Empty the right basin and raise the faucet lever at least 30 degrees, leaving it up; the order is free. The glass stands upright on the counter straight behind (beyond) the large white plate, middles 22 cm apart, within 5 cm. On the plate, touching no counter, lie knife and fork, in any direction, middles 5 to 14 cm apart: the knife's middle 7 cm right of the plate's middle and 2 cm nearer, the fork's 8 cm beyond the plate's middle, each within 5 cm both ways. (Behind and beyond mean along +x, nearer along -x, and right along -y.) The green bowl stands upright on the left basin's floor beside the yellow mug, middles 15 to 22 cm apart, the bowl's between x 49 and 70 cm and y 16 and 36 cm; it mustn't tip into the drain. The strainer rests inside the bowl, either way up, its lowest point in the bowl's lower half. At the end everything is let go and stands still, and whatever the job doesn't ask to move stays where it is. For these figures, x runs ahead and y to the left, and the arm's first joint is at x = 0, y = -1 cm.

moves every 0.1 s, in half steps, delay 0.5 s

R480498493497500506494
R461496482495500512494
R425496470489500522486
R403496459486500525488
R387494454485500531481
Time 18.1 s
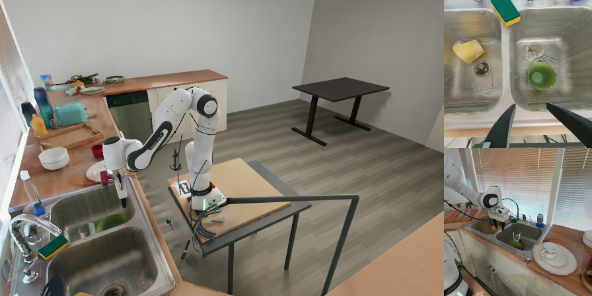C529 R376710489496600495453502588068e472598548

R388494452485500531486
R385490451482500535481
R386492452484500534487
R386492452484500534481
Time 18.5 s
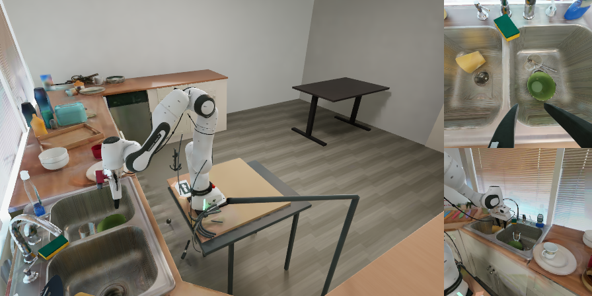C529 R365709484484598489452502588054e468598546

R386492452483500532486
R402492457486500528488
R414494467488500525494
R443492474493500517492
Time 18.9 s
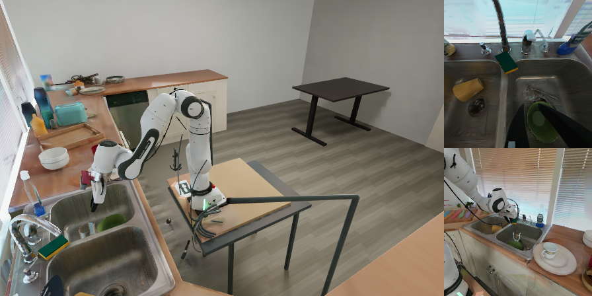C529 R339706472459588476451501587026e451600540

R461494482495500512500
R483496493
R495498498
hold
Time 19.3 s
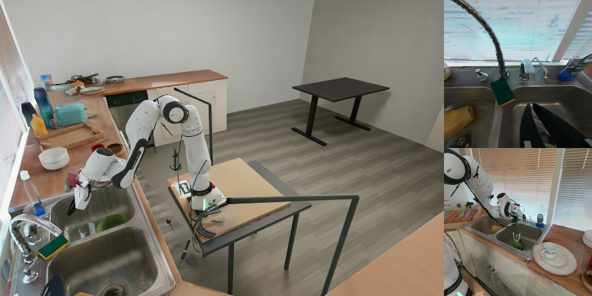C529 R320705465444576468451501587006e437604536

hold
hold
R485496492
R469492485
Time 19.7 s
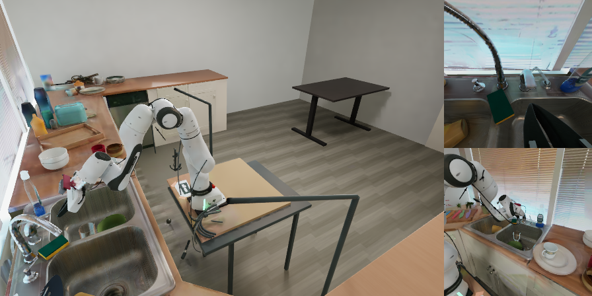C529 R313705461438571465451500587000e431608532

R460482481
R464474479
R470464482
R471462484
R468466483
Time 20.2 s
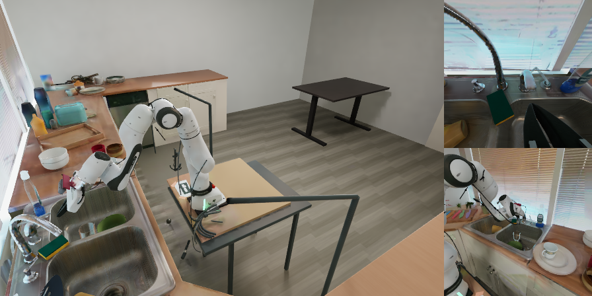C529 R312704461438571465451500587000e431608532

R467470481
R469476480
R474480485
R477486487
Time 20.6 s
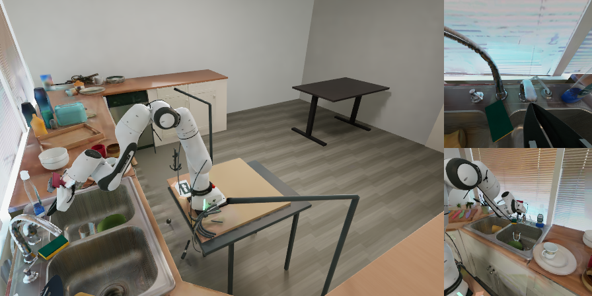C529 R304697457438571465451500587000e427610533

R475486488
R485494492
R494498497
hold
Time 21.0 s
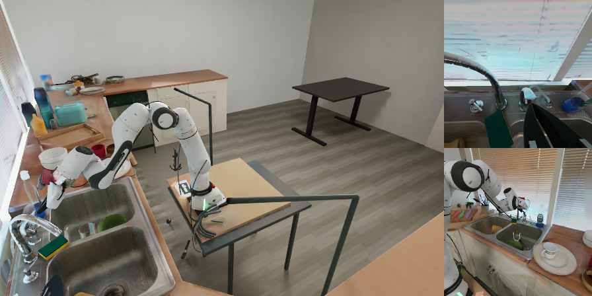C529 R299692453438571465451500587000e425611533

hold
hold
R515512515500502496514
R529526532502506492507
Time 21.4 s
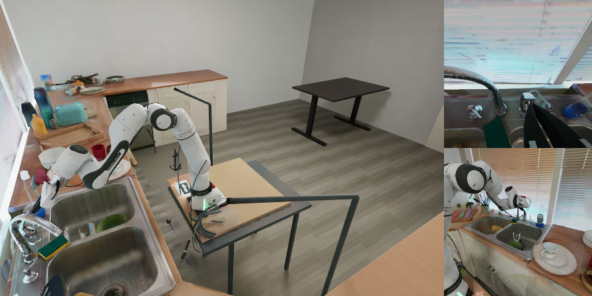C529 R296690452438571466451500587000e423612533

R555546559505512484511
R569556574505516479507
R580568584506518478517
R580570584505518479512
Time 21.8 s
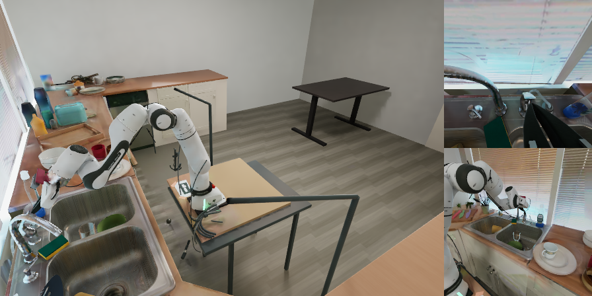C529 R296691452439571466452501588004e424611533

R571582577506518477515
R566588571506518477510
R547588554505516479505
R535582540504514482500
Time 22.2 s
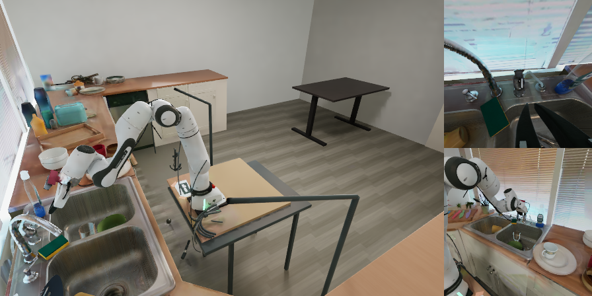C529 R307701465445579473460503591018e429608536

R519560522502510487500
R509542513502508492500
R503514505
R501506502
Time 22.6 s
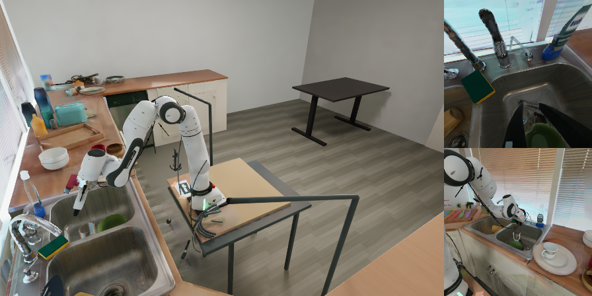C529 R322719480457589483473505596036e433605538

hold
hold
R499516503
R500532504
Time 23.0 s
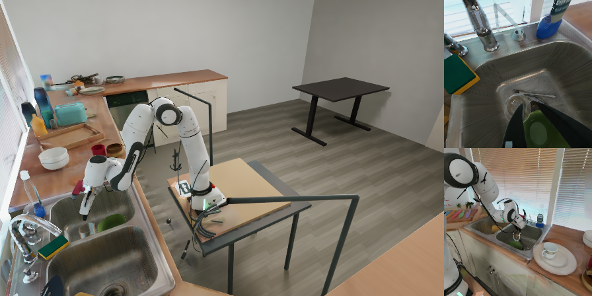C529 R326730485463592487480505598036e430607537

R500548504
R498548501
R499544498
R498542496
R496536497
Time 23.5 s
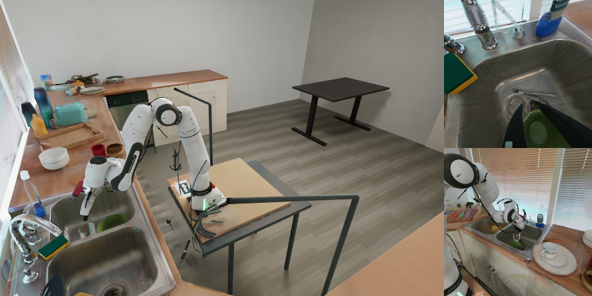C529 R326732486464592488480505598036e429608537

R495530498
R497514499
hold
R498496501500500500464
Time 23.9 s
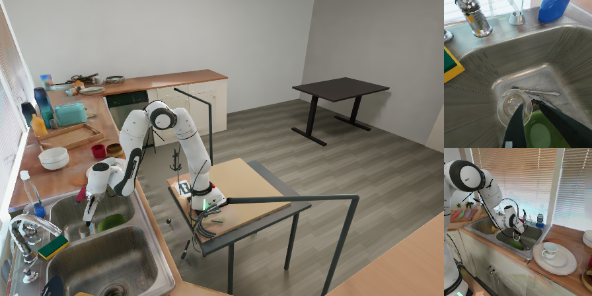C529 R327742486464592488480505598036e424611535

R498498501500500500464
R500498500500500500480
R500500500500500500493
R500500500500500500493
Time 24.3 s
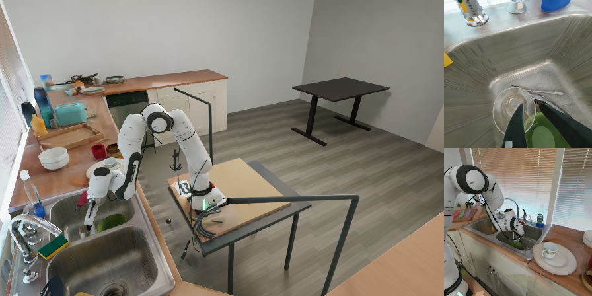C529 R326747486464592488480505598036e420614532

R500500500500500500493
R500480500
R500458500
R501428502499500498493
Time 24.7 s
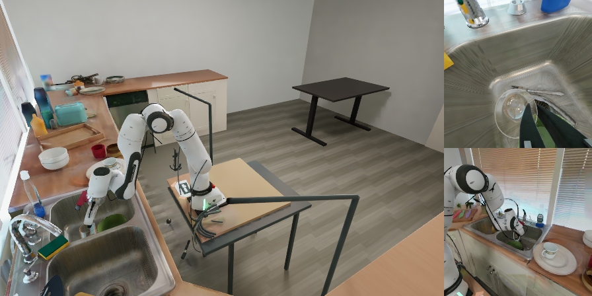C529 R326747486463592488480505598008e420614533

R503414501
R502434499496500497494
R501456497
R499486498
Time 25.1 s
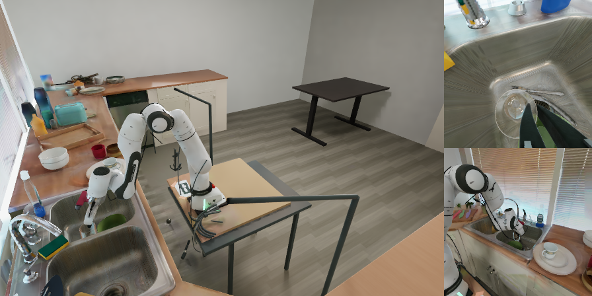C529 R326745486463592488480505598007e422613533

R498492501
R499496498
R499496498
R499496498
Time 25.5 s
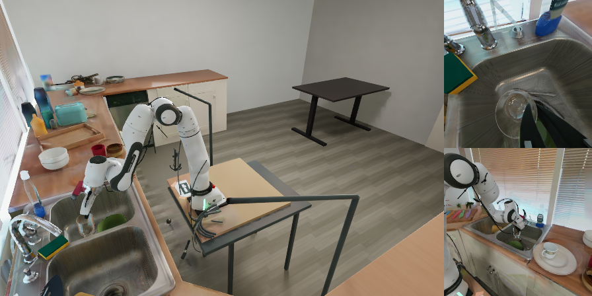C529 R326731486465593487481506598007e430607538

R497496499
R499496498
hold
hold
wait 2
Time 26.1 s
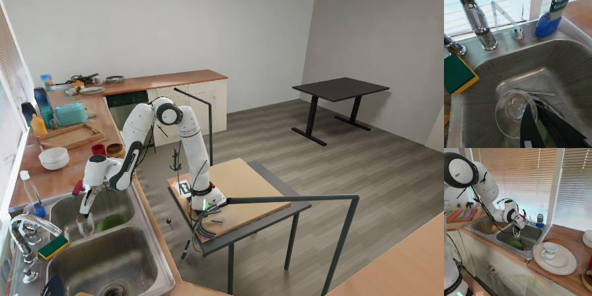C529 R326730486465593487480507598007e431607538

R498476501
R496454502
R496412505500502500494
R495390503
R495374503501504497494
R493374504
R477384521499504498494
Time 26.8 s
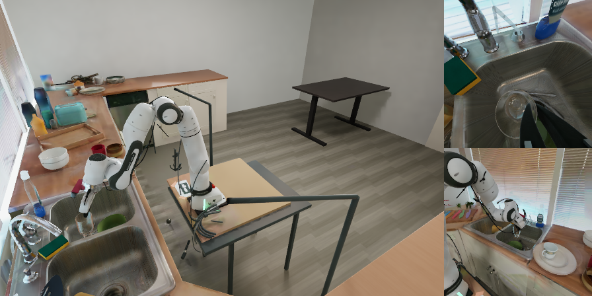C529 R326727486464592486480507598007e433606539

R465392540497506499494
R445432575499510498494
R433460591499510498494
R423492603499508498494
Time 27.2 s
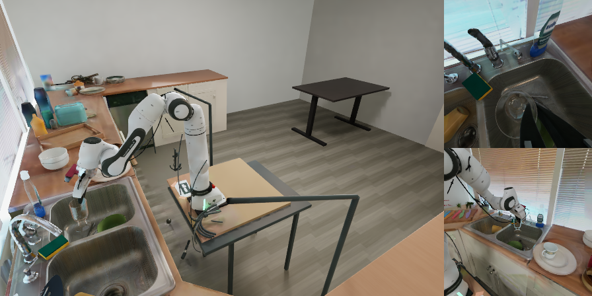C529 R325703486464592487483507598007e444601541

R421500602497508499494
R424502600497510499494
R424498600498510501494
R423500601499508498494
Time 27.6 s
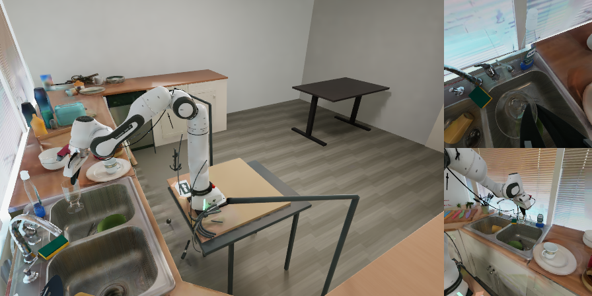C529 R316683498463592488489508599007e449600543

R422500599499508498494
R420500600499510498494
R423500601497510499494
R424500600497508499494
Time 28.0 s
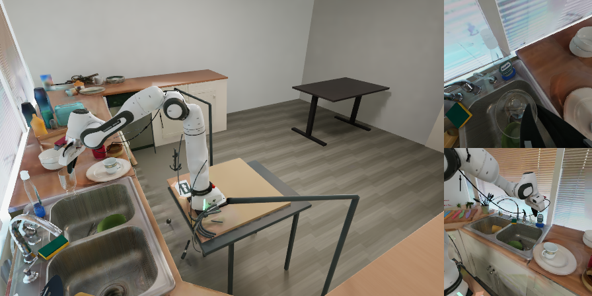C529 R299683523462592490497510599007e438603546

R423500601497508499494
R434516583499508498494
R444532569499506498494
R468550533
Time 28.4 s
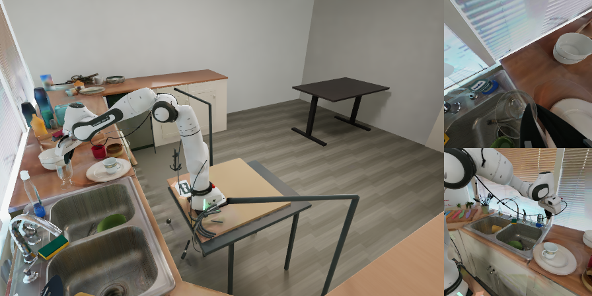C529 R283683545462592492505511599007e425609550

R483556514
R497548499
R497538499
R500520500
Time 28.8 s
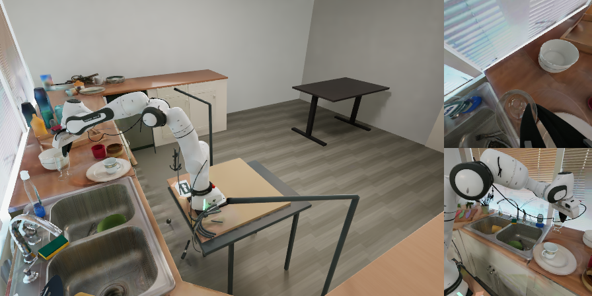C529 R271685562461592493510512599007e415616554

R497512499
R497508499
R497510499
R497508499
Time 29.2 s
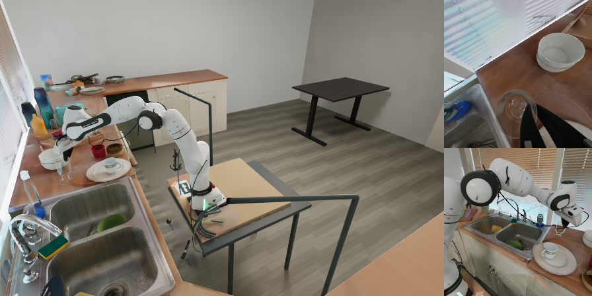C529 R268696565462592493511512599007e410621556

R499504498
hold
hold
R500502500500500500530
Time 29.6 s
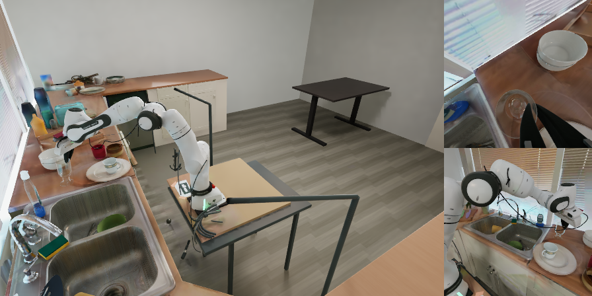C529 R268698565462592493511512599007e409621556

R500502500500500500530
R500502500500500500521
R502504499
hold
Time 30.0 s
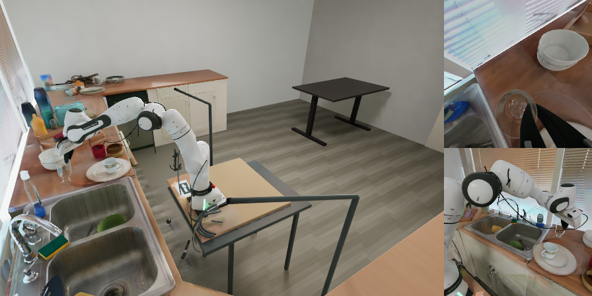C529 R268699565461592493511512599007e409621556

hold
hold
R500478500
R500456500
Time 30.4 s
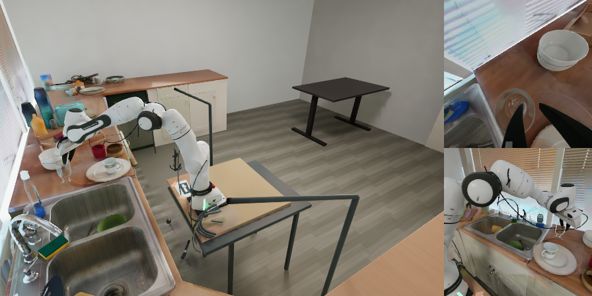C529 R268698565461592493511513599036e409621556

R504422495501502497500
R511408492
R533434464502508492500
R553468442501514488500
R571504416503518485500
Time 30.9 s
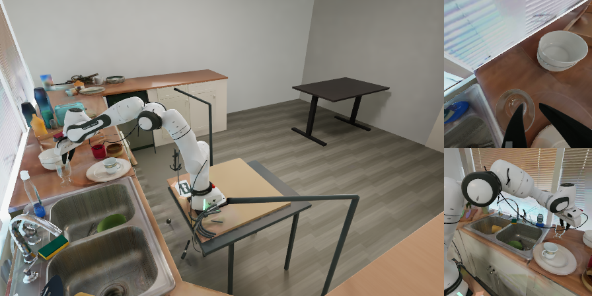C529 R268696565461592493511513599036e410621556

R580512412503520485500
R587518412503522485500
R582516412504522486500
R583516414505522484500
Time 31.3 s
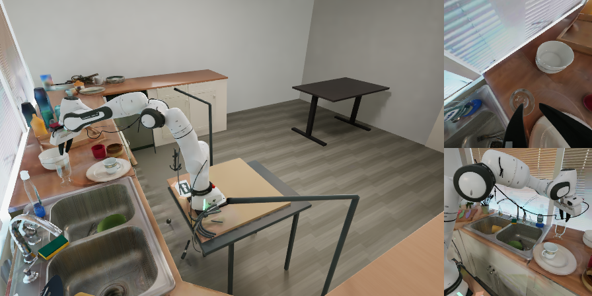C529 R272681560464593494515512598036e415616553

R581514411503522485500
R581514411503520485500
R582518412503520485500
R581528413503522485500
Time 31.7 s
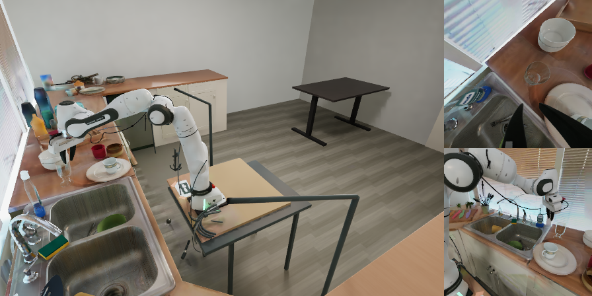C529 R289683541474597499531509595036e424609547

R574538415503522485500
R567558423504520486500
R562572426502518487500
R548592438503516489500
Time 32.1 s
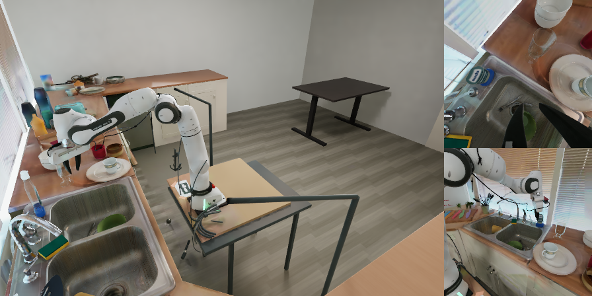C529 R306687521486599504546503589036e432606543

R539602445501516490500
R526612459501512493500
R519616467501510493500
R514618475502510495500
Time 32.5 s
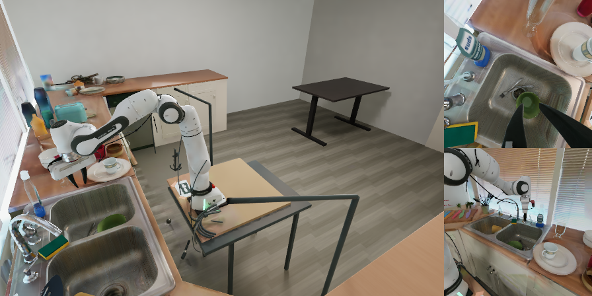C529 R322696503498600507558496581036e433605539

R509620475500508496500
R507602480500506496500
R508586485500506496500
R504556486
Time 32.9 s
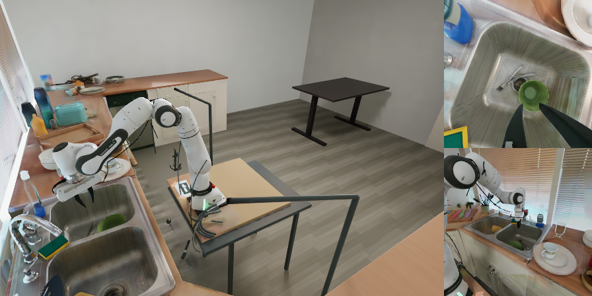C529 R331718493506600508566490575036e428609534

R502540487500504500500
R499516494
hold
R497498499
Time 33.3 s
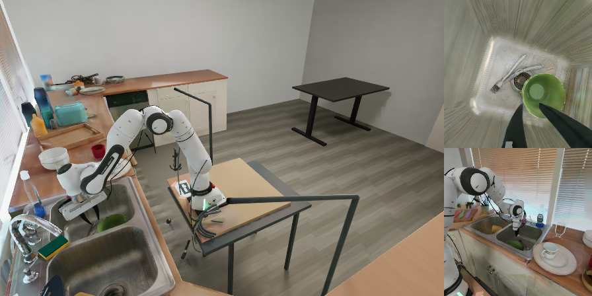C529 R334742489511599507569487571036e419616530

R500498500
hold
hold
hold
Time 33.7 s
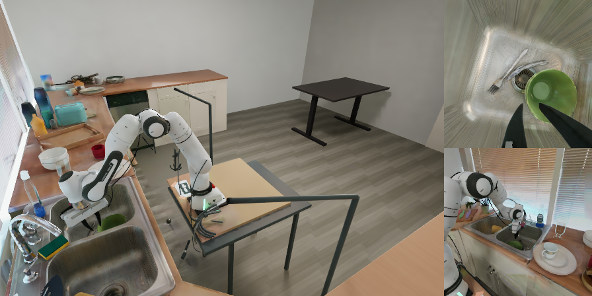C529 R334749487512599507571487569036e415619528

R500522504
R500544509
R502562508
R503560505
R504546503
R502540504
R499524503
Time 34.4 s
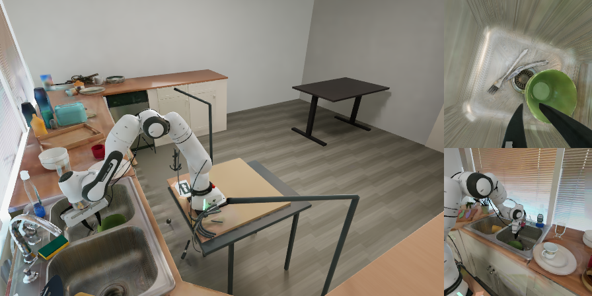C529 R334751487512599507571486569036e415620528

R498508501
R499496498500498500464
R500498500502498499464
R500502500502500499479
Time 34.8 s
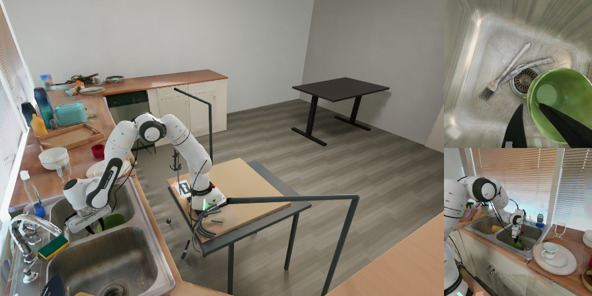C529 R335762488512599507571486569036e411624526

R498504501500500500494
R500502500500500500494
R500502500500500500494
R500480500
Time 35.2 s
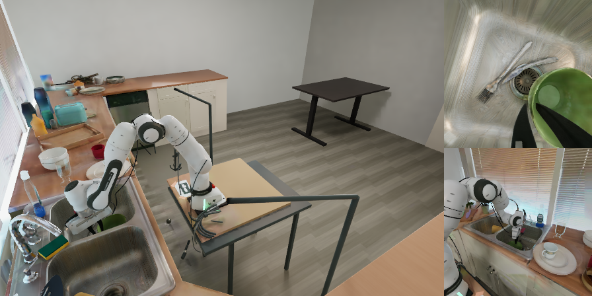C529 R335764489512599507570486570014e410625526

R500460500501500502494
R500426500500500504494
R505410502503500505494
R506428503
R505456502
R500484500
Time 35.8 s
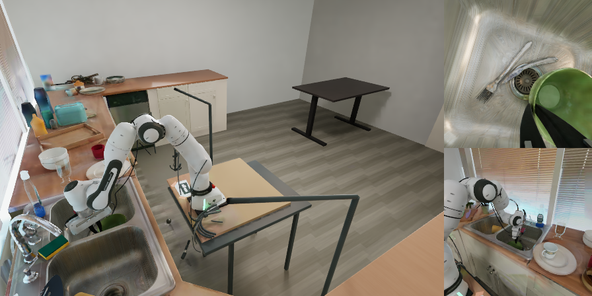C529 R335762489512599508571486570007e411624526

R500490500
R502492499
R502492499
R502492499
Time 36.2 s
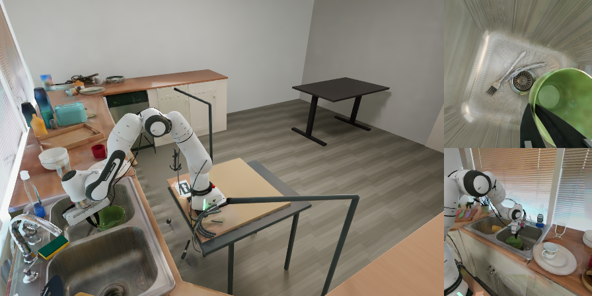C529 R335748489509599509571487570007e417617528

R502494499
hold
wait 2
R504478498498494501494
R505456497500490500494
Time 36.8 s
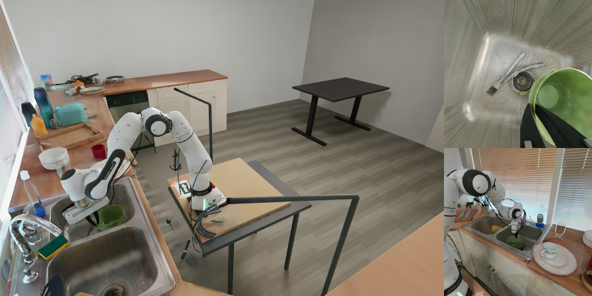C529 R335747489509599509571487569007e418617529

R509412500503486501494
R512390501503480501494
R514376497502476499494
R519378492502474499494
R531396465504468498494
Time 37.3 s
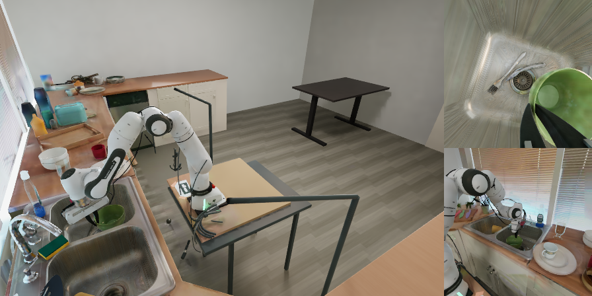C529 R335743488508599509568488572007e421614530

R546410441504464500494
R561448415504466500494
R561474406503468501494
R563498402504468498494
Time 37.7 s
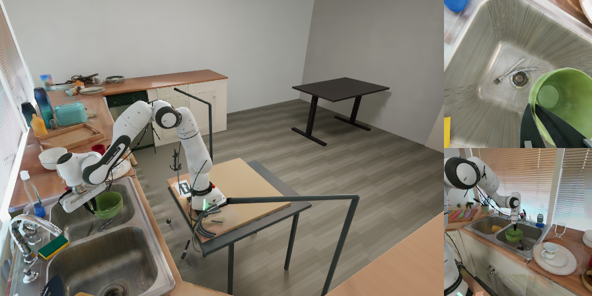C529 R338721487507599511557487581007e430608533

R563502398504468500494
R560500397503470501494
R561500399503470501494
R561500399504470500494
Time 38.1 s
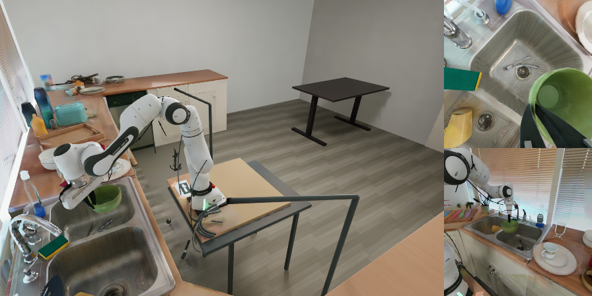C529 R351704471504599514531485594007e438605532

R560498397504470500494
R559506395503470501494
R557514399503470501494
R542550414503470501494
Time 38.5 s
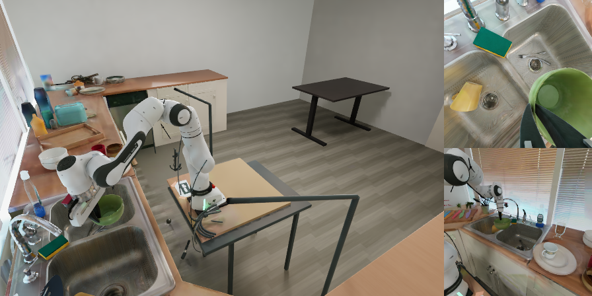C529 R364705451501599516511484598007e439606527

R529580428502472499494
R499612464502480499494
R483622484501488502494
R475622500501490502494
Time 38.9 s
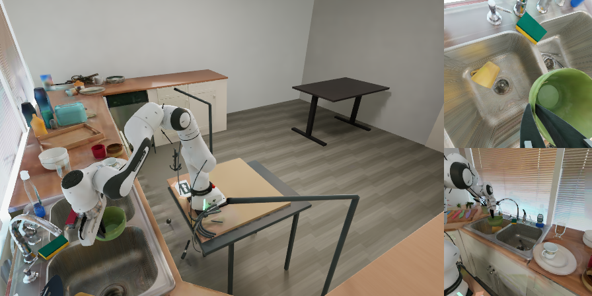C529 R378705430498598518487482598007e437610518

R479622500498490501494
R483610502500492500494
R481598503
R488574502
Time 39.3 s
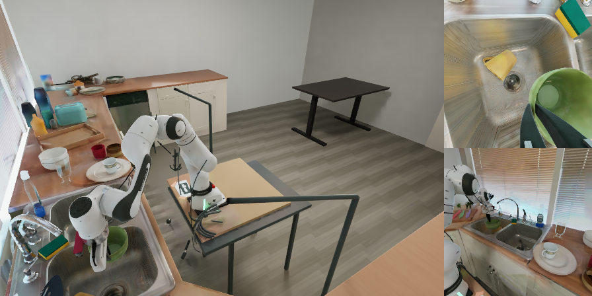C529 R384724418496598519470480593007e432618508

R490558499
R495540498
R496534497
R496522497
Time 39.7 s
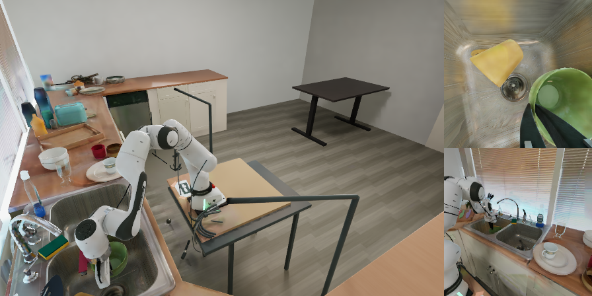C529 R380749419495598519464480591007e425626503

R496512497
R496506497
R497510499
R497508499
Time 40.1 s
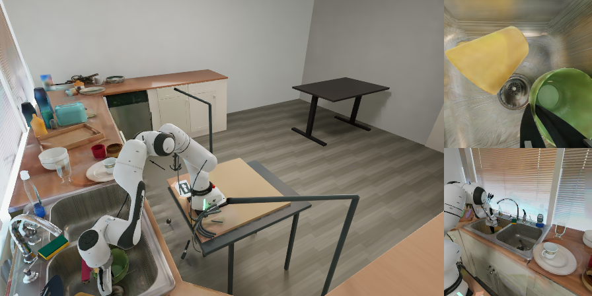C529 R379760419495598519464480591007e422632499

R497508499
R497508499499498503524
R497508499499498503524
R499508498500500500516
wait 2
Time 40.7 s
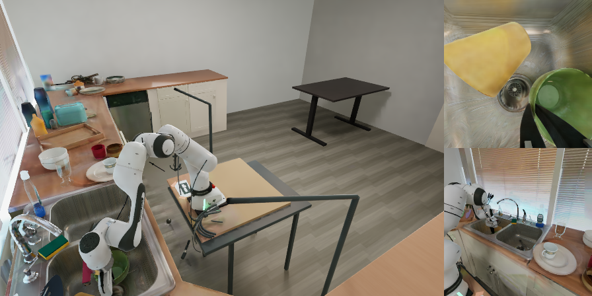C529 R379762419494598519464480591007e422633498

hold
hold
hold
hold
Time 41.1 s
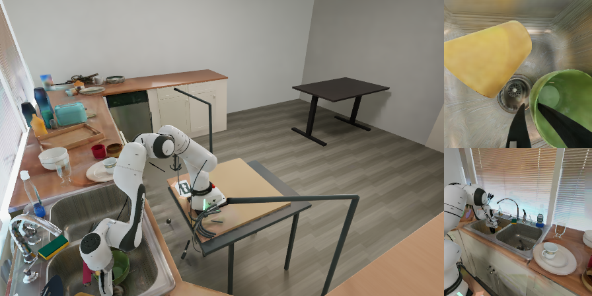C529 R379763419494598519464480591029e422634498

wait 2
R500478500
R500456500
R501414502500498500500
R502392504
R503380505
R502380504
R497382511499496498500
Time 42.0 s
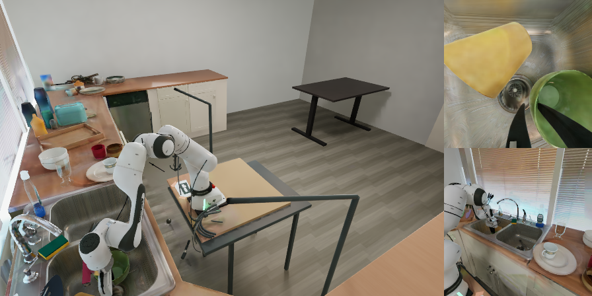C529 R378761419494598519464480591029e422632499

R492382518
R474406553497490499500
R460432578496484497500
R447472604495482496500
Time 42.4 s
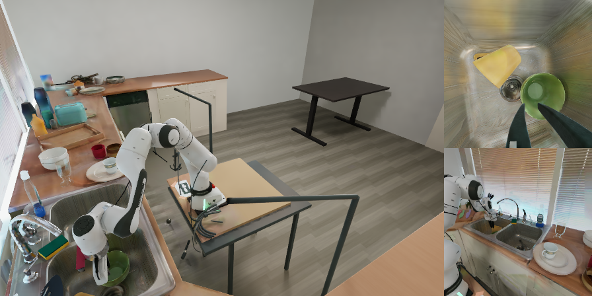C529 R378738419493598519463480591029e428623505

R444492607495480496500
R446504606495480498500
R445502605495480498500
R444498607495480498500
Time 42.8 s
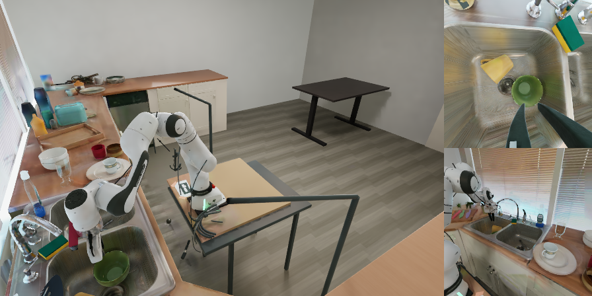C529 R375716426493598518457481588029e434614514

R444500607495480496500
R446502606494480497500
R443500606495480498500
R443500606495480498500
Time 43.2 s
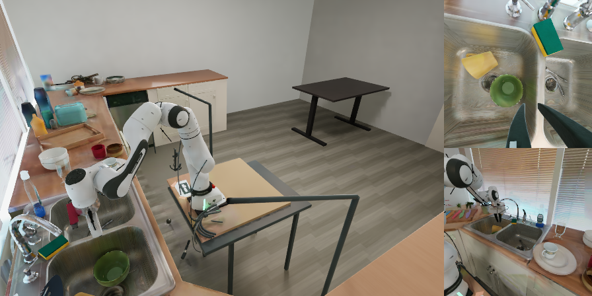C529 R363714448493599514444484582029e437607525

R445500605496480497500
R444508603494480497500
R444514603495480498500
R447544592495480498500
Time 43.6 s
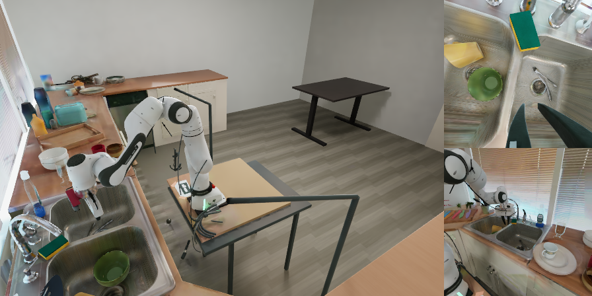C529 R350714471494599510432488573029e440604533

R449568582496482497500
R460598556496486497500
R466608539497490499500
R477616517498494501500
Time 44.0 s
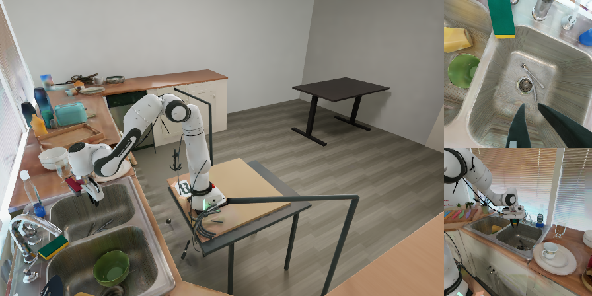C529 R338715494495600506422492562029e439603538

R482618512498494501500
R484602509
R484584509500496500500
R488554507
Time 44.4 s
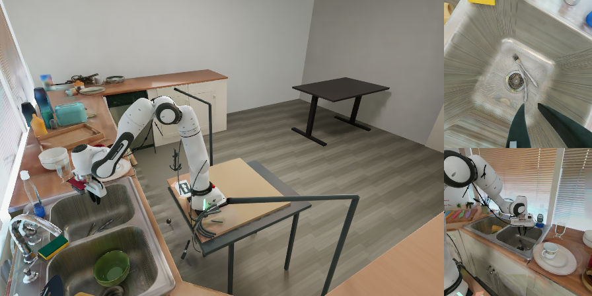C529 R329730510496600503415495553029e429608540

R491538505
R495514503
R496504502
R497498499
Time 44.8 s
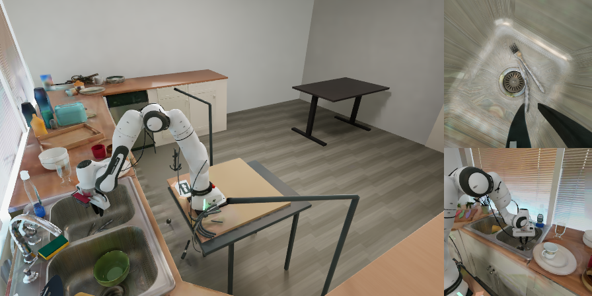C529 R327754512497600502413496549029e416616539

hold
hold
R499522503
R499546507
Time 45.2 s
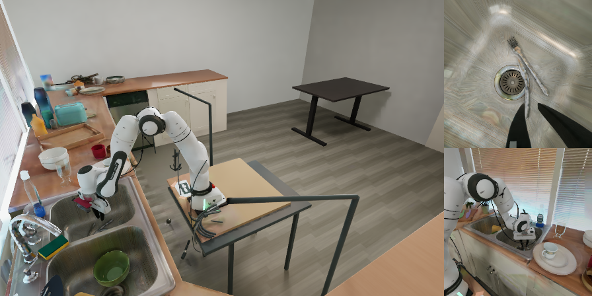C529 R326761513497600502413496548029e411620538

R498566508
R494564506
R494544501
R496532500
R496518500
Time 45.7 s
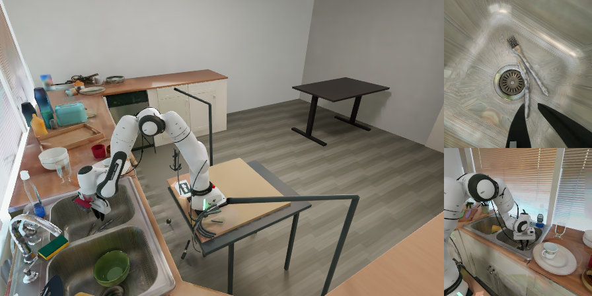C529 R326763513497600502413496548029e410621538

R496512502
R496508500
R497508499
R497506499
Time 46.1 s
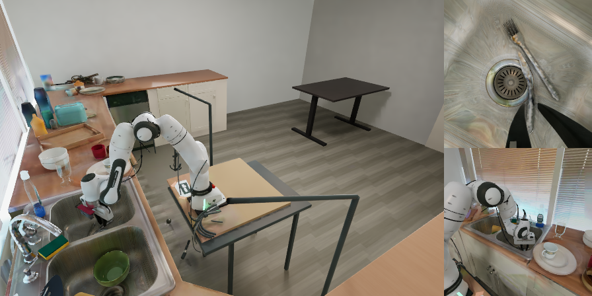C529 R326774514497600502413496548029e404628537

hold
R498502501500500500471
R498502501500500500471
R500502500500500500482
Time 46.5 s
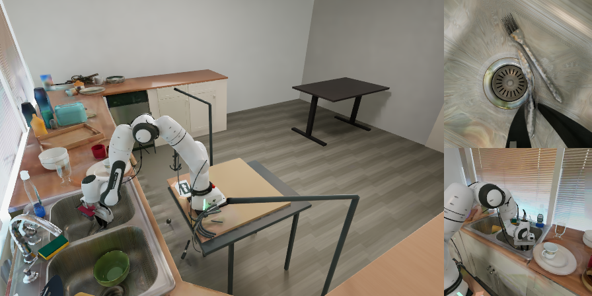C529 R325777514497600502413496548029e403629536

R500502500500500500483
R500502500500500500483
R500482500
R502462499
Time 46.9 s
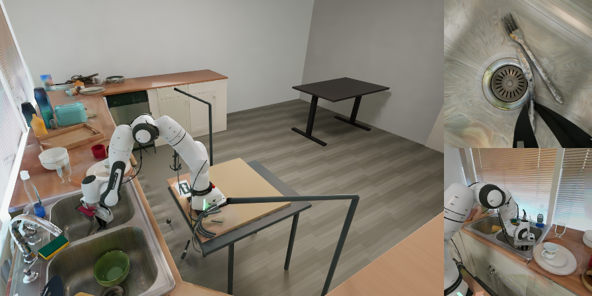C529 R325777514497600502413496548018e403630536

R504432498
R508418498
R509436500
R507458501
R504484500
R504492498
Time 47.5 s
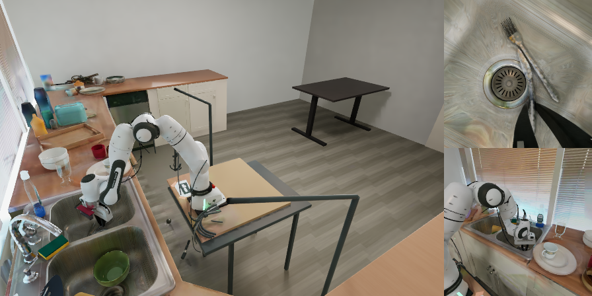C529 R325773514496600502413495548018e404628537

R503496501
R503496501
R503494501
R502496499
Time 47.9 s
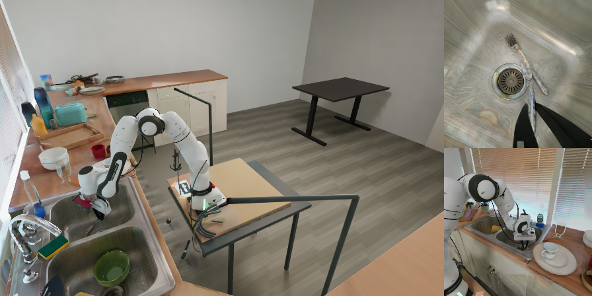C529 R325762514496600503413495549018e410621538

hold
hold
hold
hold
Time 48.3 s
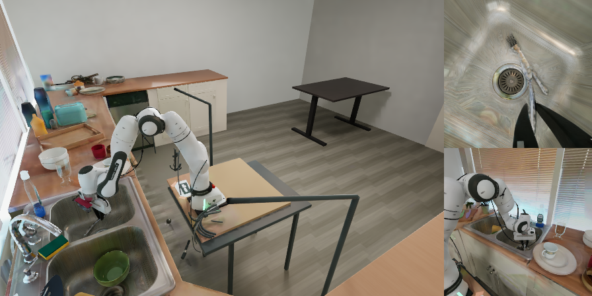C529 R326761514496600502413496549018e410621538

hold
R500478500500502500490
R502458499
R506416499500506500490
R511394499499506498490
R511378499499506498490
R511378499499508498490
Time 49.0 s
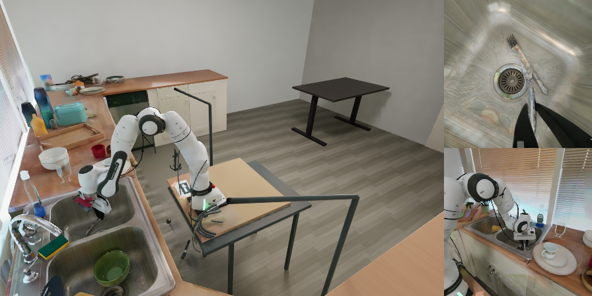C529 R326761514496600502413496549018e412619539

R508380498498508501490
R509380500500508500490
R508380507499510498490
R508380514498512496490
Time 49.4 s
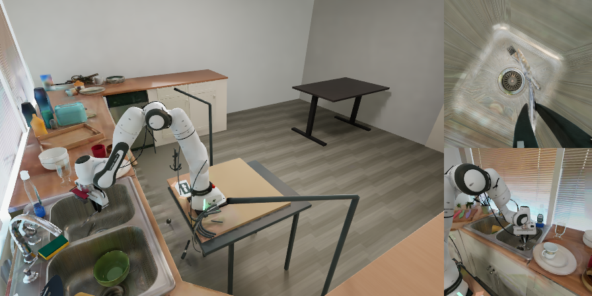C529 R326743514497600502415496552018e420612540

R500398550496520497490
R498416581496530497490
R492456611495534498490
R489480615495536498490
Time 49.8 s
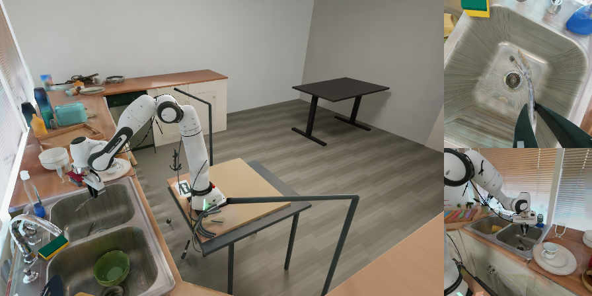C529 R327717514496600501418497557018e434605542

R488498618496536497490
R487500619496536497490
R486498617495536498490
R485500619495536498490
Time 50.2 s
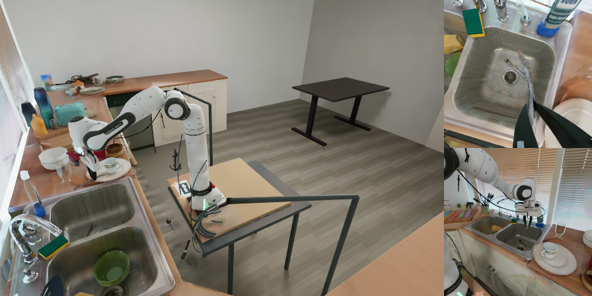C529 R327697526498600499429500570018e442601546

R487502619496536497490
R486500617496536497490
R484500618495534498490
R485498619495534498490
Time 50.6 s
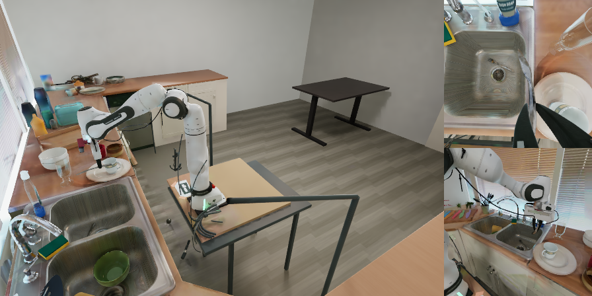C529 R325695551499600495451503587018e442602550

R486506612496534497490
R484514606496532497490
R487536577496524497490
R492550557497516499490
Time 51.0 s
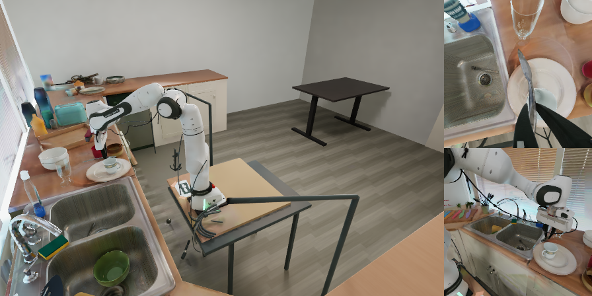C529 R322696577498600492476507597018e437604555

R494564523500508500490
R495568512
R499572503
R498570501
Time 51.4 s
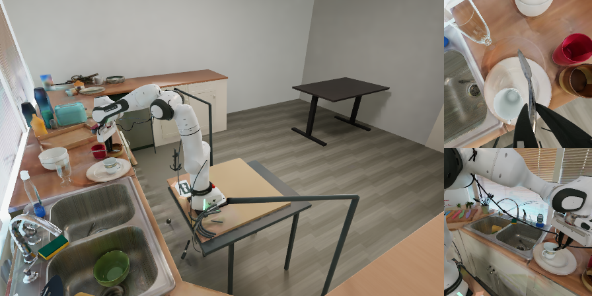C529 R319699603497599489502511599018e428608560

R498550501
R499532503
R501518502
R500518500
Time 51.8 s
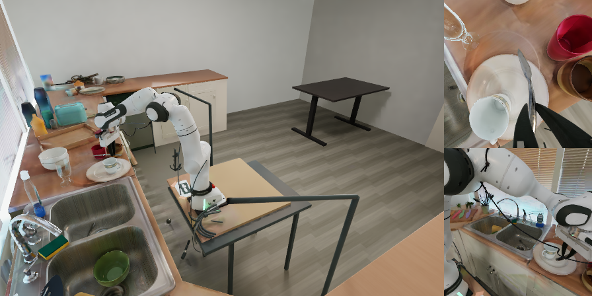C529 R319712606497599489505512599018e423611563

R500512500
R498504501
R501498502500502500514
R501498502500502500508
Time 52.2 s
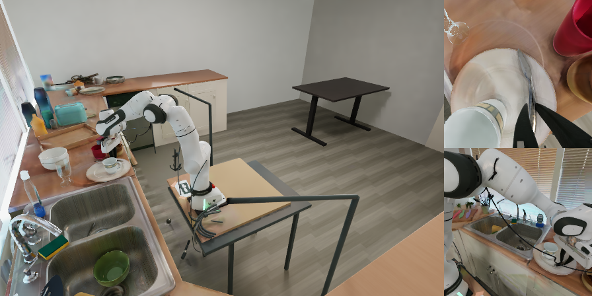C529 R319721606497599489505511599018e420613563

R501498502500502500505
hold
hold
hold
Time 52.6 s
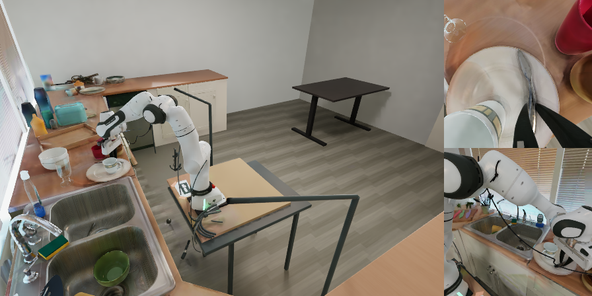C529 R319723606497599489505511599020e419614563

hold
hold
hold
hold
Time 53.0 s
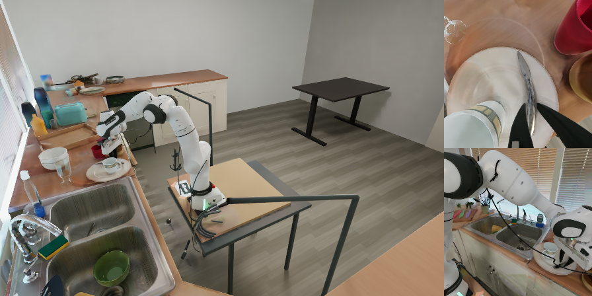C529 R319723606497599489506512599026e420614563

hold
R500478500
R500456500500496500500
R502416499500494500500
R501394497500492500500
R500400470502484499500
R499418444503474501500
R496464404504462503500
R500488386504456503500
R503504378504454503500
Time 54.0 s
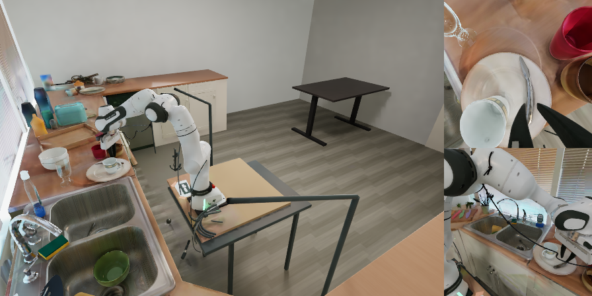C529 R319708606497599489502511599026e424611562

R497502381505454504500
R498500383505454504500
R499502380505454504500
R498502378505454504500
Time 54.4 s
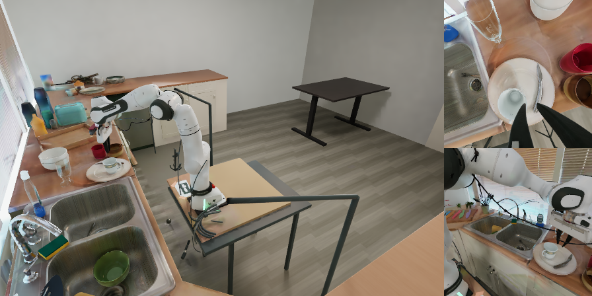C529 R319696591498599490480510598026e430607558

R499502380505454504500
R497500381505454504500
R497502381505454504500
R497502381505454504500
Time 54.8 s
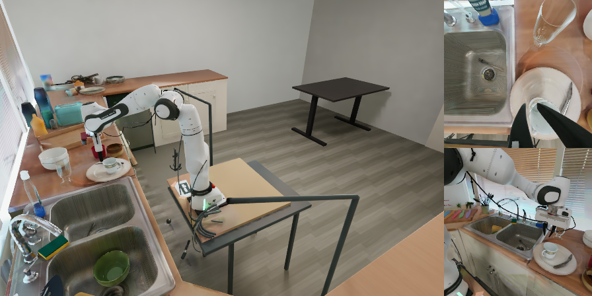C529 R318697565499600492448506585026e434604553

R495502380505454504500
R493512381504454503500
R491520382504454503500
R488554402504456503500
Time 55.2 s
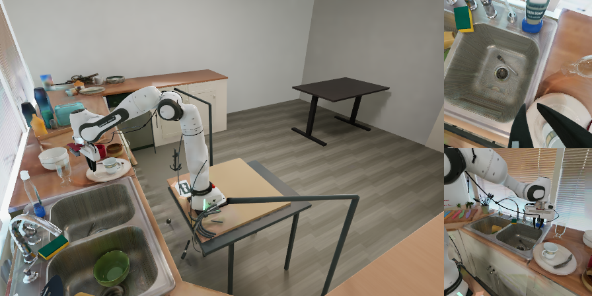C529 R318697539498600495421502561026e435604548

R485582417505460504500
R483612457502472504500
R484622479501482502500
R487622505501486502500
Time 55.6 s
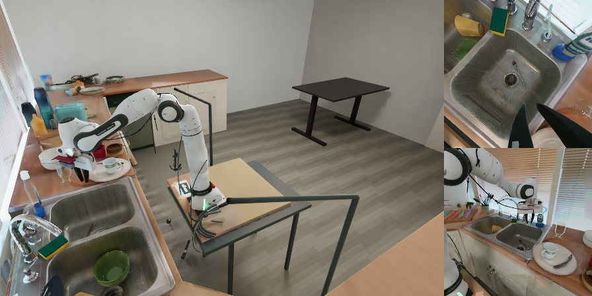C529 R319698513497600498405498530026e433605543

R485622506501488502500
R488622507499490503500
R486622508499490503500
R486604508501492502500
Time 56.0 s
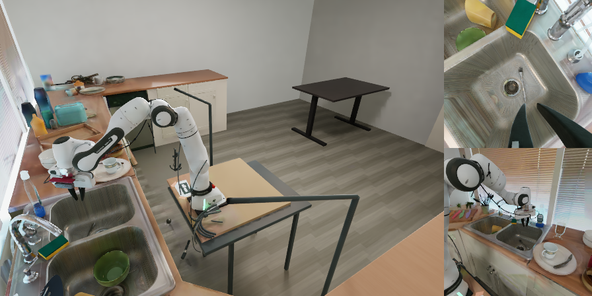C529 R317716498496600499400496505026e424611538

R489588506501494502500
R489556501
R492540502500496500500
R494516501
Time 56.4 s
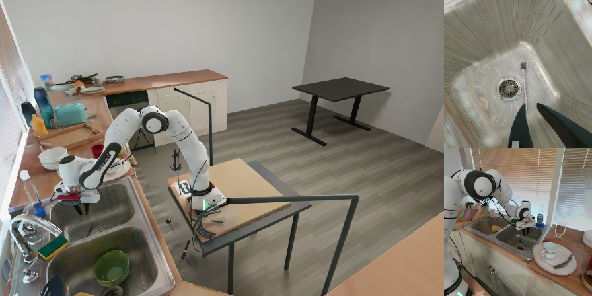C529 R315742500495600499400495497026e413619537

R496506500
hold
hold
hold
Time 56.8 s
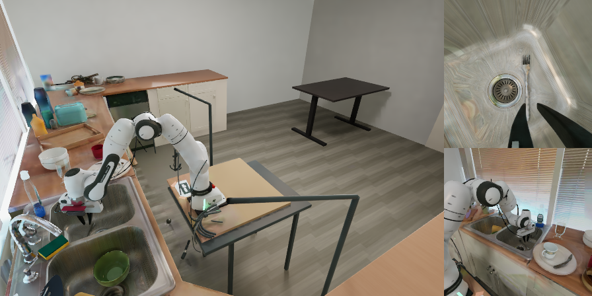C529 R313759501495600499400495493026e405626536

R499520498
R496540497
R494560497501502502500
R489564497
R494552497
R494538497
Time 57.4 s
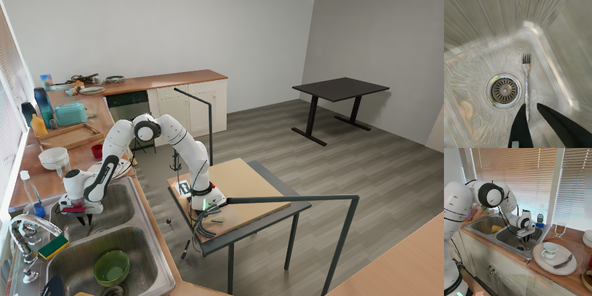C529 R313760501495600499400495492026e404628535

R495522498
R495514498
R496510500
R497510499
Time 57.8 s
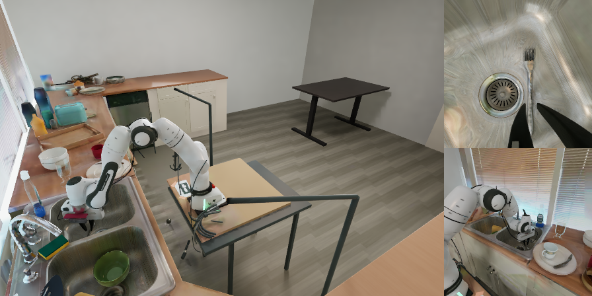C529 R313772501495600500400495493026e400634534

R497506499
R497504499
R497502499500502500474
R499502498500502500474
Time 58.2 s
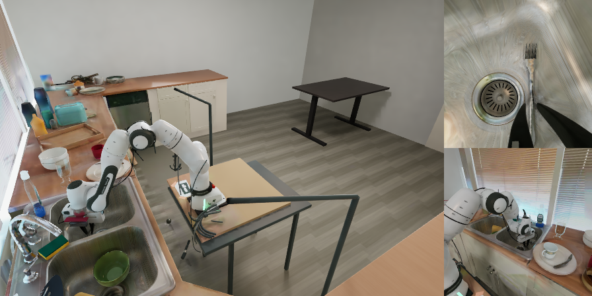C529 R312776501495600500400495493026e398638533

R499502498500500500489
R499502498500500500491
R498502501500500500491
R500502500500500500491
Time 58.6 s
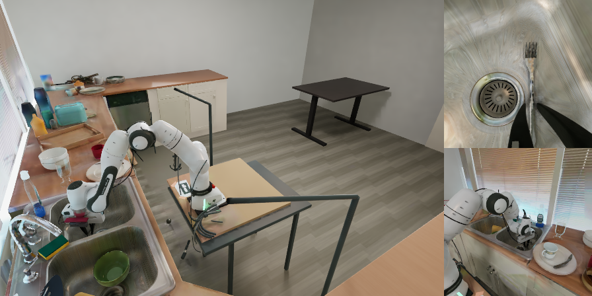C529 R312777501495600500400495493019e397638533

R500482500
R503462501
R505432502
R512418501
R509436500
R507460501
R504488500
R504494500
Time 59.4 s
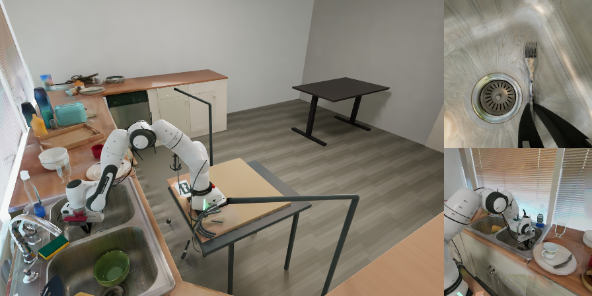C529 R311772501494600500400494493010e399636533

R504496500
R503494501
R503494501
R503494501
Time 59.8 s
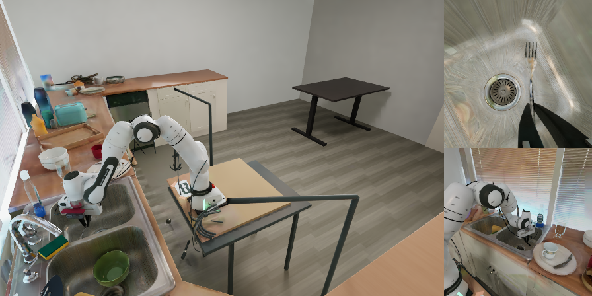C529 R312761501495600500400495493010e403629535

R504496500
hold
hold
hold
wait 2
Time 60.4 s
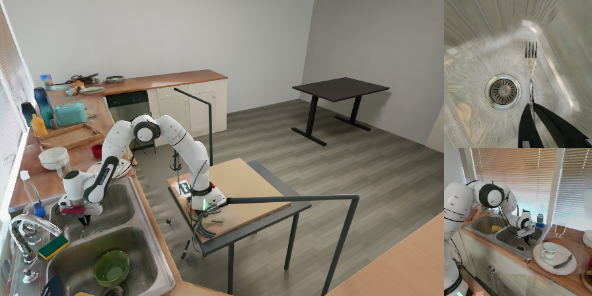C529 R312761501495600500400495493010e404628535

hold
R500480500
R502458499
R506418499500498500491
R511396499500496500491
R511382499500496500491
R511382499499496498491
R506382503499494498491
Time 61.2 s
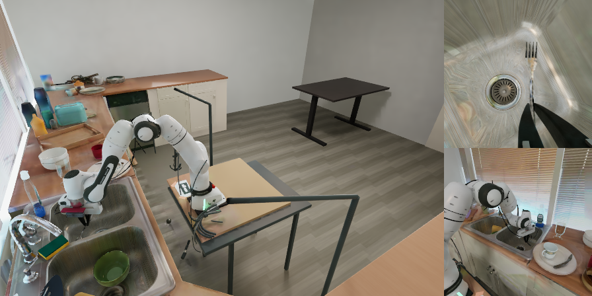C529 R312758500495600500400494493010e405627536

R504382512501494497491
R498394542502490499491
R491410568501486497491
R482448601499484498491
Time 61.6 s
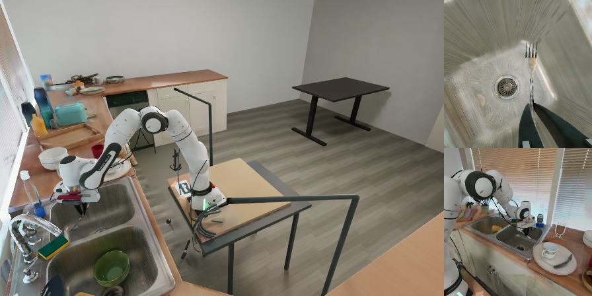C529 R314736500494600499401494491010e415617538

R477474613499480498491
R474498616500480500491
R473500614500482500491
R471500615500482500491
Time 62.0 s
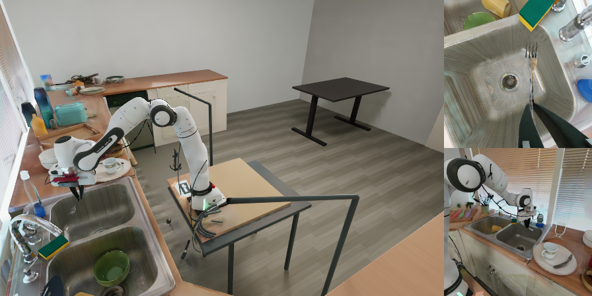C529 R314712505494600500401494484010e424610541

R471502615499480498491
R471502615501480497491
R470500614501482497491
R472502613499482498491
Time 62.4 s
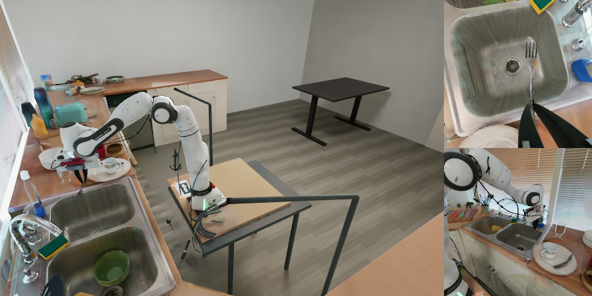C529 R309707533495600499405495469010e426609548

R471504615499480498491
R474522596500484500491
R479538570500488500491
R487556539500492500491
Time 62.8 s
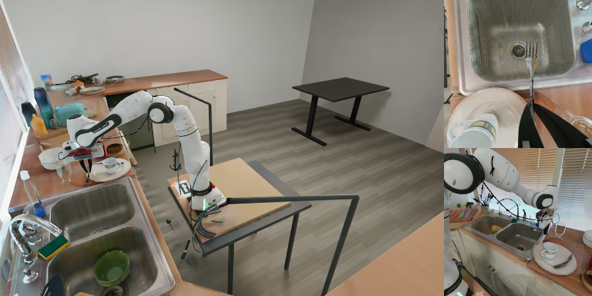C529 R304707555496600499410496457010e422611553

R489562526
R494548510
R496534502
R498518501
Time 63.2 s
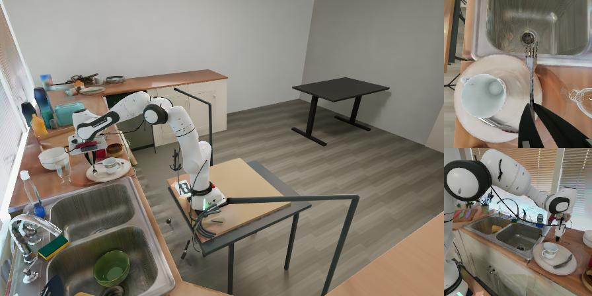C529 R300711578497600498417496445010e416616560

R498518501
R496514502
R496506502
R498500501502500499514
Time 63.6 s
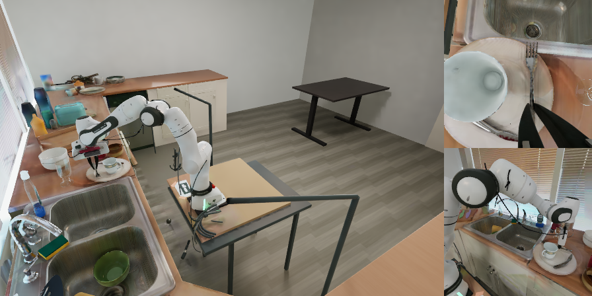C529 R298721581497600497417496444010e412619562

R498500501502500499512
R498500501502500499508
hold
hold
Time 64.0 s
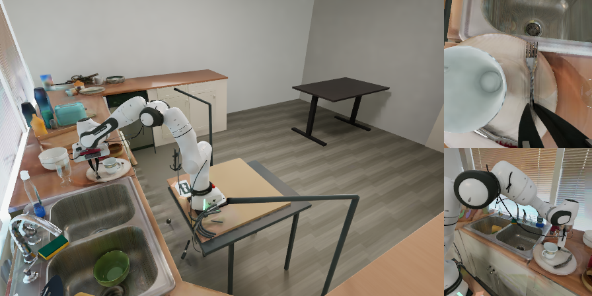C529 R298724581497600497417496444010e412620562

hold
hold
hold
hold
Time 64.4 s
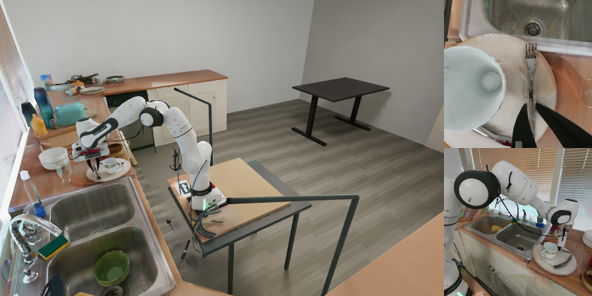C529 R298723581497600498418496444021e412620562

hold
R501476502
R503454501
R507410496500502500500
R509386491
R521400455499508498500
R532428424499514498500
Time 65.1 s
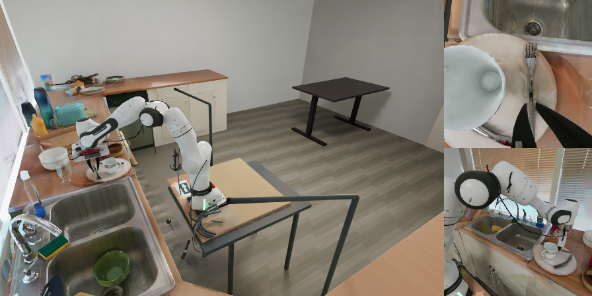C529 R298723581497600498417497444021e412619562

R541474391500518500500
R548492383500520500500
R552504381500520500500
R547504381502520499500
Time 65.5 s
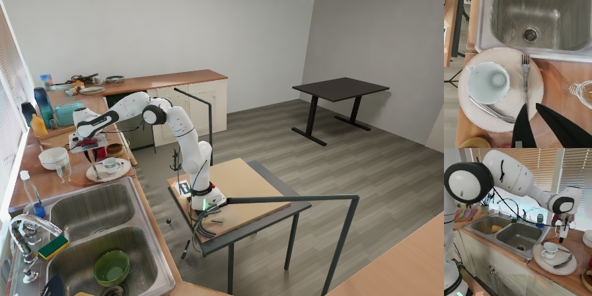C529 R299705580497600499416497445021e417615560

R548500383502520499500
R550500382500518500500
R550500382500518500500
R550502382500520500500
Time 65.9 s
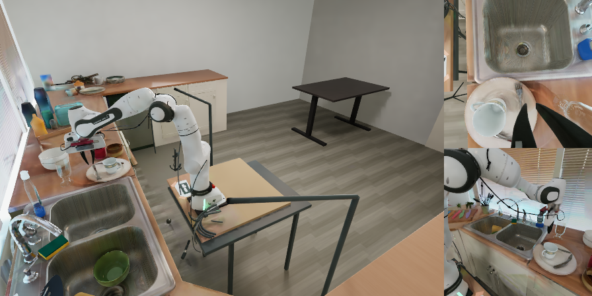C529 R307698558498600498410498457021e426609553

R546512382502520499500
R546522387503520501500
R540556401500518500500
R535580413500516500500
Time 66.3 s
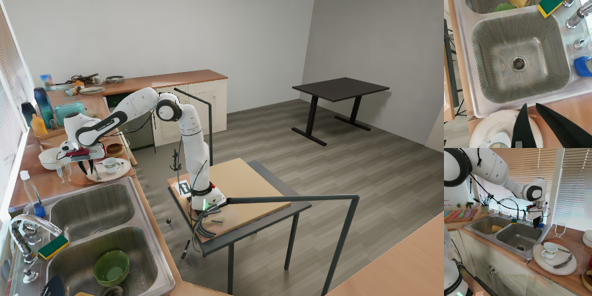C529 R317698532499600499404499471021e433605547

R518612449500512500500
R504624470501510502500
R498630496499506503500
R495630503499504503500
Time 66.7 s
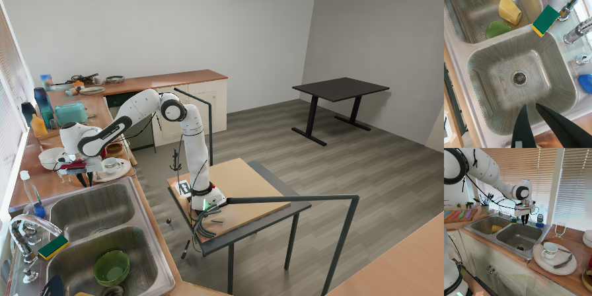C529 R327701507500600500401500485021e436604543

R494628506
R494628506500502500500
R496612505500502500505
R493596504501502502505
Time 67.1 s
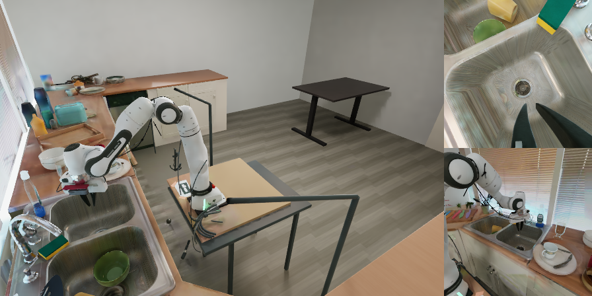C529 R331725497500600500400500494021e428608540

R494560501
R497542499
R498514501
hold
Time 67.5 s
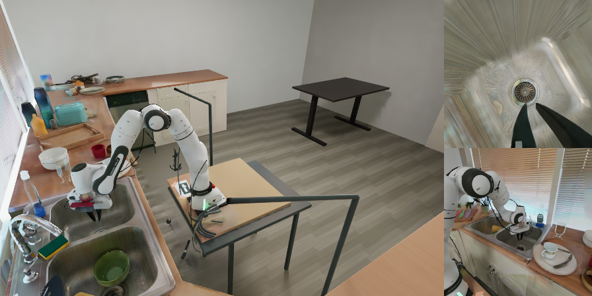C529 R331752498501600500400500496022e415617538

hold
hold
hold
R500522500
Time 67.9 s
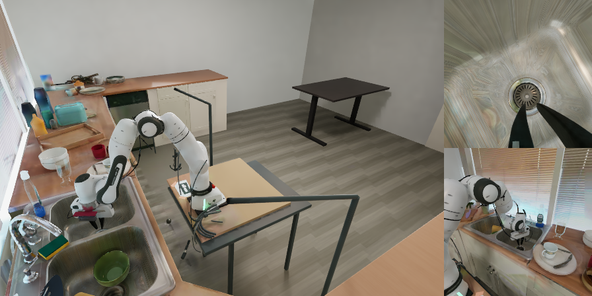C529 R330764499500600500400500497025e408623536

R500546500
R498566501
R494566501
R494548501
R496538500
R497522499
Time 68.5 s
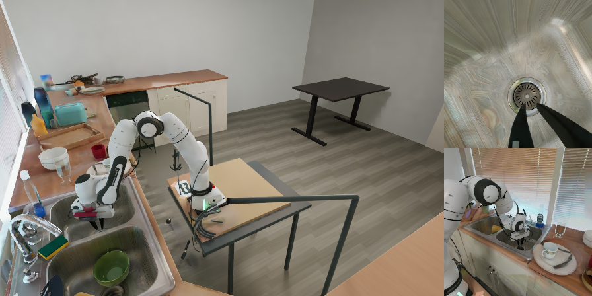C529 R330767499500600500400500497025e407625536

R497512499
R497506499
R497508499
R497508499
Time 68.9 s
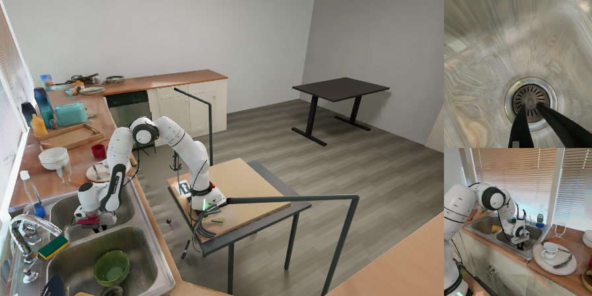C529 R330779499500600500400500497025e402632534

R497506499
R498502501500502500474
R500502500500502500474
R500502500500500500489
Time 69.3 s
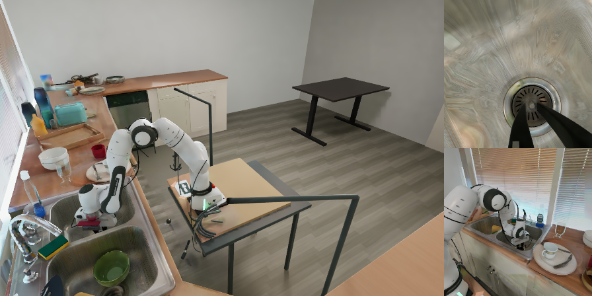C529 R330781499500600500400500497025e400633534

R500502500500500500490
R500502500500500500490
R500480500
R500460500
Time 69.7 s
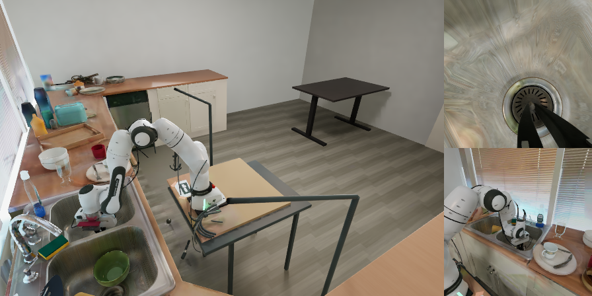C529 R330782499500600500400500497011e400634533

R502436499
R502424499
R509412500
R510400497
R512376496
R513366495
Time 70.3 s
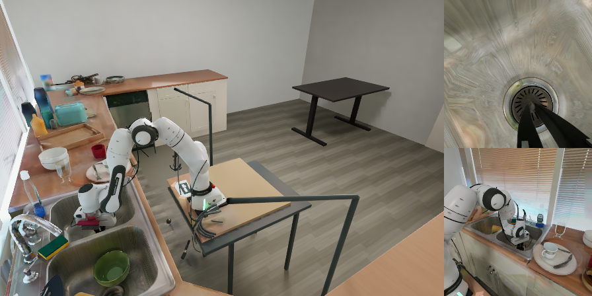C529 R329777499499600500400499497012e402631534

R516368491
R518370488
R531380470
R539386454
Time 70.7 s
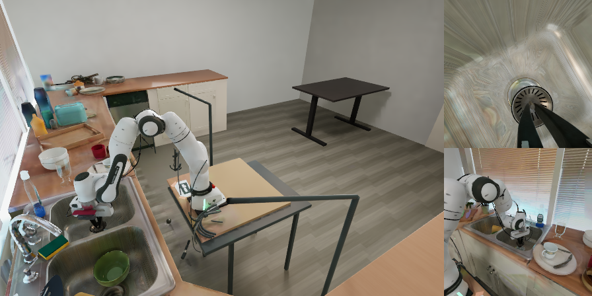C529 R330758498499600500400499497011e411620537

R546414441
R546436441
R535468456
R526480468
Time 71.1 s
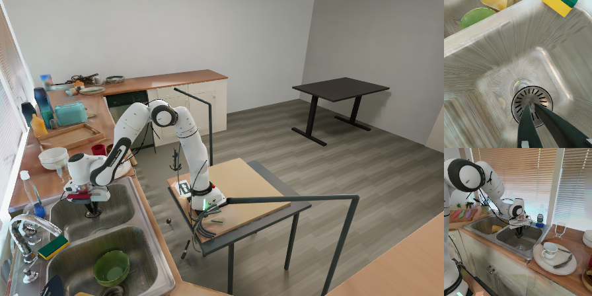C529 R332731495499600500400499497011e426609539

R512492489
R505496497
hold
hold
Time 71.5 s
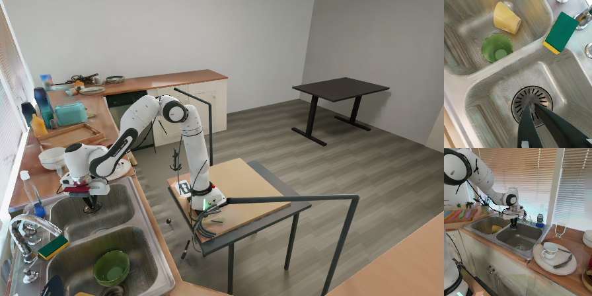C529 R341714484499600500400499497011e437604538

hold
hold
hold
hold
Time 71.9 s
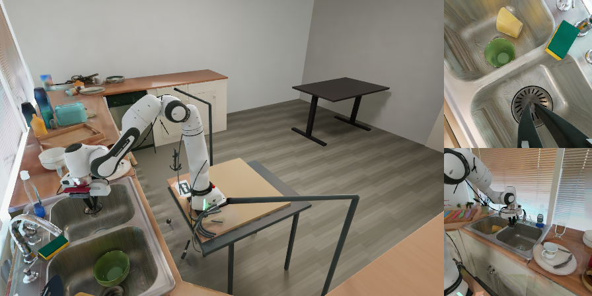C529 R343712481500600500400500497011e438604537

hold
R513498482
R526498463
R550496428503500501490
R561494410505498502490
R569492397507498501490
R568492398505500502490
R563500398505500502490
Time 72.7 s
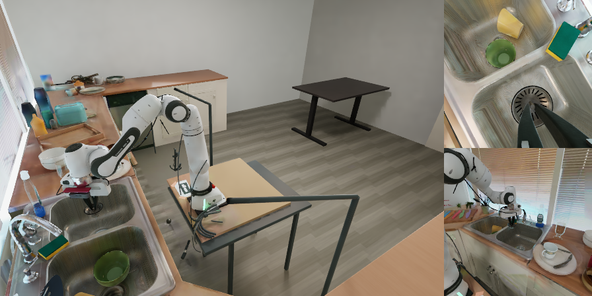C529 R345712479500600500400500497011e439603537

R564506395505498502490
R554540407507500501490
R541572421
R517612455503500501490
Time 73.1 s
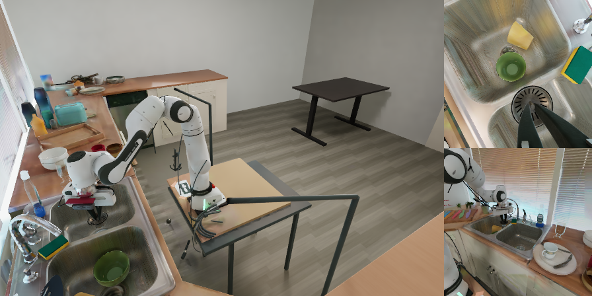C529 R359710459499600503400499496011e441604533

R500624475
R486624496
R487620498502500504490
R492600498
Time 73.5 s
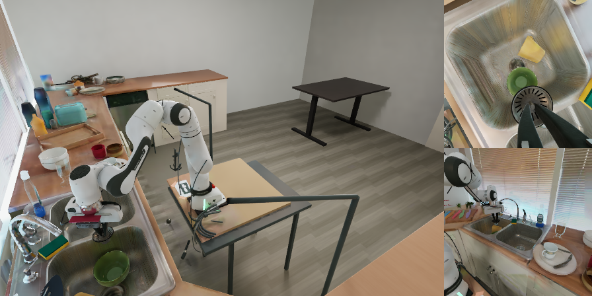C529 R373715439499600506400499495011e437607526

R493584499
R493568499
R493568504
R496552500
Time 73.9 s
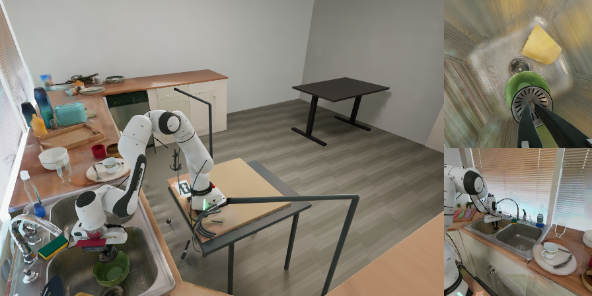C529 R373743435499600508400500494011e425616518

R496534497
R496518497
R497516499
R497514499
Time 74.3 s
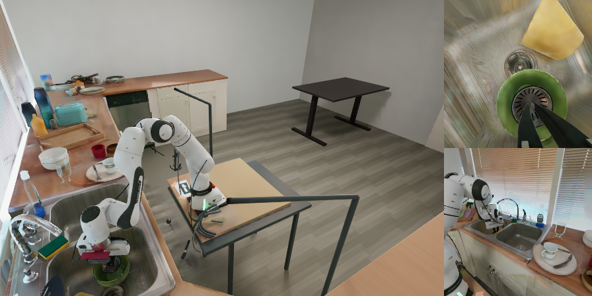C529 R373757436499600508400499494011e419622514

R496506497
R499502498500500500515
R499504498500500500515
R499504498500500500511
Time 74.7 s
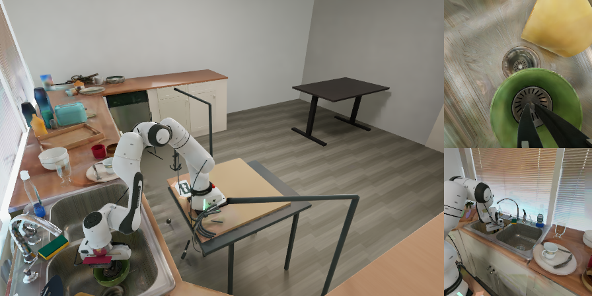C529 R373764436499600508400499494011e417626512

R499504498
hold
hold
hold
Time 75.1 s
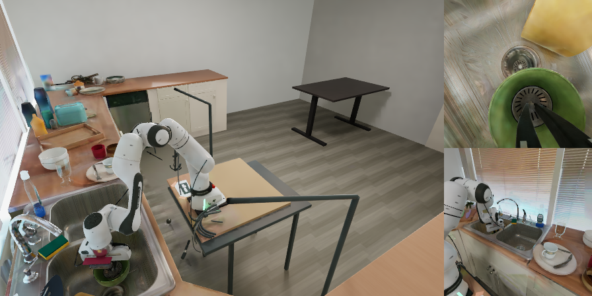C529 R373765436498600508400499494024e417627511

hold
hold
hold
hold
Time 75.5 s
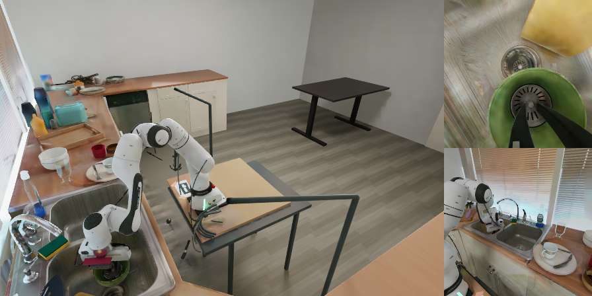C529 R372765436498600508400499494025e417626511

hold
R500480500
R501460497
R506420499500500500505
R513398502499500498505
R518386513495500496522
R525390521493500495520
R526408522491498496522
R524422519492498498514
R518448513495500498512
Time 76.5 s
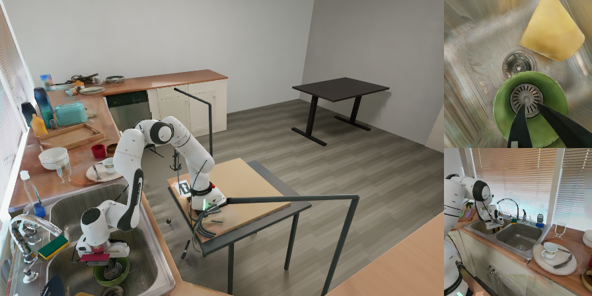C529 R372754435497600507400498494028e421622514

R513464511496500497506
R510486506
R505496504
R502502504
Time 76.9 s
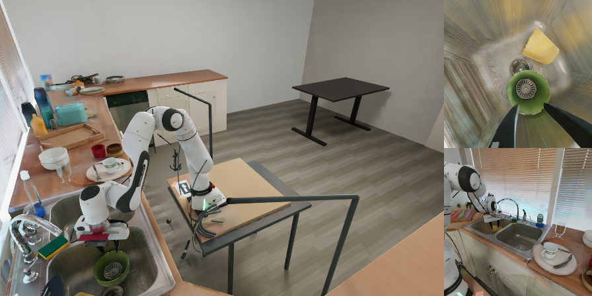C529 R376733437499600502400499494059e431611523

hold
hold
hold
hold
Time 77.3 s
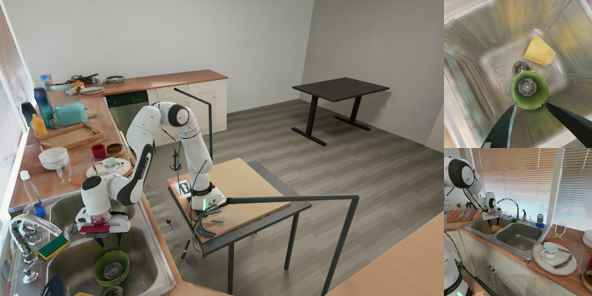C529 R378726438500600499400500494067e436607526

hold
hold
hold
hold
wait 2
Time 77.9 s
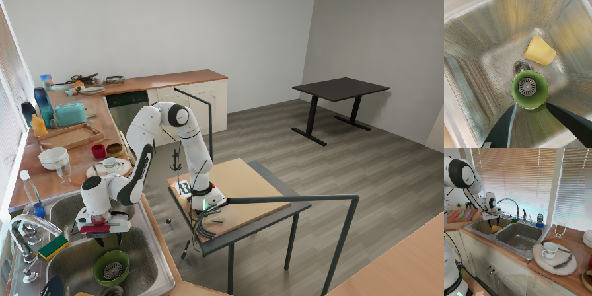C529 R378727439500600500400500494067e436607526

hold
hold
hold
hold
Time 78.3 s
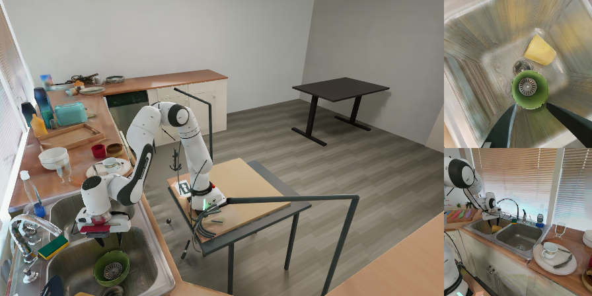C529 R378727439500600500400500494067e436607526

done
